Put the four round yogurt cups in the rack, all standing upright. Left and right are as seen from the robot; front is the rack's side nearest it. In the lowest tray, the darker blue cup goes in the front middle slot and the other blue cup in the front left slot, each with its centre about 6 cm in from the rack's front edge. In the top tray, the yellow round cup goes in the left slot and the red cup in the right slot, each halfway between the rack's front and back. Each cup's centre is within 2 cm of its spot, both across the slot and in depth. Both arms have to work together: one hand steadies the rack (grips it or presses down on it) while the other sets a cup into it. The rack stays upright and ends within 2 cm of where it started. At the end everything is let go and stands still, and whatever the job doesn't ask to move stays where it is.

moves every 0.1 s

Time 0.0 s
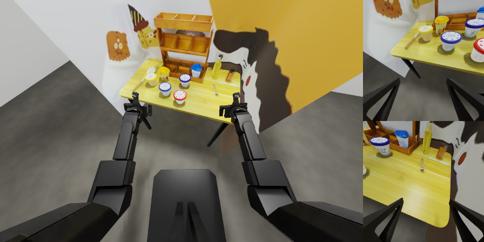C560 R578629354507553585599484502099e587607236 L441627354489550586599515504099e437607236

R492500490500499501500 L501495502502500499500 B500500498
R485499481501497501500 L499491503504500499500
R477501471501496502500 L500487504506500499500
R472503467500496503500 L500485505507500499500
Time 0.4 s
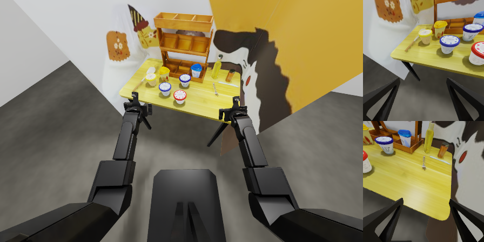C560 R575630347505553585599485504099e586607230 L442625356490546588599515503099e437607236

R469501469500495503500 L500483505507500498500
R470498470501495503500 L500481506507500498500
R472497470501495503500 L500478507508501498500
R471499468501495503500 L501476507509501497500
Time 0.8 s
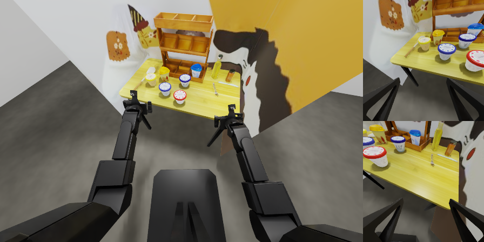C560 R566630335498553585599488509099e584608219 L442620358493538592599512503099e437607236

R479498480501497502500 L499482505506499499500
R480499479501497502500 L499483505506499499500
R476497476502496502500 L501480506508500498500
R471501466500495502500 L502478507509501497500
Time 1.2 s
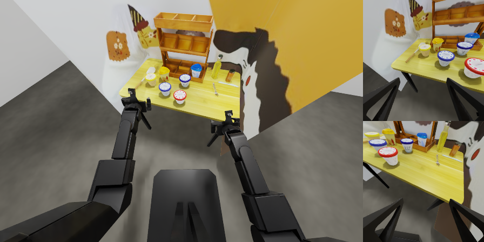C560 R558630327494551586599490514099e582607211 L442615360494530595599510503099e437607237

R479502476499497502500 L501484504506500498500
R481498480500497502500 L501484504506500498500
R477496476502496502500 L501480506508500498500
R471499466501495503500 L502478507508500497500
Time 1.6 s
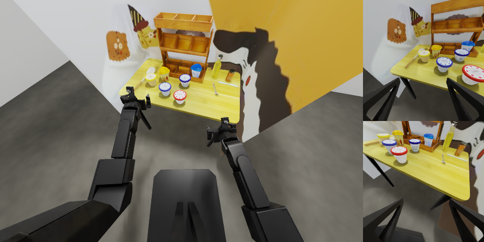C560 R551631318489550586598492518099e580606203 L443610362495522598600508503099e437607238

R479502475499497502500 L502484505506500498500
R481498480500497502500 L502484504506500498500
R477496477501496503500 L502482505507500498500
R472498467500496503500 L503479507508500497500
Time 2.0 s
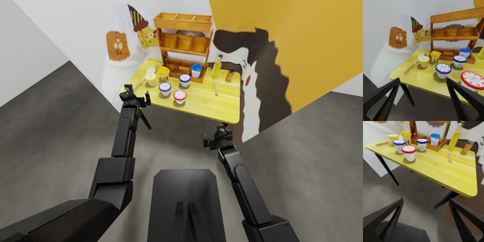C560 R544631309484550585597494522099e578604196 L443605363496513599600506503099e437607239

R480501476499497502500 L502485505506500497500
R480498479500497503500 L502487504505500498500
R479496476502497502500 L501486504506500497500
R473499467500496503500 L502482506508500497500
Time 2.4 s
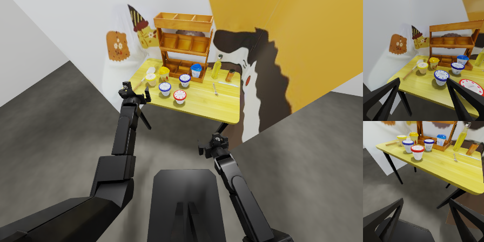C560 R537631300479549585596496527099e577601189 L444599365498504600600504502099e438607240

R480502475498497503500 L500488505505500498500
R484498483500498502500 L500493504503500498500
R484495484502498501500 L499495503503499498500
R482498479500497502500 L499495503502499498500
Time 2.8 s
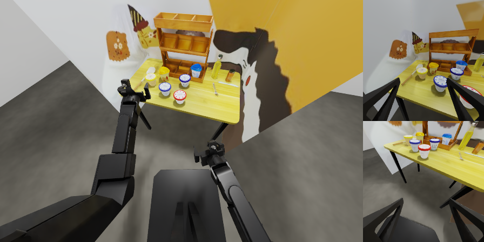C560 R531632293475548584595497530099e575598183 L445595366498498600600503502099e438606242

R485499481499498502500 L500496503502500498500
R488497487500498502500 L500496503
R490496491e503497496 L499499502
R492497491 L499499502501499499500
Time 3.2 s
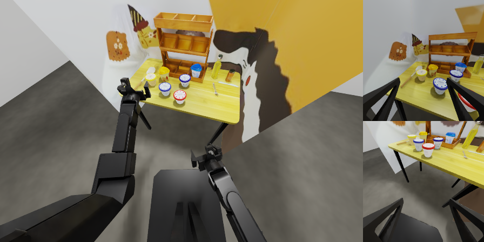C560 R528632289473548583595499532099e575597180 L445594367499495600600502501099e438606243

R492497491 L499499502
R494499490 L499499502501500498500
R494499490500498501500 L500499502
R493498490 L499499502
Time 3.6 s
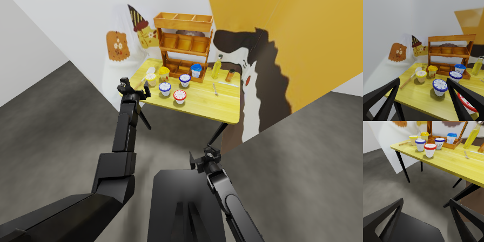C560 R526632287472548583595499533099e575596179 L445593367499494600600501501099e438606243

R494499491 L499499502501499499500
R496499493
R498498496 L499502501
R498498496 L499502501
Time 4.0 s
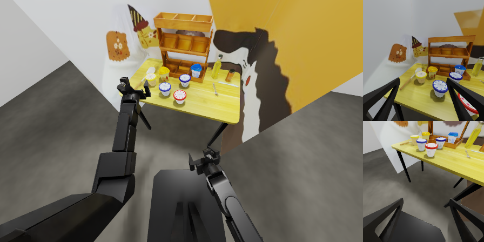C560 R525632285471548583594500533099e575595178 L445592368499492600600501501099e438606243

R498498496 L499502501
R498498496
R499498497
R499498499
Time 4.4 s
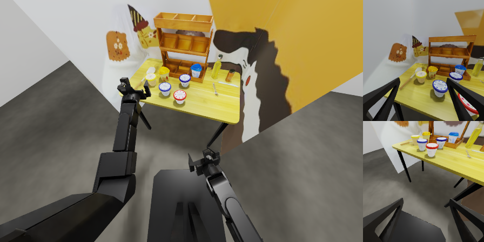C560 R524632285470548583594500534099e575595178 L445593368499493600600500501099e439606244

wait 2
B504503497
B508506495
B512509494
B515511493
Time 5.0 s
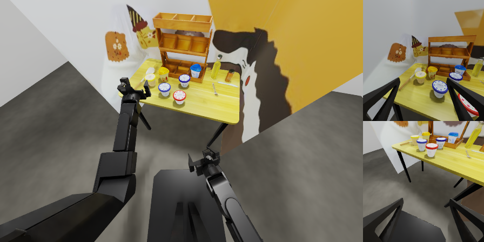C560 R524632285470548583594500534099e574595178 L445593368499493600600500501099e439606244

B517512493
B517513493
B517513493
B517513492
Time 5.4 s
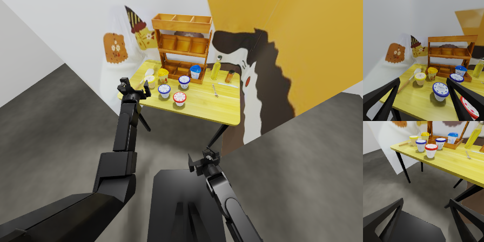C561 R523632286470548583594500534099e574595179 L443593369498493600600500502099e438606245

B517513492
B517513492
B516513492
B516513493
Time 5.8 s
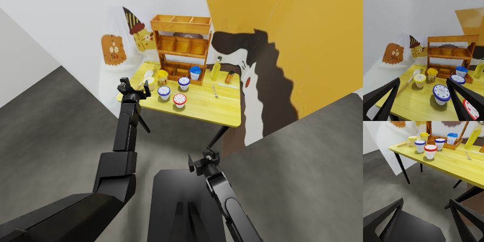C561 R521631280470548582594500534099e572594174 L441592363498493600600500502099e436605239

B516512493
B516512493
B517512492
B517513492
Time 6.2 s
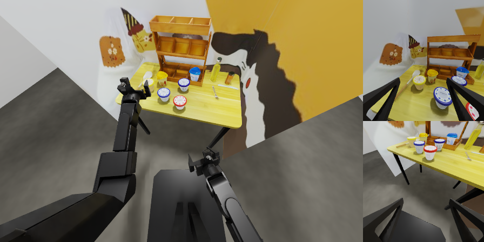C560 R519634281471548583594500533099e568597174 L440595365500493600600500500099e433608241

B517513492
B517513492
B517513493
B516513493
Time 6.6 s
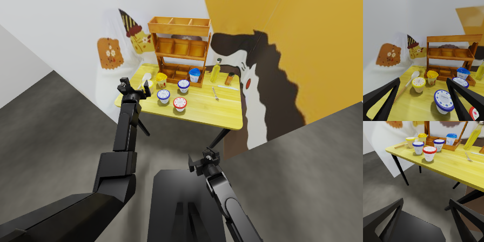C560 R521629278470548583594500534099e572593171 L442590362499493600600500501099e436604237

B516513493
B516513493
B516513492
B517513492
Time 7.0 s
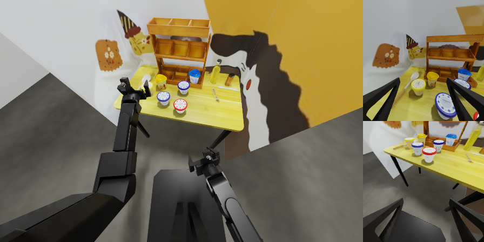C560 R517631287470548583594500534099e568594180 L438592371499493600600500501099e432606246

B517513492
B517513493
B517513493
B517512492
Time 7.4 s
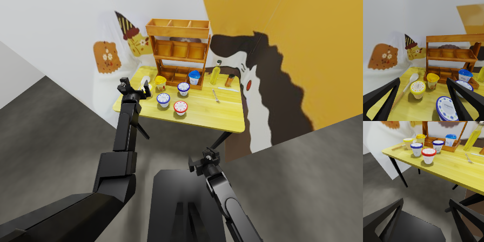C561 R522630278471548583594500533099e571593170 L444591362500493600600500500099e436605238

B516512492
B516512492
B516513492
B516513493
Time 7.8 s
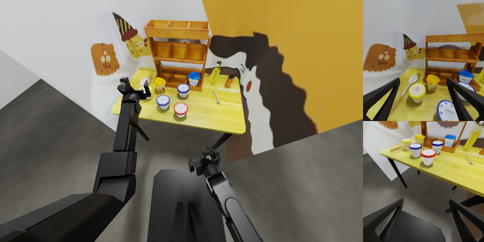C560 R514629279471548583594500533099e563592171 L435590363500493600600500500099e428604238

B517513493
B517513493
B517513493
B517513492
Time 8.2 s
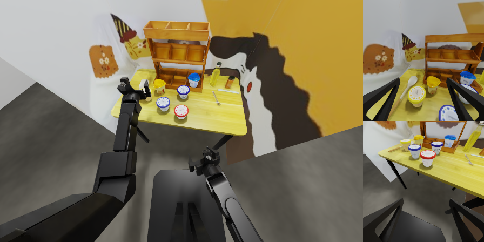C561 R522629281471548583595500532099e571593173 L444590366500493600600500500099e436604241

B516513492
B516513492
B516513492
B516513493
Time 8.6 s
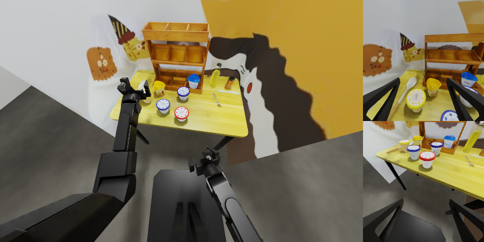C560 R517626280470548583594500534099e567590173 L438587364499493600600500501099e432601239

B517513493
B517513493
B517513492
B517513492
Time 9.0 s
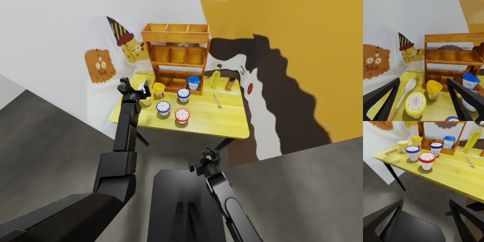C560 R521632280470548583594500534099e572595173 L442592364498493600600500501099e436606239

B516513492
B516513492
B516513492
B516513493
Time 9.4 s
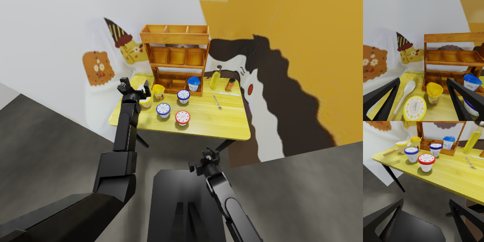C560 R516631284470548583594500534099e567594177 L437592367498493600600500502099e431606242

B516513493
B516513492
B517513492
B517512492
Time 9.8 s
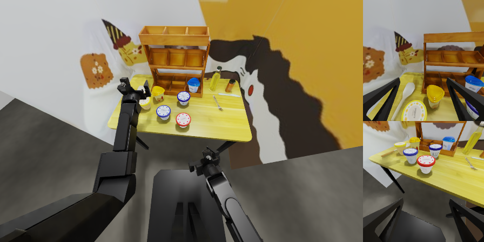C561 R515633281470548582594500535099e567596175 L435594364498493600600500502099e430607240

B517512493
B516513493
B516513493
B516513492
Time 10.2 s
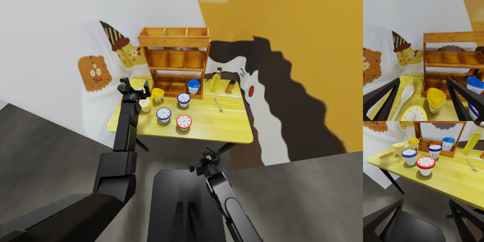C560 R522630285471548583594500533099e572594178 L444591369499493600600500501099e437605244

B516513492
B516513492
B516513492
B517513493
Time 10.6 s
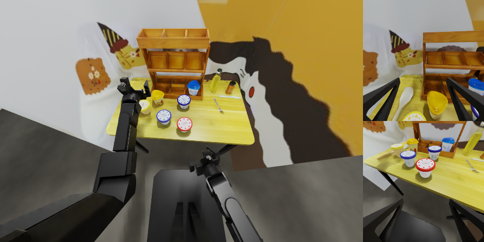C561 R521633286471548583594500533099e570596179 L442594370499493600600500501099e435607245

B517513493
B517513493
B517513492
B516513492
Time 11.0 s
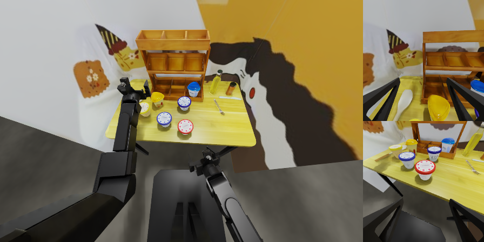C560 R520631282471548583594500533099e570594174 L442592366499493600600500501099e435606241

B516513492
B516513492
B516513492
B516513493
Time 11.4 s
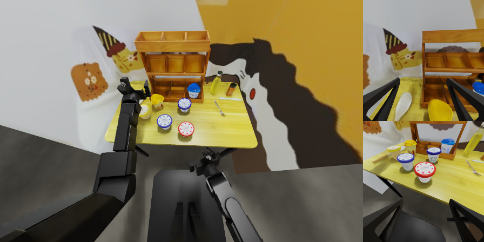C560 R521627282470548583594500534099e572591175 L442588365499493600600500501099e436602241

B516513493
B516513493
B516513492
B516513492
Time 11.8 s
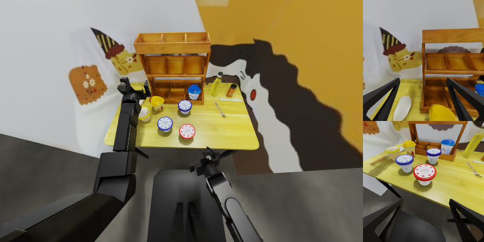C560 R521629282470548583594500534099e572592175 L442590365498493600600500502099e436603241

B517513492
B517513492
B517513493
B516513493
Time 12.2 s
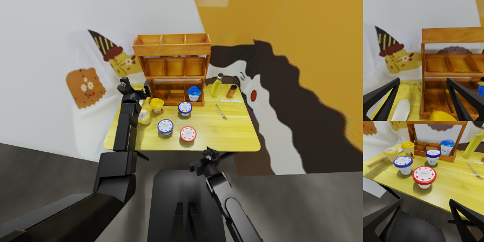C560 R520630281470548582594500535099e571594175 L440591364498493600600500502099e435605240

B516513493
B516513492
B516513492
B516513492
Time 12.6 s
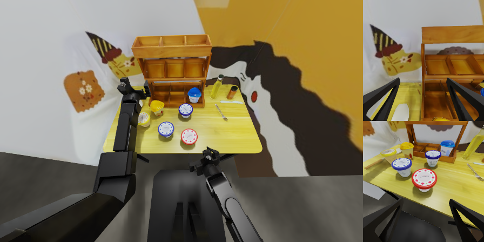C561 R523628280469548582594500535099e575592174 L443589363497493600600500503099e438603238

B516513492
B516513492
B516513493
B512510495
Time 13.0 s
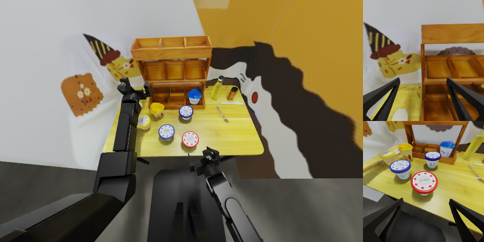C560 R519632282470548583594500534099e570595175 L439593365498493600600500502099e434606240

B508507497
B505504498
hold
hold
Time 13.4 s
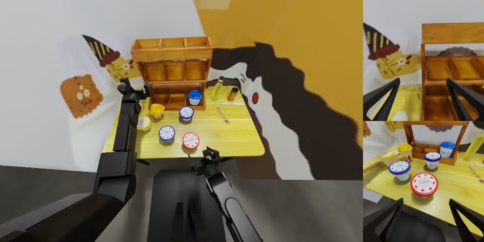C560 R523630281469548582594500535099e575593175 L442591363497493600600500503099e438604239

hold
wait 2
R497507506 L500499506500500500495
R494515513500499500500 L499498512500500500495
R491523518 L499497521500499500490
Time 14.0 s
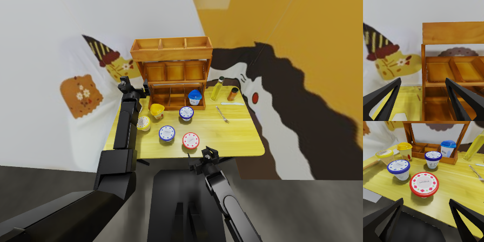C560 R522633283469548582593499536099e574595177 L441590366496493600600499504092e438604242

R490524521500499500500 L499497526500499500490
R489519519 L501498530499500500490
R490515518 L503500532499500501490
R490508519e498510522 L503501532499500501490
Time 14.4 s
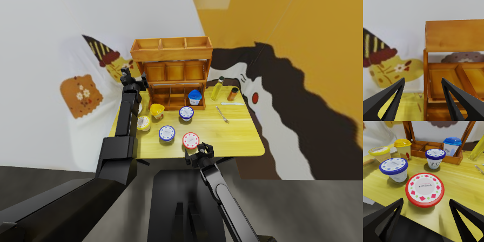C560 R519638290469547582593499536099e572599185 L440588378495492600600500505076e438600253

R491504518e500509521 L504503528498501500490
R492502513 L505504520498501500490
R496503510 L505504516499500500490
R495504510 L505503514499500500490
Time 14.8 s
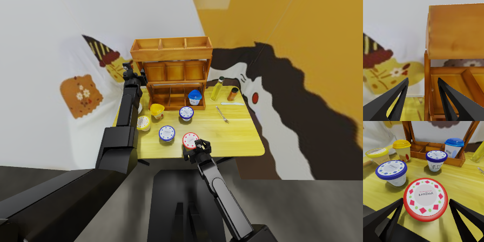C560 R517639295468547582593499537099e571602190 L439588386495493600600500505060e437597261

R494502512 L506502513499501500490
R494501511e502505514 L507501510500501500490
R493501509e502504514 L507503507499501500490
R493502508 L507503506499501500490
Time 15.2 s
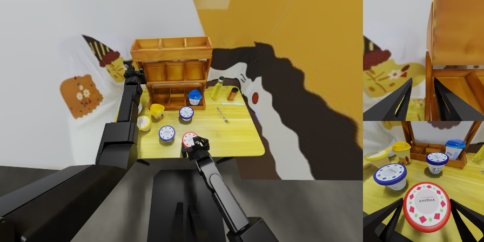C560 R514638298468547583593500536099e571603194 L438588389494493600600500506044e437595264

R498504508 L508501506500501500494
R498504508 L508500506
R497502508 L508500505
R497502506 L508501503
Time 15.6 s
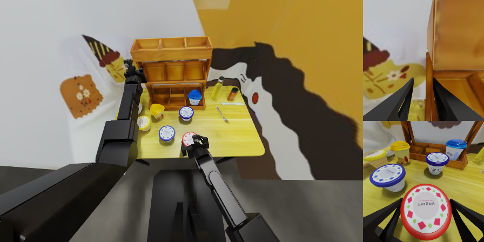C560 R514639300468547582593499537099e571604196 L438588391494493600600500506040e437594266

R498502503e504501507 L508501502
R498502502e504501506 L508501501
R498502502 L508500501
R502503502 L508499501
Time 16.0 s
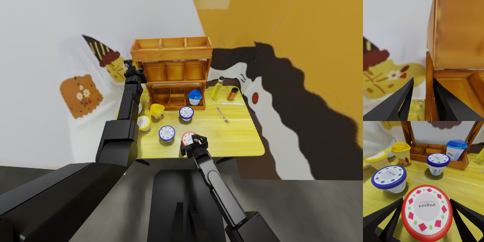C560 R513639301468547582593500536099e571604197 L438588391494493600600500506040e437594266

R502503502 L508500501
R501502502 L506500501
L503500500
hold
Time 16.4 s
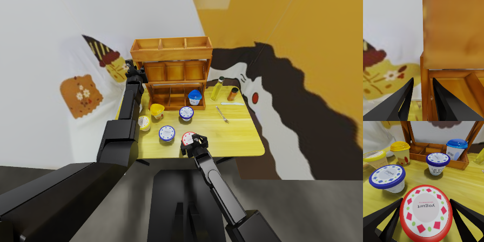C560 R513639301468547582593500537099e571604198 L440588391495493600600500505040e438594266

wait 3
R500499500500500500495 L501499500500500500495
R500499500500500500495 L500499500500500500495
R500499500500500500490 L500499500500500500490
R500499500500500500495 L500498500500500500490
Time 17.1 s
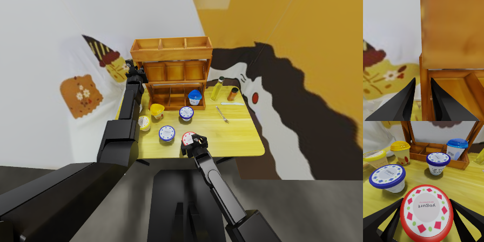C560 R513639301468547582593500537096e572604198 L440588391495493600600500505029e438594266

R500490500500500500490 L500499500500500500490
R500481500500500500495 L500499500500500500490
R500474500502500500495e507499500 L500499500500500500490
R500472500503500501495e507498500 L500499500500500500491
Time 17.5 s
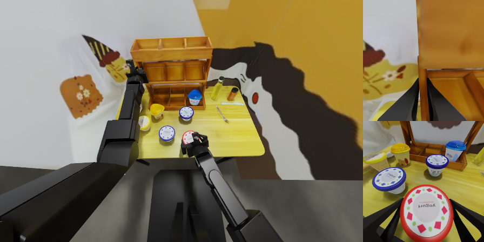C560 R514635301468549581593499537096e572604199 L441588392496493600600500504014e438594266

R499476499502499501505 L498499500500500500493
R499479501 L497499500500500500494
R499482500 L497499500500500500495
R499485499 L497499500500500500495
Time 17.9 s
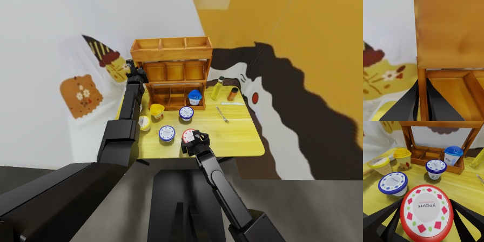C560 R514630301468548582593500537096e574604199 L441588392496493600600500504012e438594266

R499486499 L497499500500500500505
R499487499 L498499500
R499486499
R499487498
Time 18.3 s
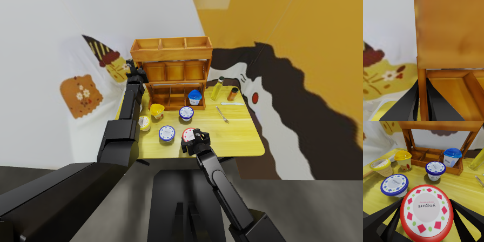C560 R514627301468548581593500537096e574604199 L441588392496493600600500504012e438594266

R499490498
R499493498
R499495498
R499495498
R499495498
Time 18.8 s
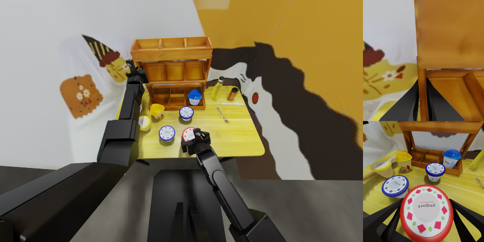C560 R514625302468548582593500537096e574604199 L441588392496493600600500504012e438594266

R499495498
R499496499
R499498499
hold
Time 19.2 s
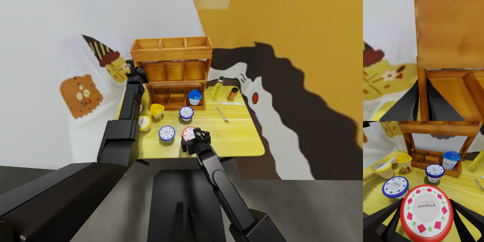C560 R514624302468547582593500537096e574604199 L441588392496493600600500504012e438594266

hold
hold
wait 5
R501488507
R502478514500501500500
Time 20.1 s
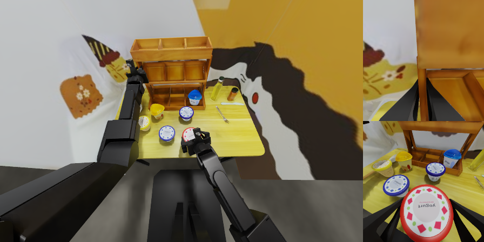C560 R514624301468550580593500537096e573605200 L441588392496493600600500504012e438594266

R503458528503503501500
R503444539504503501500
R504434545506503502500
R507435544506504502500
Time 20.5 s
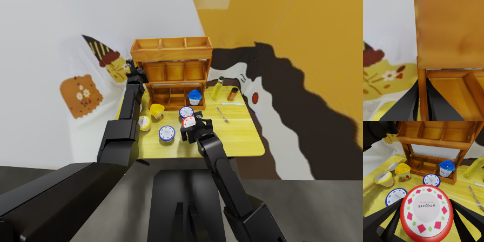C560 R514607312470551581594500535096e569607211 L441588392496493600600500504012e438594266

R507439541505504501500e495505558
R506440540504503501500e497502564
R504438540505502501500
R503439538505502502500
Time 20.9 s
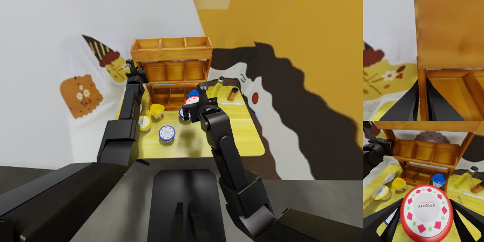C560 R516587326474550582595499530096e565608234 L441588392496493600600500504012e438594266

R503440538504503502500e493489568
R506440539504503501500e499483572
R504442541504502500500
R505447541502503500500
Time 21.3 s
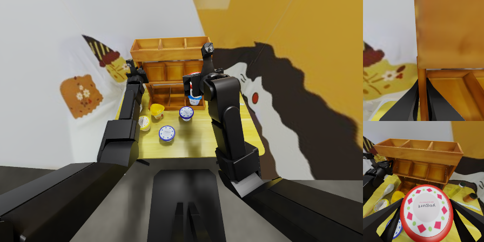C560 R517566339477548585596499527096e562602259 L441588392496493600600500504012e438594266

R504451544501503501500
R503451545502503501500e503463563
R505455548501504501500e509459560
R507458550501504498500
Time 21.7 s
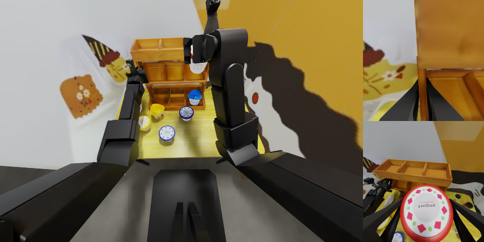C560 R517547355479546587597501523096e560590280 L441588392496493600600500504012e438594266

R509470546499504498500
R508479541498503499500
R507482539499503500500e512468529
R505486528e515473523
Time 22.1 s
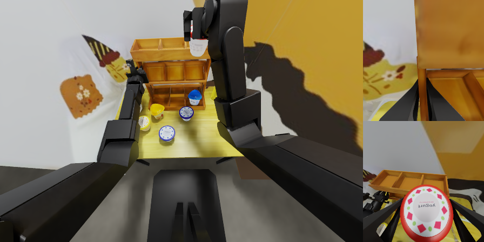C560 R518539369482547587598502520096e560579292 L441588392496493600600500504012e438594266

R509489530500503497500
R509494536499503498500
R508492542498504499500
R507492530499503499500
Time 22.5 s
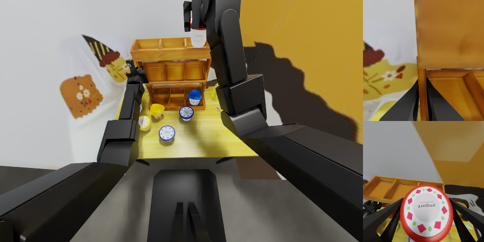C560 R519537380486547587599499516096e562571298 L441588392496493600600500504012e438594266

R507495530499503500500e509475516
R505496535e509473517
R510495542499504497500
R512507536499505499500
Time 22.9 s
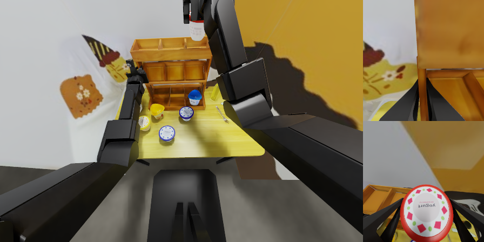C560 R519536393488545588599500514096e562564303 L441588392496493600600500504012e438594266

R509520528498503500500
R505518516497501500500
R505517508497501500500e507497501
R503516504e509500499
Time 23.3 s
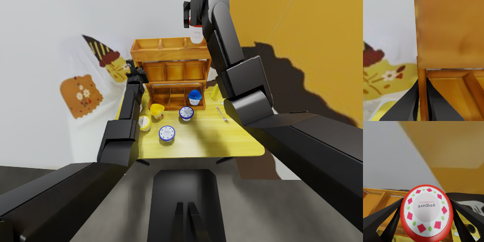C560 R518541398488546588599501513096e562563304 L441588392496493600600500504012e438594266

R506519504
R511521504
R511521503497502500500
R510516503
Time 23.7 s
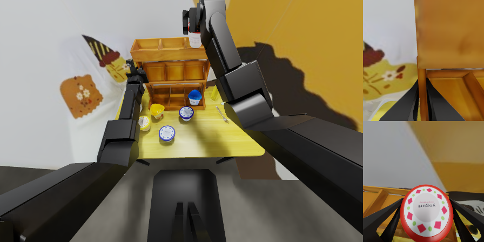C560 R518546398488546588599500513096e563565302 L441588392496493600600500504012e438594266

R509513503
R509513503
R509514503e512498500
R509515503e512498500
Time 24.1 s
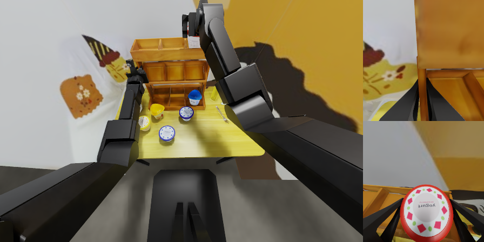C560 R517550398487546588599502514096e564566302 L441588392496493600600500504012e438594266

R512512504499502497500
R511508504
R510507503
R510506503
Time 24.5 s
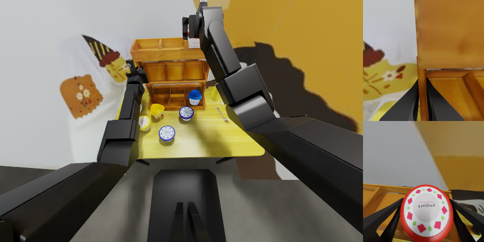C560 R518551398488546588599501514096e565566302 L441588392496493600600500504012e438594266

R510506503
R510506503
R508504503
R504502502
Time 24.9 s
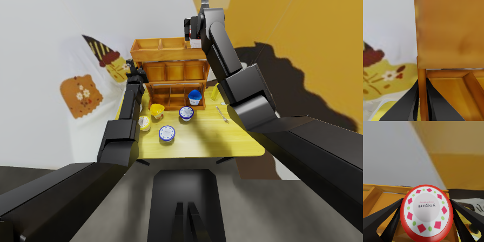C560 R520552399489547588599500512096e566566302 L441588392496493600600500504012e438594266

hold
hold
hold
R501499500500500500514
R501498500500500500505
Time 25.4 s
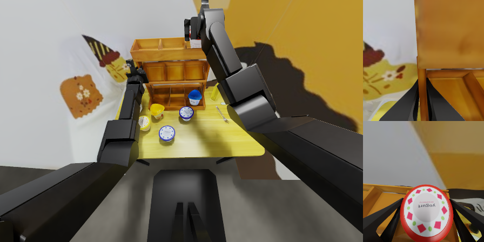C560 R520552399489547588599500512098e566566302 L441588392496493600600500504012e438594266

hold
R500498500
R500498500
R500498500
hold
R500498500
R500498500
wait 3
L500499500500500500540
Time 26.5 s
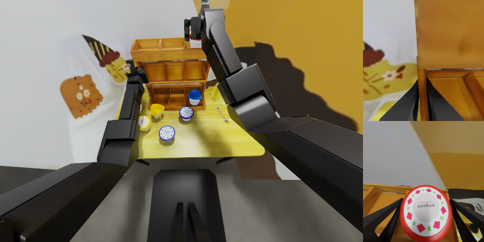C560 R520552399490547588599500512099e566566302 L441588392496493600600500504018e438594266

L500499500500500500540
R500492499 L500501486500500500540
R500484499 L501503472500500500540
R500478498 L501503460501500500540
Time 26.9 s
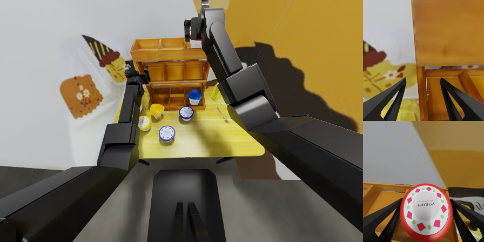C560 R521553398490549586599500512099e566565302 L442588386497493600600500503080e438597262

R499471498503500500500 L499506458500499499528
R499474499503500500500 L498499469501499499512
R500479493e507492503 L502497471501500500500
R501482487e510496501 L504501467499500500500
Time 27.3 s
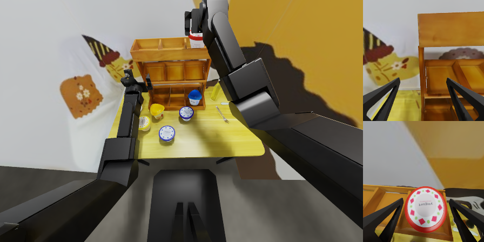C560 R521547396490550586599500511099e567563303 L443590374496495600600500504098e439602250

R500481487503499500500 L504502468
R499485483503499501500 L506509468497501500500
R500491477 L509510468495501500500
R502495474 L512510465495501500500
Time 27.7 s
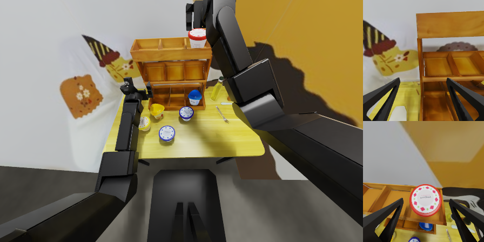C560 R522541389489548587599501512099e570564302 L445594362497501600600501503098e439605238

R501502482 L511508475497501499500
R503509485504500499500 L514507476497501499500
R506514484506501500500 L517511471495501500500
R508524480506500500500 L521513465494502500500
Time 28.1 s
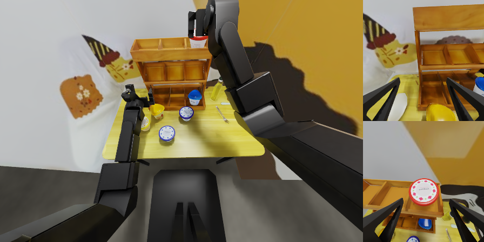C560 R524545383489543590599501511099e573570298 L448599353497508600600501503098e441607229

R505518486504500500500 L517512474495502499500
R504515488504501500500 L515507476497502499500
R505515489506501500500 L516508472495502500500
R507526486505500500500 L519512464494502500500
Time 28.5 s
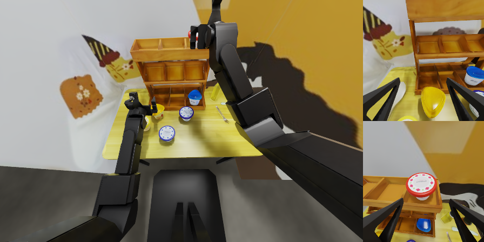C560 R526551380490535593599500511099e576578292 L453604343499516599600501500098e443607220

R506524489 L516511473496501499500
R506519490503501500500 L515508475496501499500
R505515490507501501500 L516508471495501500500
R508527487506501500500 L518510464494502500500
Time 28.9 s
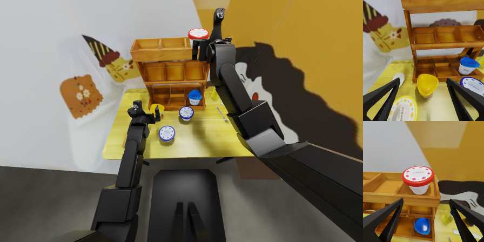C560 R529558377490528596600500510099e579584284 L458609333500523597600502499098e445607211

R507525490 L515510473495502499500
R507520491503501500500 L513506475496501499500
R507516491508501501500 L515506471495501500500
R509528488506501501500 L519510463494502499500
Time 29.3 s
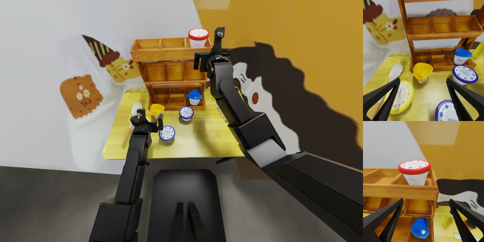C560 R531566374491518598600500509099e581590277 L462613323502531595600502497098e447606201

R508526491 L514509473495501499500
R507522494502501500500 L512506475496501499500
R508520495507502500500 L515506471495501499500e501492477
R512534493505502500500 L517510463493501499500e501490471
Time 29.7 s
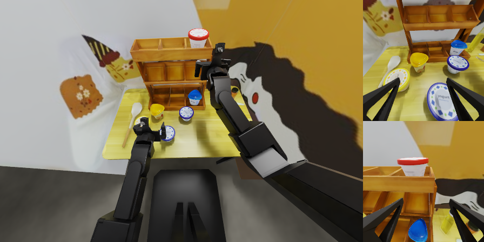C560 R533571371492507599600500509099e583594270 L467618312503538592600501497098e448603193

R510535495500502500500 L514508473495503500500
R512528497502503500500 L510505475496502500500
R510520499507502501500 L512506471495501501500
R511532497505502501500 L515510462493501500500
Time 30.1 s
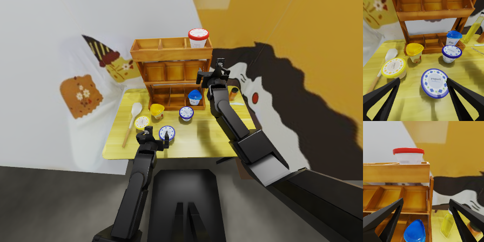C560 R536579370493497600600500507099e584597264 L471622302504545589600502494098e449600185

R509530497 L513508472494501498500
R507524501499502500500 L512506478496501499500e499492486
R506514504502501500500 L511506480496501500500e498493488
R506515505501502500500 L513509477495503500500
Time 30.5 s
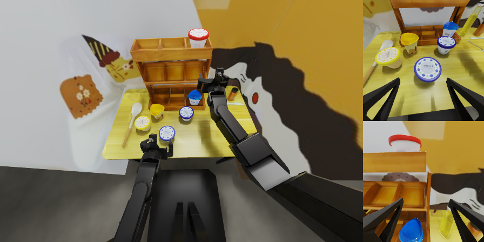C560 R539585371494493600600499506099e584598261 L476626294506551586600499494098e450598179

R504515504501502501500 L509509479496501500500
R503512503 L507506484497501500500
R500510504 L505507493
R498505505 L503508499
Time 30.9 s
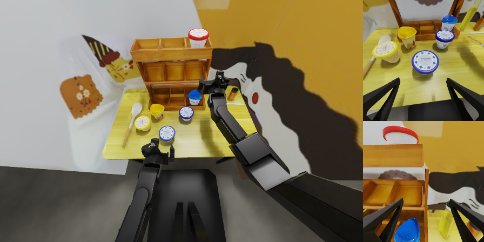C560 R541589372495493600600498505099e584598261 L477628290506554584600500493098e450596176

R497502506 L503510501
R496500506 L503512501e495503507
R496498507 L503510502e494503508
R496495509 L505510502
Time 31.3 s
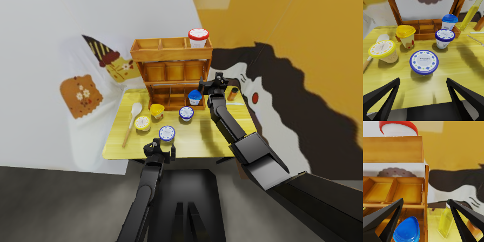C560 R541591373495494600600498505099e583598261 L478630291506554584600499493098e450597178

R496494509 L501511501
R496494507 L500509499
R495495504 L500506498
R496496503 L500504497
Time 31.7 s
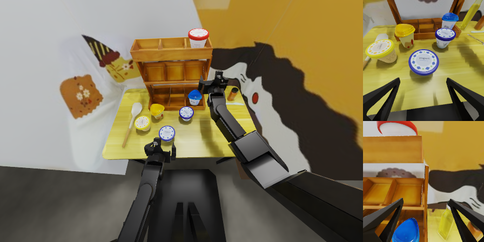C560 R541591374495494600600498505099e583598262 L479632292506554584600499493098e450598179

R496496503 L500504497
R496495503 L500503498
R497496503 L500502498
R499496502
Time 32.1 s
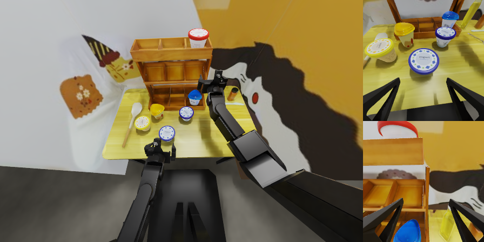C560 R540590375495493600600500504099e582598263 L479633292507554584600499492098e449598179

hold
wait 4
R501499506500500500495 L501508508
R502499513500500500495 L502516516
R503498521500500500490 L502518522
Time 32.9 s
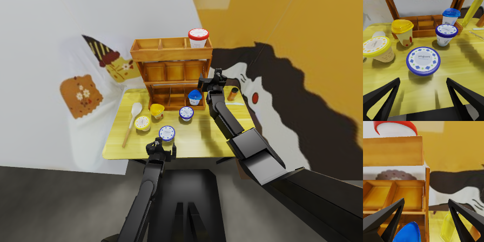C560 R540589378495493600600500505093e581597265 L479637295507555583600500492098e449599182

R503498525500500500490 L502513524
R503499527500501499490 L503507522
R502501526499501499490 L502503519
R500502519499500500490 L501499515
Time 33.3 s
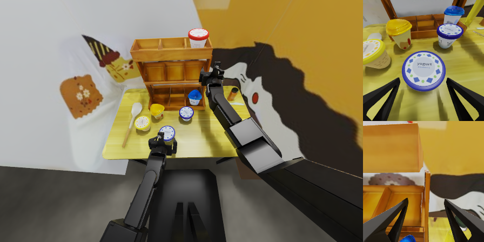C560 R540588388495492600600500505075e579593273 L479640302507554584600501491098e449603190

R501502515499500500490 L501499514e500505515
R501503513499500500490 L502499515e500505516
R501501512499501500490 L504497515
R501500508499501500490 L503498510
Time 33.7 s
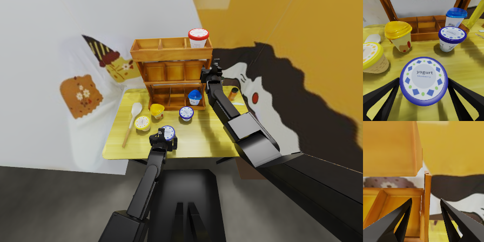C560 R540588393495493600600500505059e577590277 L479640307507554584600500492098e449604195

R500501505500500500490 L503499507
R501501505500500500490 L503499508
R501501505499500500490 L503498510
R500499505500500500492 L503497511
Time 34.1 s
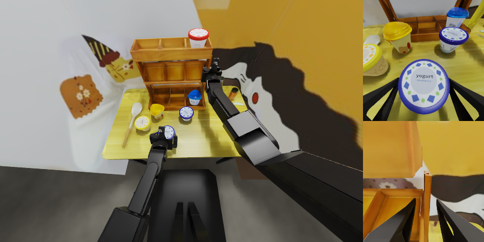C560 R540588395495493600600499505043e577589279 L479640309507554584600500492098e449605197

R500499505 L503498510
R500500503 L503498507e499502508
L502498504e498501506
L504498502
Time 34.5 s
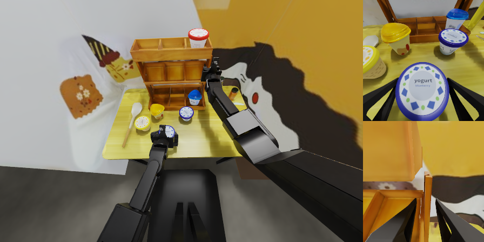C560 R540588396495493600600499504040e576589280 L480640311507554584600499492098e449606200

hold
L500499502
L500498502
L500498501
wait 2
R500499500500500500495 L500499500500500500495
R500500500500500500495 L500498501500500500495
R500499500500500500490 L500498501500500500490
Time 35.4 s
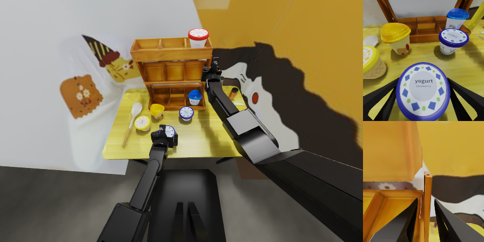C560 R540588396495493600600499504033e576589280 L480640311507555583600499492095e449606200

R500499500500500500490 L500498501500500500490
R500499500500500500490 L500489500501500500490
R500500500500500500490 L500480500501500500495
R500499500500500500490 L500473501501500500495
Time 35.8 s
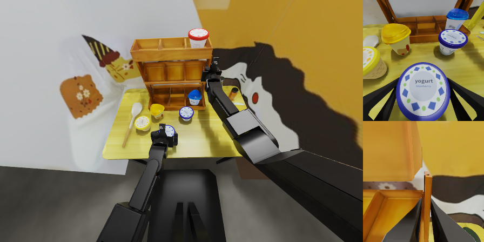C560 R540588396495493600600499504016e576589280 L480637311507556582600499492095e448606200

R500500500500500500491 L500471502502500500495
R500499500500500500493 L499475501503500500505
R499500500500500500495 L499480500
R499499500500500500495 L499484500
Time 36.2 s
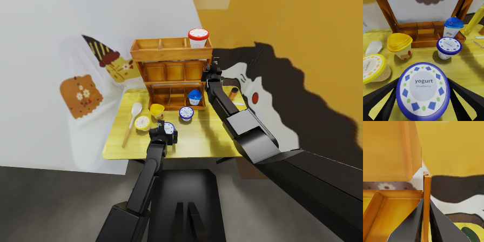C560 R540588396496493600600500504011e576589280 L480630312507555583600499492095e448606200

R499500500500500500495 L500485500
R499499500500500500505 L500486500
L500486500e495499502
L500486500e495499502
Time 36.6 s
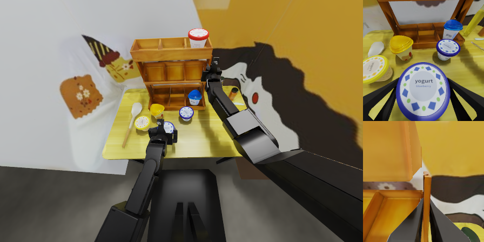C560 R540588396496493600600500504011e576589280 L480628311507556583600499493095e448606200

L500487500
L500489501
L500491501
L500493501
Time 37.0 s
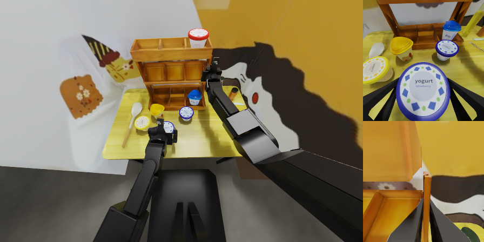C560 R540588396496493600600500504011e576589280 L480626311507556583600499492095e447605200

L500493501
L500493501
L500494501
L500495501
L500497500
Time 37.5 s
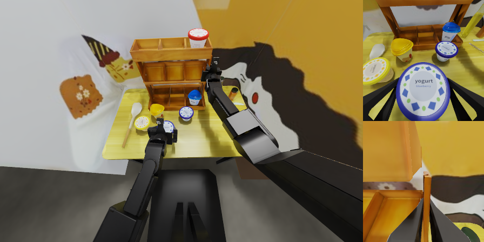C560 R540588396496493600600500504011e576589280 L480625311507555583600499492095e447605200

L500498500
hold
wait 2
L502496513
L505492526500499500500
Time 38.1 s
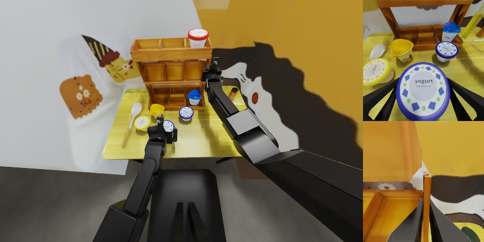C560 R540588396496493600600500504011e576589280 L480623314507555583600500492095e447606203

L508488538
L510494537499498499500
L512498534498498499500
L509501523
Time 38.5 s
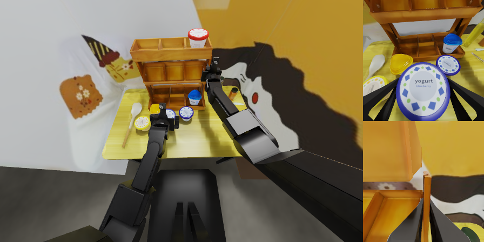C560 R540588396496493600600500504011e576589280 L482618328505553585600501493095e450608218

L507500524e505501528
L508500528497498499500e505500534
L512496537
L511497526
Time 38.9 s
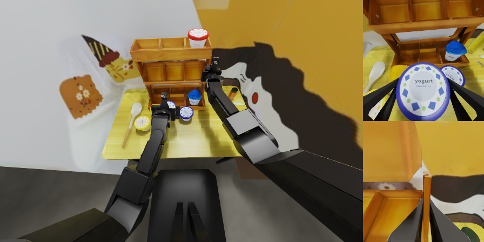C560 R540588396496493600600500504011e576589280 L483614340502552585600502496095e451608230

L510504524498499498500
L508509528497498498500
L508507537497498498500e505493540
L505502528498499498500e500493531
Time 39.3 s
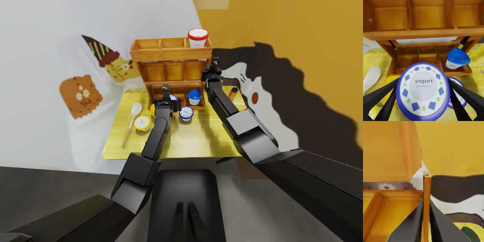C560 R540588396496493600600500504011e576589280 L484613351501553585600500498095e453606242

L502510525498500500500
L496520526497498499500
L492526532496497500500
L492515525497497500500
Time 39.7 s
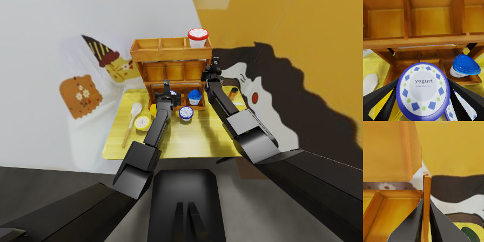C560 R540588396496493600600500504011e576589280 L482616362499552585600502500095e452604251

L490517521497497499500e495491521
L486521523498497498500e493491521
L481525527496498501500
L481519519496497501500
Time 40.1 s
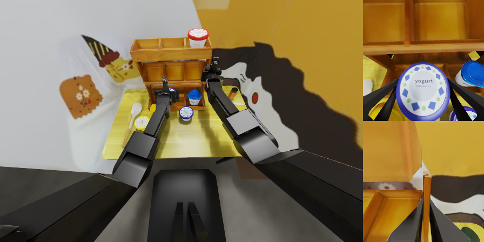C560 R540588396496493600600500504011e576589280 L479620371498553585600500502095e450600259

L472515512497497501500
L466514510
L457514512498498500500
L466509510498497500500
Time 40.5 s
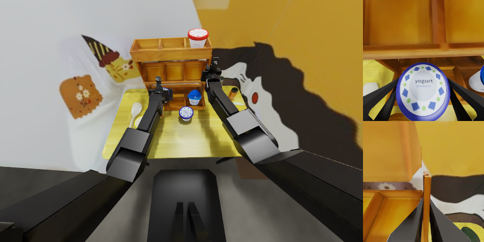C560 R540588396496493600600500504011e576589280 L468623375497553585600501503095e445598261

L478514505498498500500
L486519503
L481522502497498499500
L480518502497498499500
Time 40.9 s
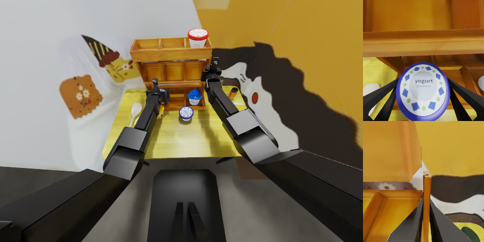C560 R540588396496493600600500504011e576589280 L463627377498553585600500503095e443598262

L487515501
L492514500
L495515499
L495515500
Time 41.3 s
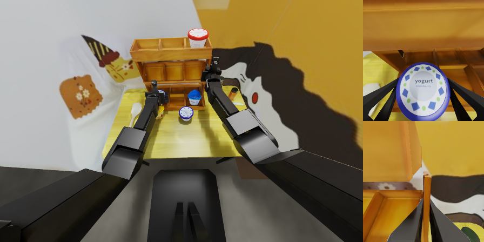C560 R540588396496493600600500504011e576589280 L462630377497553585600501503095e442597262

L496514500
L497514500498498499500
L498512499
L499509499
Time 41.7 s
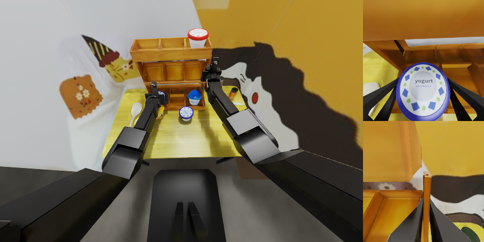C560 R540588396496493600600500504011e576589280 L461633377496554584600502503095e442597263

L499506500
L500506500
L500505500
L499504499
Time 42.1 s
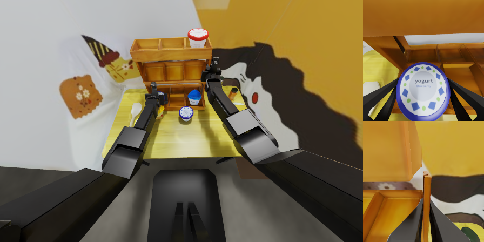C560 R540588396496493600600500504011e576589280 L460634377496554584600501504095e442597263

L500502499
L500502499
L501502499
L501502499
L501502499
L501502499
L501502499
L501502499
L501502499
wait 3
L501499500500500500514
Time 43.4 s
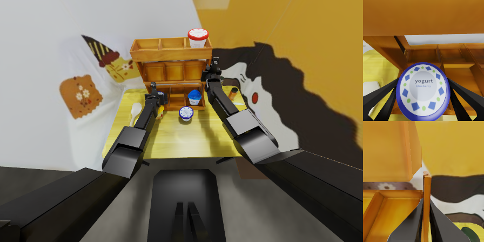C560 R540588396496493600600500504011e576589280 L460634377496554584600501505095e442597263

L501499500500500500506
L501489499
L501479499
L501469495
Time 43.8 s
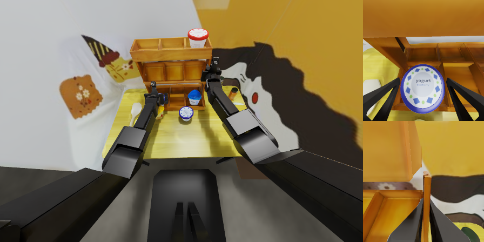C560 R540588396496493600600500504011e576589280 L460633376496557582600500505098e442597262

L500464492504501500500
L500471480504501501500
L499477470504501501500
L497482469504501502500
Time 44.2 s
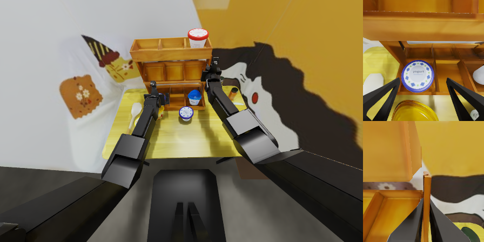C560 R540588396496493600600500504011e576589280 L463627367498557582600497504098e442601254

L502484472504503502500
L513483474505506502500
L519484472506507502500
L511489481504505502500
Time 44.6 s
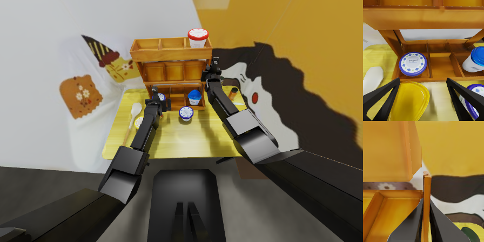C560 R540588396496493600600500504011e576589280 L469626357503555583600497499098e442604244

L513491483504505502500
L519490481505506502500
L527490474505508501500
L518495480503506501500
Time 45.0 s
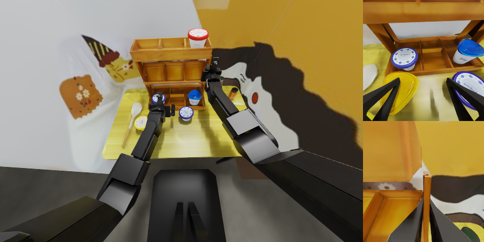C560 R540588396496493600600500504011e576589280 L476627349508554584600497492098e442606238

L517492482504506501500
L522489480505507501500
L529490474505508501500
L519494480503506501500
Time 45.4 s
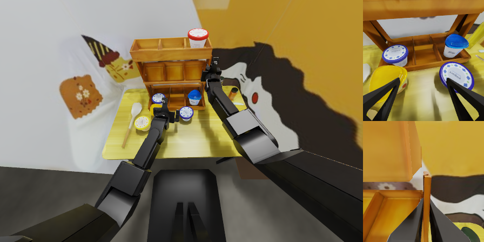C560 R540588396496493600600500504011e576589280 L484628341514552584599499484098e442607232

L519493482503506500500
L523490479505507500500
L529491472505508500500
L521495478503506500500
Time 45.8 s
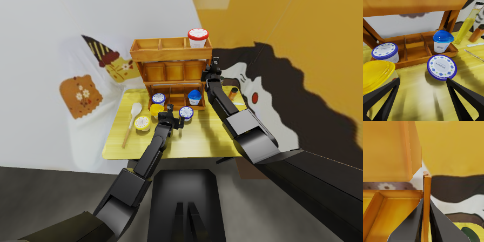C560 R540588396496493600600500504011e576589280 L492629333520550584597499477098e443607227

L520494485503505499500
L521493488504505499500
L523494486504506499500
L521497485503506500500
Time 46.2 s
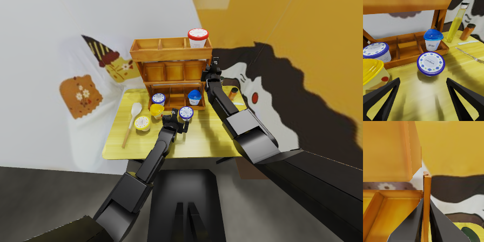C560 R540588396496493600600500504011e576589280 L498630329526547584596499471098e444607224

L515497489502504500500
L510498497502502500500e506501497
L508500501
L505504502
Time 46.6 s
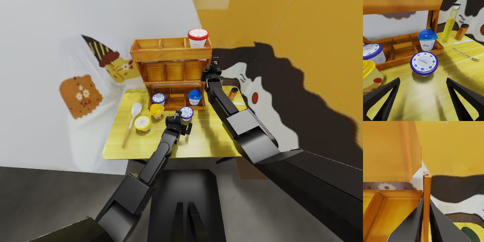C560 R540588396496493600600500504011e576589280 L503631328528546584595499468098e446608223

L501505504
L501503505
L502501506
L502498507
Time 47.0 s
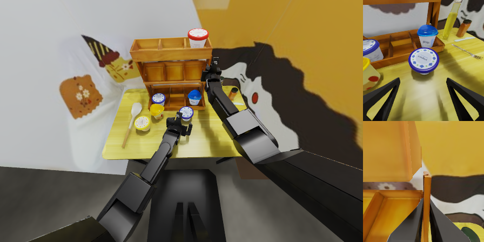C560 R540588396496493600600500504011e576589280 L503634329528547584595499468098e446608224

L501496505
L500495503
L500494503
L500494503
L500494503
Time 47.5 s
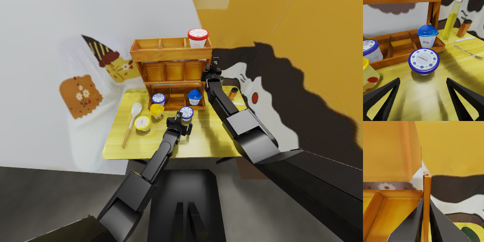C560 R540588396496493600600500504011e576589280 L503635329528547584595499468098e447608225

L500494502
L500495501
L500496501
L500496501
L500496501
L500496501
L500497500
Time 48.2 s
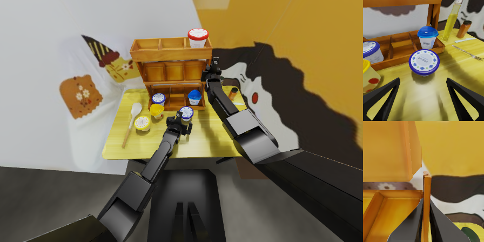C560 R540588396496493600600500504011e576589280 L503634330528546584595500468098e447608225

hold
hold
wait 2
L503507508500501500500
L507515516
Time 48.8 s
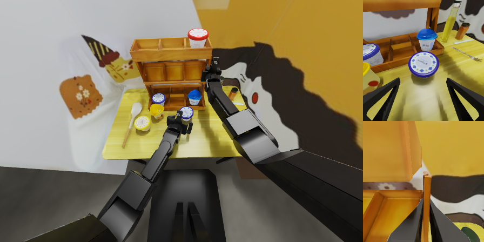C560 R540588396496493600600500504011e576589280 L504633332529544585595500468098e447608227

L508521522498501501500
L509524520497502501500
L507519518497501500500
L506516516496500500500
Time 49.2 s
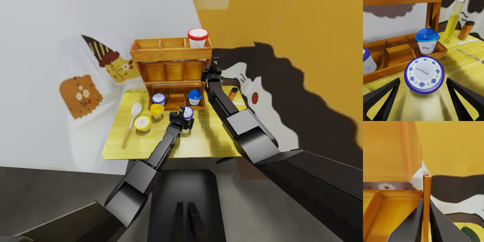C560 R540588396496493600600500504011e576589280 L507637341530544585594501466098e450607236

L505511508497500500500
L504509508
L504510508
L504508510
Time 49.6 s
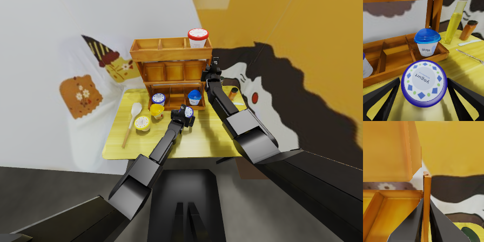C560 R540588396496493600600500504011e576589280 L508637345530544584594501466098e451607240

L504507506e499497512
L502509504e497497511
L503510503
L501510504
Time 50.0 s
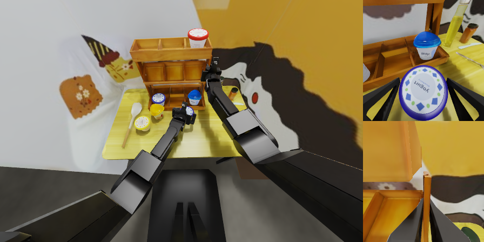C560 R540588396496493600600500504011e576589280 L510637348530544585594500466098e452606244

L500511504
L501510504
L502510501
L503509499
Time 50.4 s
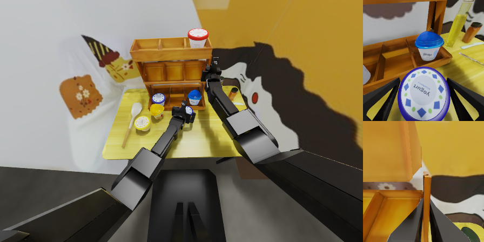C560 R540588396496493600600500504011e576589280 L509637350530544585594501466098e452605246

L503508497
L503508497
L502507497
L502507497
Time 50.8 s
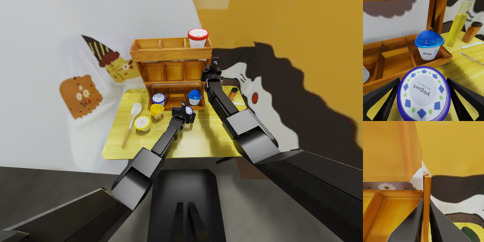C560 R540588396496493600600500504011e576589280 L509638350530545584594501466098e452605246

L502506498
L502503498
hold
hold
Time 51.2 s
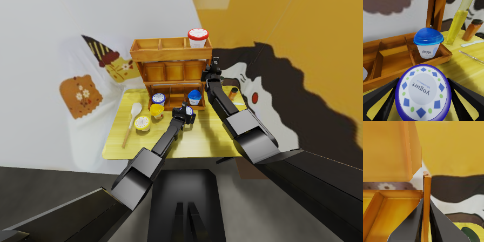C560 R540588396496493600600500504011e576589280 L510640350530546584594501466098e452605246

hold
L501499500500500500495
L500499500500500500495
L500499500500500500490
L500499501500499500490
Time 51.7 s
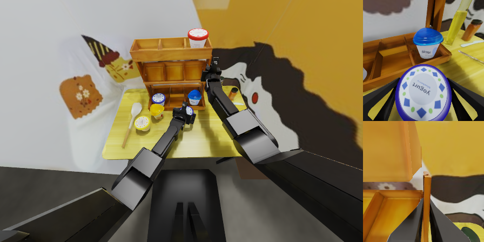C560 R540588396496493600600500504011e576589280 L510640350530546584594500466096e452605246

L500490501500500500490
L500481500500500500495e493498502
L499468501502500499495
L500457503504501500495
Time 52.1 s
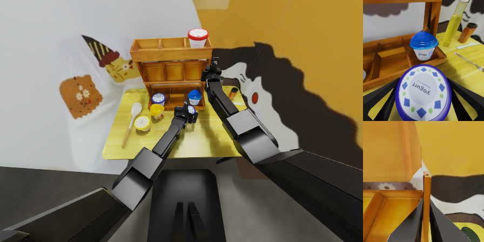C560 R540588396496493600600500504011e576589280 L513634348531548582594498466096e453605247

L492461505504500500505
L491469504504500501500
L490483503502499502500
L491491503
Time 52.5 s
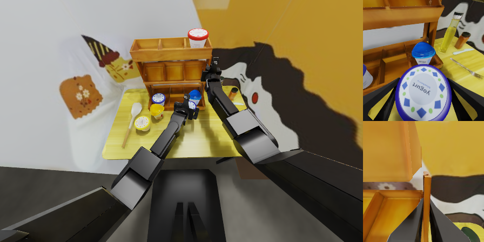C560 R540588396496493600600500504011e576589280 L513625349532547583594497466096e452605247

L492495503
L492495503
L492495503
L492495502
L493496502
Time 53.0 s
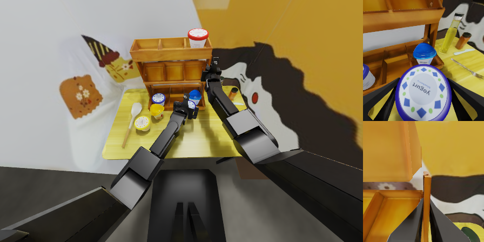C560 R540588396496493600600500504011e576589280 L512625349531546583594499466096e451605247

L495498501
L498499500
hold
hold
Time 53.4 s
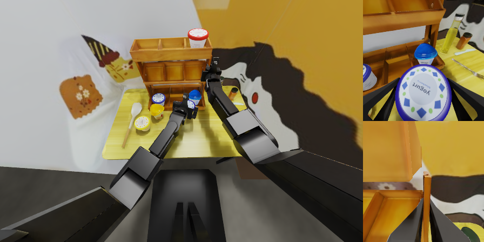C560 R540588396496493600600500504011e576589280 L511624350530546583594499466096e451605248

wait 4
L494499511500497500500
L488499523500494500500
L484500533500492500500
L483504536499491499500
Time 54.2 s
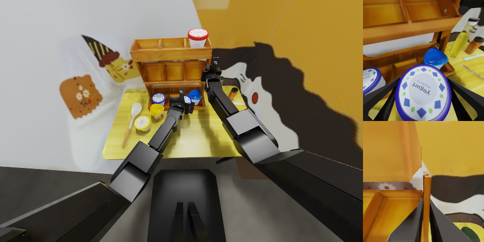C560 R540588396496493600600500504011e576589280 L504622359523544587596502474096e451603253

L487508531498492499500
L491508530497492498500
L492507531497492498500
L491507532497492498500e508486529
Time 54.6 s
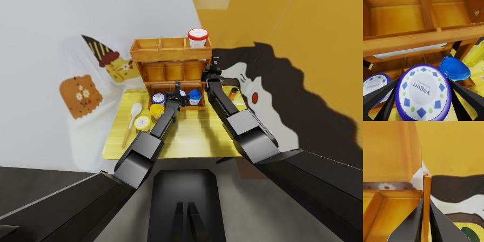C560 R540588396496493600600500504011e576589280 L497622372512544589599501485096e453599261

L492514529497493498500e508485528
L494521524498495500500
L498524511496496499500
L505528501495498498500
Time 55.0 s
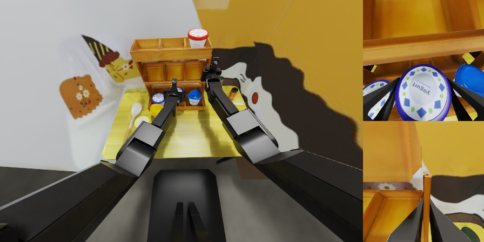C560 R540588396496493600600500504011e576589280 L492626380506543590600503492096e454595269

L508525499497500498500
L507524499496500498500
L507519499497500498500
L508515499497500498500
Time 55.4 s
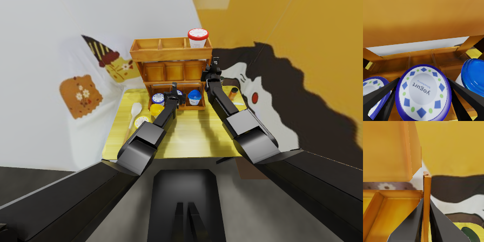C560 R540588396496493600600500504011e576589280 L491633380506544590600503492096e455595271

L509514498497500497500e504495507
L509513498498499497500e503495507
L508512498
L504514498
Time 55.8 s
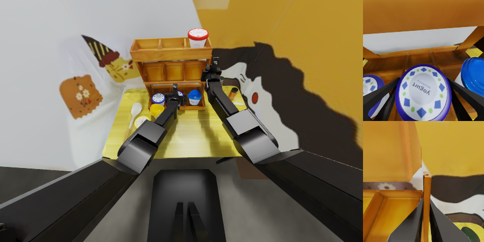C560 R540588396496493600600500504011e576589280 L492635381506544590600501492096e455593272

L504515497
L504512498
L506508498
L507504498
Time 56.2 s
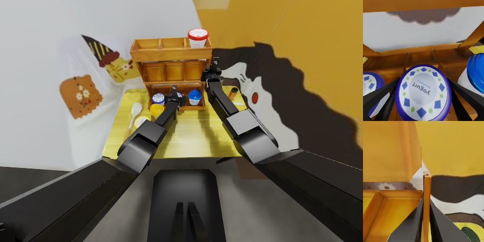C560 R540588396496493600600500504011e576589280 L491638380506545589600502493096e455593273

L508504498
L508504498
L508504498
L508502498
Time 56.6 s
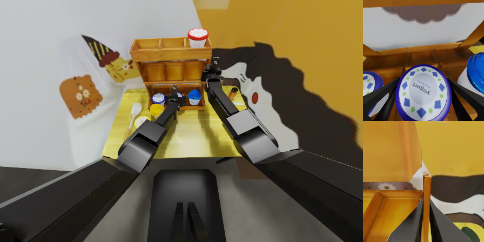C560 R540588396496493600600500504011e576589280 L492638380506545589600501493096e455593273

L506502498
L502502499
hold
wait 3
L500501499500500500514
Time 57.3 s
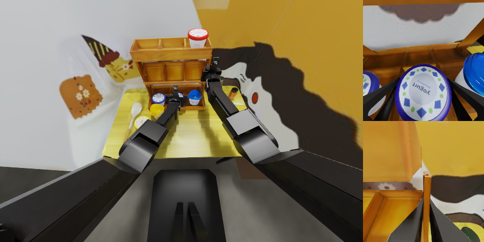C560 R540588396496493600600500504011e576589280 L493638380507545589600500493096e456593273

hold
L500491498
L500479498
L500466497503501500500
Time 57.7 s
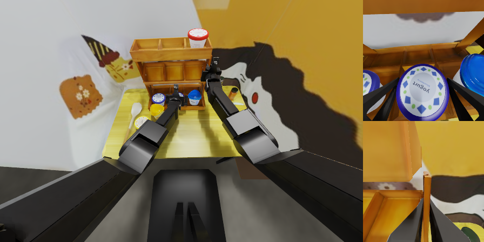C560 R540588396496493600600500504011e576589280 L495636379507548587600499493098e456594272

L499465491504501500500
L491474479504501501500
L485482469504500501500e473513472
L486486469503500501500e474511473
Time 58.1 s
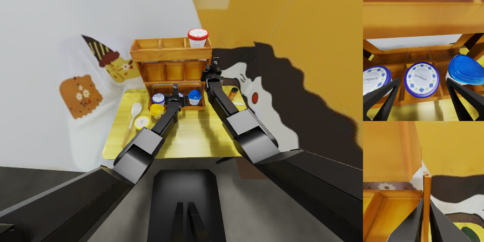C560 R540588396496493600600500504011e576589280 L494630370506548588600499493098e451598264

L485485471503501501500
L480481474504500501500
L474483471503499501500
L479487481503499501500
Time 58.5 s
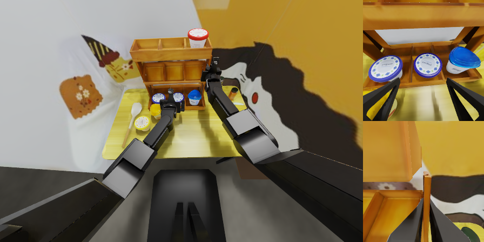C560 R540588396496493600600500504011e576589280 L488628359506548587600498494098e443602253

L479486483504499501500
L473485480503498501500
L465484475503497502500
L472490482502498502500
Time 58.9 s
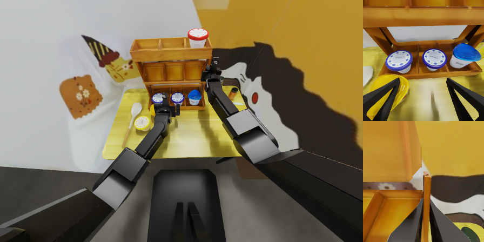C560 R540588396496493600600500504011e576589280 L480626351504548588600498497098e437603245

L476488483503499501500
L473487479503498501500
L465487474502497501500
L474492481
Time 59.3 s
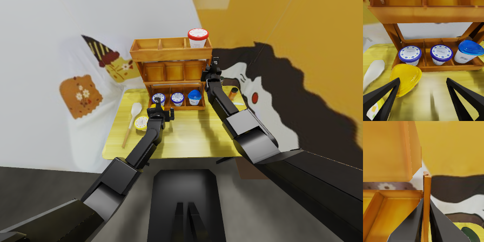C560 R540588396496493600600500504011e576589280 L472626342501548588600499499098e431603236

L477489483503498501500e486498477
L476488478503498501500e485497472
L468491470502497501500
L475493480502499502500
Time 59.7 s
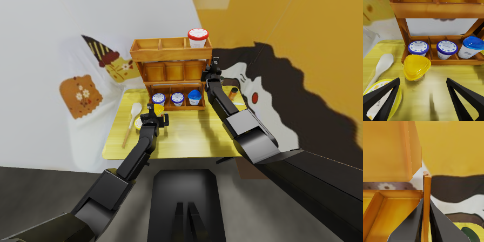C560 R540588396496493600600500504011e576589280 L465626333499549587600499502098e427602226

L477490483502498502500
L476489479503498501500
L471492470502498501500
L477497478
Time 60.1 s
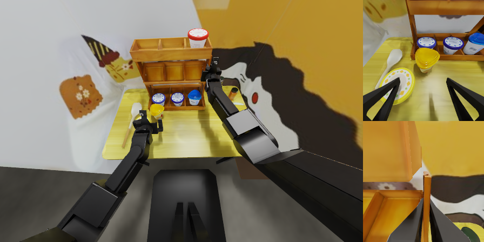C560 R540588396496493600600500504011e576589280 L457627324496549587600499505098e422600216

L480492482502499501500
L478490480504498500500
L470494470502498501500
L479498477
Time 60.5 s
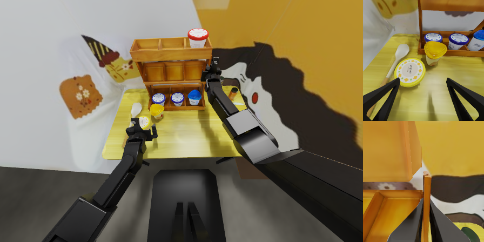C560 R540588396496493600600500504011e576589280 L450629314494549587600498508098e418597207

L481494485502499502500
L482492488503499501500
L479497484
L482499485501500502500
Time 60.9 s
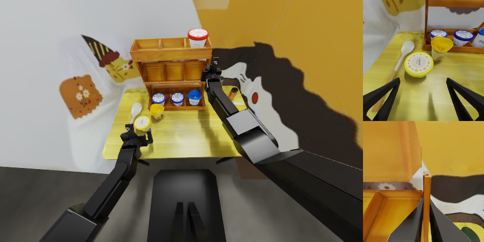C560 R540588396496493600600500504011e576589280 L444630309492548587599498510098e415594200

L486495491e495492487
L490497498e498497494
L493499503
L496501506
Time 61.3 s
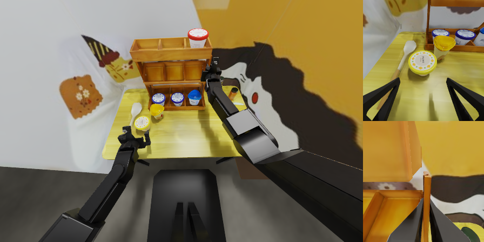C560 R540588396496493600600500504011e576589280 L442631307492548588600499510098e415593198

L495504505
L495501507
L496501507
L497501506
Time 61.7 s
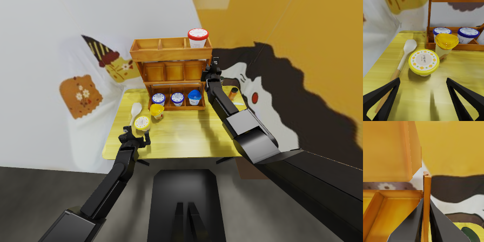C560 R540588396496493600600500504011e576589280 L441634309492548587600500510098e415593199

L498499505
L499497503
L500496502
L500496502
L500496502
L500496502
L500496502
L500497502
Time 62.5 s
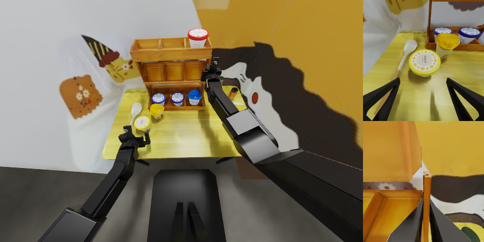C560 R540588396496493600600500504011e576589280 L440634309491548588600500510098e414594200

L500497501
L500498501
L500498500
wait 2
L500506509
L501514517
L500519522
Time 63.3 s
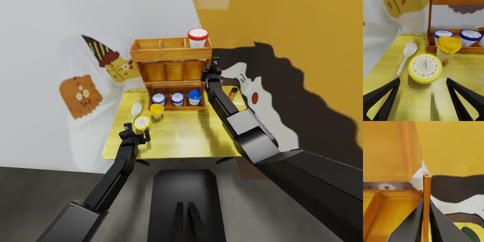C560 R540588396496493600600500504011e576589280 L440634315491545589600501509098e415595204

L503522518497499500500
L503516516
L501510517
L501506510
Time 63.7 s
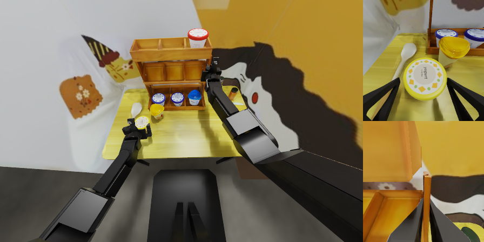C560 R540588396496493600600500504011e576589280 L439637323491545589599501510098e416597211

L502507508
L503508508
L503507510
L503505507
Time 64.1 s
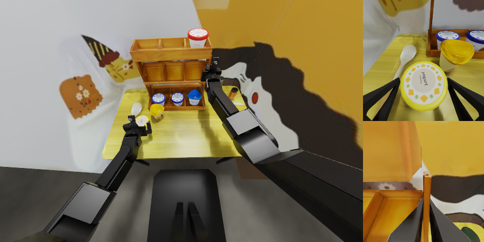C560 R540588396496493600600500504011e576589280 L438637327490546589599501510098e417597215

L503507503
L503507503
L503506505
L504505506
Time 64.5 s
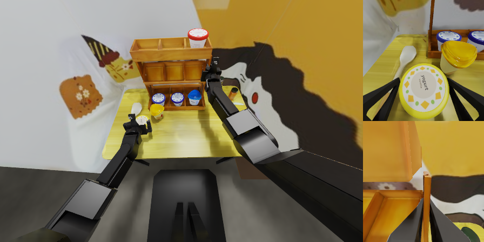C560 R540588396496493600600500504011e576589280 L438638329490546588599501510098e417598217

L504506506
L504506503
L504507499
L504507497
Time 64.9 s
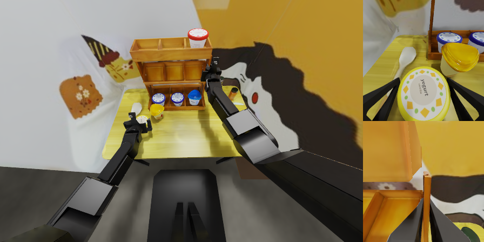C560 R540588396496493600600500504011e576589280 L438638331490546588599501510098e417598219

L504507497
L504507497
L504506497
L503504498
L502503498
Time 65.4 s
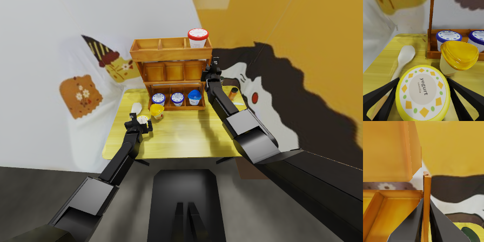C560 R540588396496493600600500504011e576589280 L439639330491547588599501510098e418598219

L500502499
hold
hold
hold
L500500500500500500495
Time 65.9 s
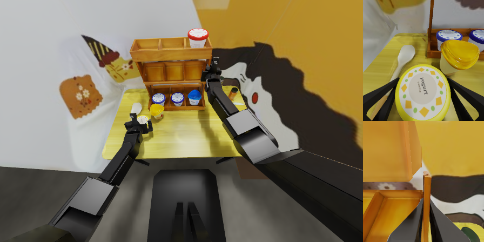C560 R540588396496493600600500504011e576589280 L439639330491547588599501510098e418598219

L500500500500500500495
L500499500500500500490
L500499500500500500490
L500490500500500500490
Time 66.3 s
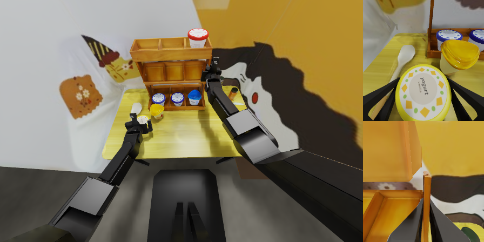C560 R540588396496493600600500504011e576589280 L439639330491548587599501510095e418598219

L500481500500500500495
L500467501502500500495
L500456503504500500495
L499458503504501501505
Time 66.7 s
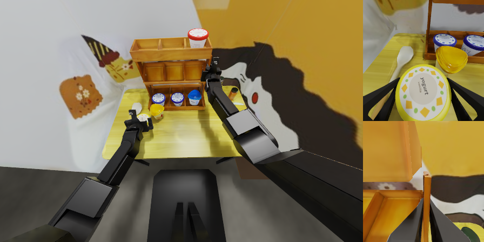C560 R540588396496493600600500504011e576589280 L442632330492550586599497511095e417598219

L494464503504501502500
L491476502504500503500
L492483502504500503500
L492488502503500502500
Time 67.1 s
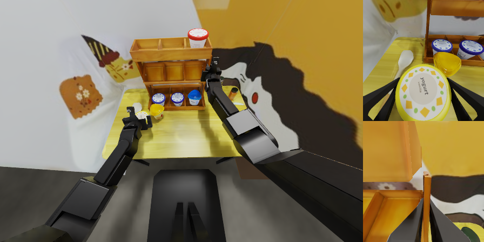C560 R540588396496493600600500504011e576589280 L442627330492549587599498510095e416597219

L492489501502500502500
L492489501
L492488502503500502500
L494492501
L497496500
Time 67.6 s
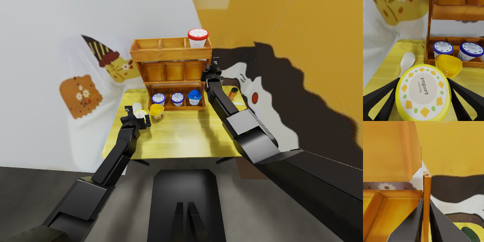C560 R540588396496493600600500504011e576589280 L440625330491547588599499510095e415597218

L499498500
L499498500
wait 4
L501487504
L504475507
L508455514
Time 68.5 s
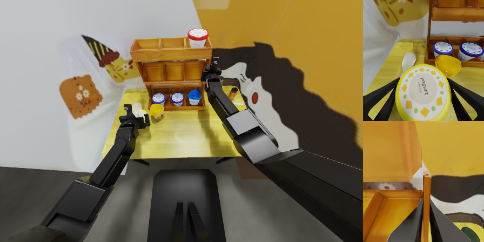C560 R540588396496493600600500504011e576589280 L440621330490550586599500511095e414596220

L511442520503501499500
L514434523504503499500
L514436521503503500500
L514437520503502500500
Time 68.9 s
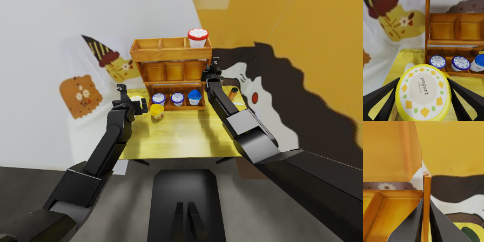C560 R540588396496493600600500504011e576589280 L443598338491550586599500510095e412594232

L515437519504502499500
L515438519504503499500
L515439519503503499500
L515440521502502500500e510488549
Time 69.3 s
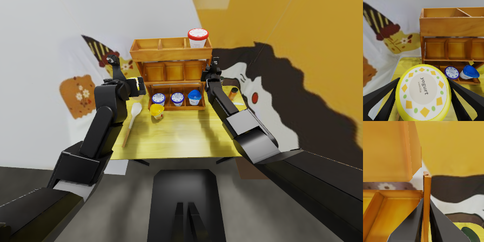C560 R540588396496493600600500504011e576589280 L446576345492549587600501508095e412590248

L515440523503502500500e512485551
L518442526503502498500
L519445527501503498500
L519451534501503498500
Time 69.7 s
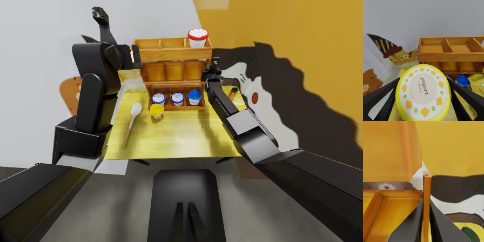C560 R540588396496493600600500504011e576589280 L448552353493546589600502507095e414581267

L517457539
L519469545497502498500
L520473551497503499500e516464544
L516488549497502499500e514470534
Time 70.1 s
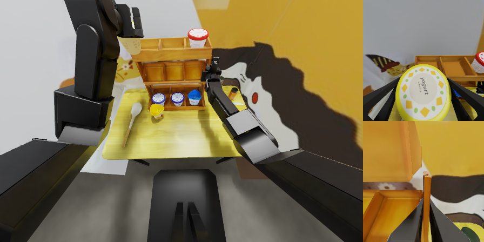C560 R540588396496493600600500504011e576589280 L452536370495544590600501505095e419570284

L512498544497501499500
L514506541496502499500
L514508528496502499500
L513506528496501499500
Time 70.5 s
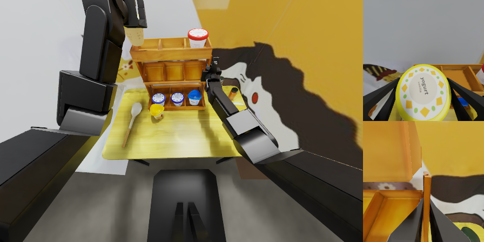C560 R540588396496493600600500504011e576589280 L453536383495545589600501505095e422563291

L514505534498502499500
L516508539497502498500
L514519531496502499500
L512529523496502499500
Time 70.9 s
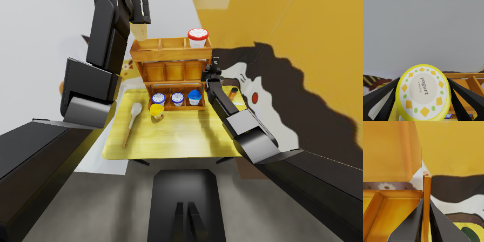C560 R540588396496493600600500504011e576589280 L454537395496544590600501504095e426560295

L511525513496501499500
L512525506496501499500
L513526503497502499500
L512529502497502499500
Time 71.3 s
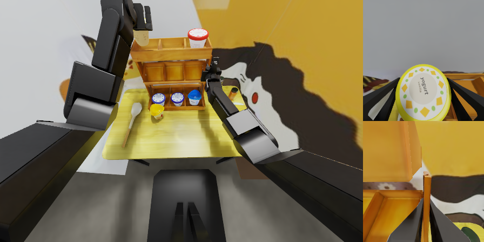C560 R540588396496493600600500504011e576589280 L454544397496544589600501504095e426562294

L512525502497502499500
L513519502497502499500
L513515502497502499500
L513516501497502499500
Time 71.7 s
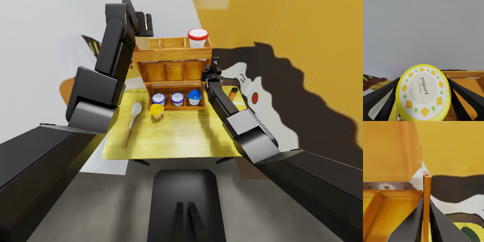C560 R540588396496493600600500504011e576589280 L453548397495545589600501504095e427564293

L514517501498502499500
L514518501497502498500
L514517501497502498500
L513513502498502499500
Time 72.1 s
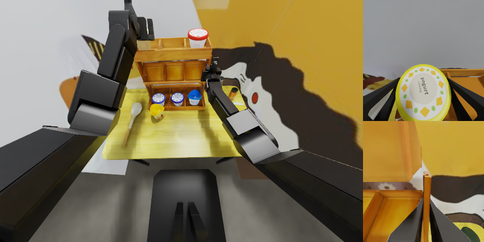C560 R540588396496493600600500504011e576589280 L454551397496545589600501504095e427566292

L512511502497502499500
L512509502497502499500
L512508502498502499500
L512507501
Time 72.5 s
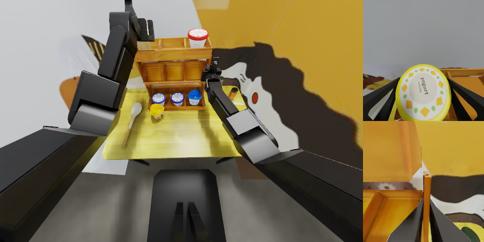C560 R540588396496493600600500504011e576589280 L454552397496545589600501504095e427566292

L512507501497501499500
L510506501
L506502501
hold
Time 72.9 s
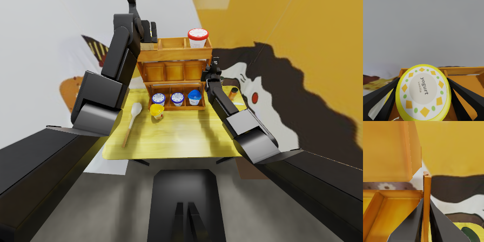C560 R540588396496493600600500504011e576589280 L457554397497547588600501503095e428566292

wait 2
L500501500500500500514
L500501500500500500505
hold
L501497500
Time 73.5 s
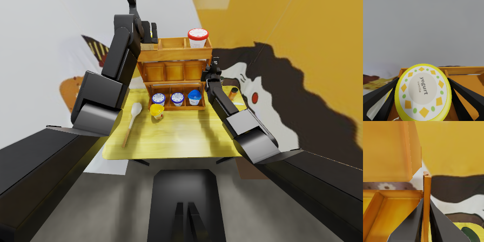C560 R540588396496493600600500504011e576589280 L457555397497547588600501503098e428566292

L501498500
L501498500
L501498500
L500498500
hold
hold
L500498500
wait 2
R500500500500500500540
R500500500500500500540
R500499490500499500532 L500489499
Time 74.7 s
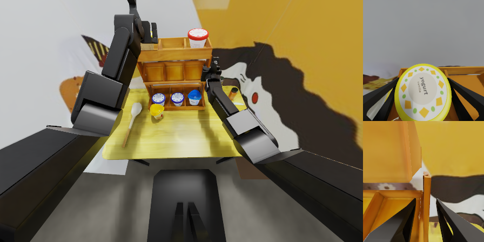C560 R539588396496494600600500504047e576589279 L457555397497548588600501503098e428566292

R500499480500499500512 L500481498
R501499468 L500473496
R503510461 L500467494
R502510459 L499472481
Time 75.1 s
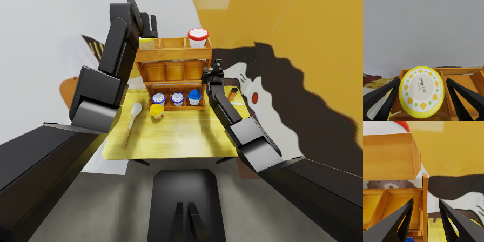C560 R541586386496493600600501504054e579593272 L459548395498549587600499502098e428564293

R499504462 L496478471
R499501474 L496482477504500501500
R499503478 L489491479
R501505479 L488494478
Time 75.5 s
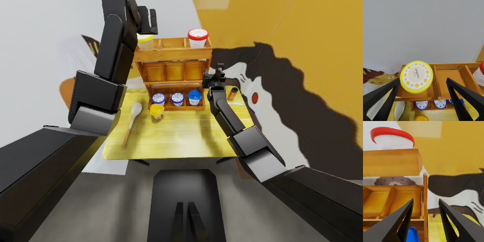C560 R541585378496492600600501504054e582596266 L461543386500548588600498501098e427566292

R500507478 L490491478
R500508481 L491491482
R500507484 L490493485
R501506489 L489495491
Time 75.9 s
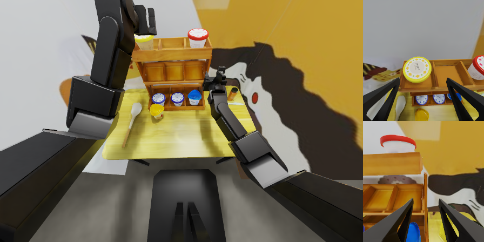C560 R541584373496492600600501504054e583598262 L461541380501547588600498500098e425567289

R501508489 L489496492
R501508488 L489497492
R501509487 L489496491e486495496
R500509487 L489497491e484494496
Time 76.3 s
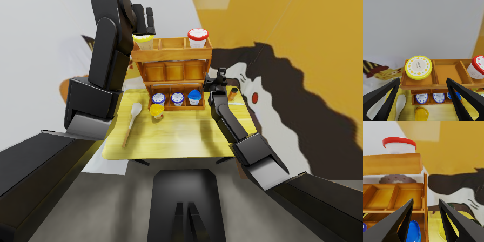C560 R541584371496492600600501504054e583599260 L460541378499547588600498502098e424567289

R501508487 L491496491500499503500
R500508488 L495495491
R501508491 L495496494
R501508493 L494496497
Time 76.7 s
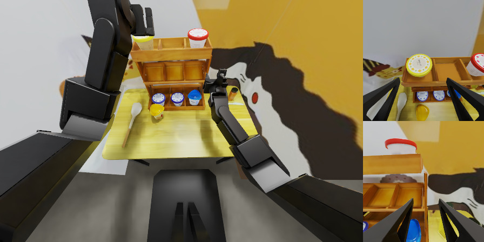C560 R541584369496492600600501504054e584599259 L460540375500548588600498501098e422567288

R501508494 L492497499
R501508494 L492498499
R501507495 L492499498
R500503497 L492498498
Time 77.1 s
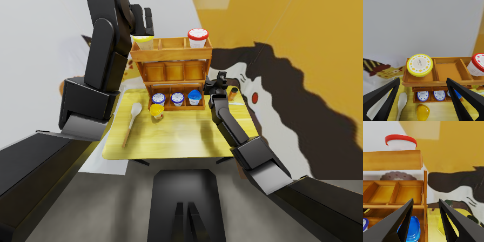C560 R541586368495493600600501505054e584599257 L459540375499547588600499502098e421567288

L494498499
L498499499
hold
hold
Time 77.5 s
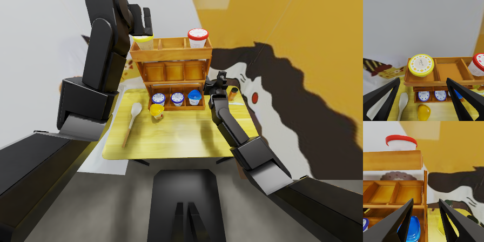C560 R541586368495493600600500505054e584599257 L458540375498547588600499502098e420566288

hold
hold
hold
hold
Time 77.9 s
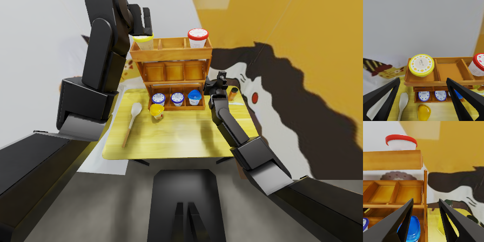C560 R541586368495493600600500505054e585599257 L458540375498547588600499502098e420566288

hold
hold
hold
hold
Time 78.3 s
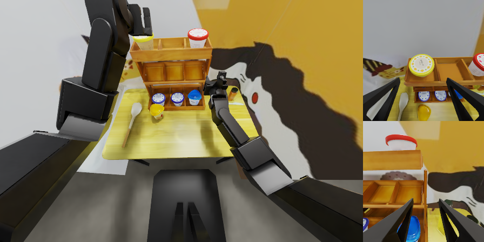C560 R541586368495493600600500505054e585599257 L458540375498547588600499502098e420566288

hold
hold
hold
hold
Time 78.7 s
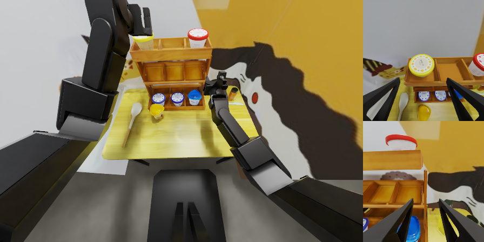C560 R541586368495493600600500505054e585599257 L458540375498547588600499502098e420566288

done
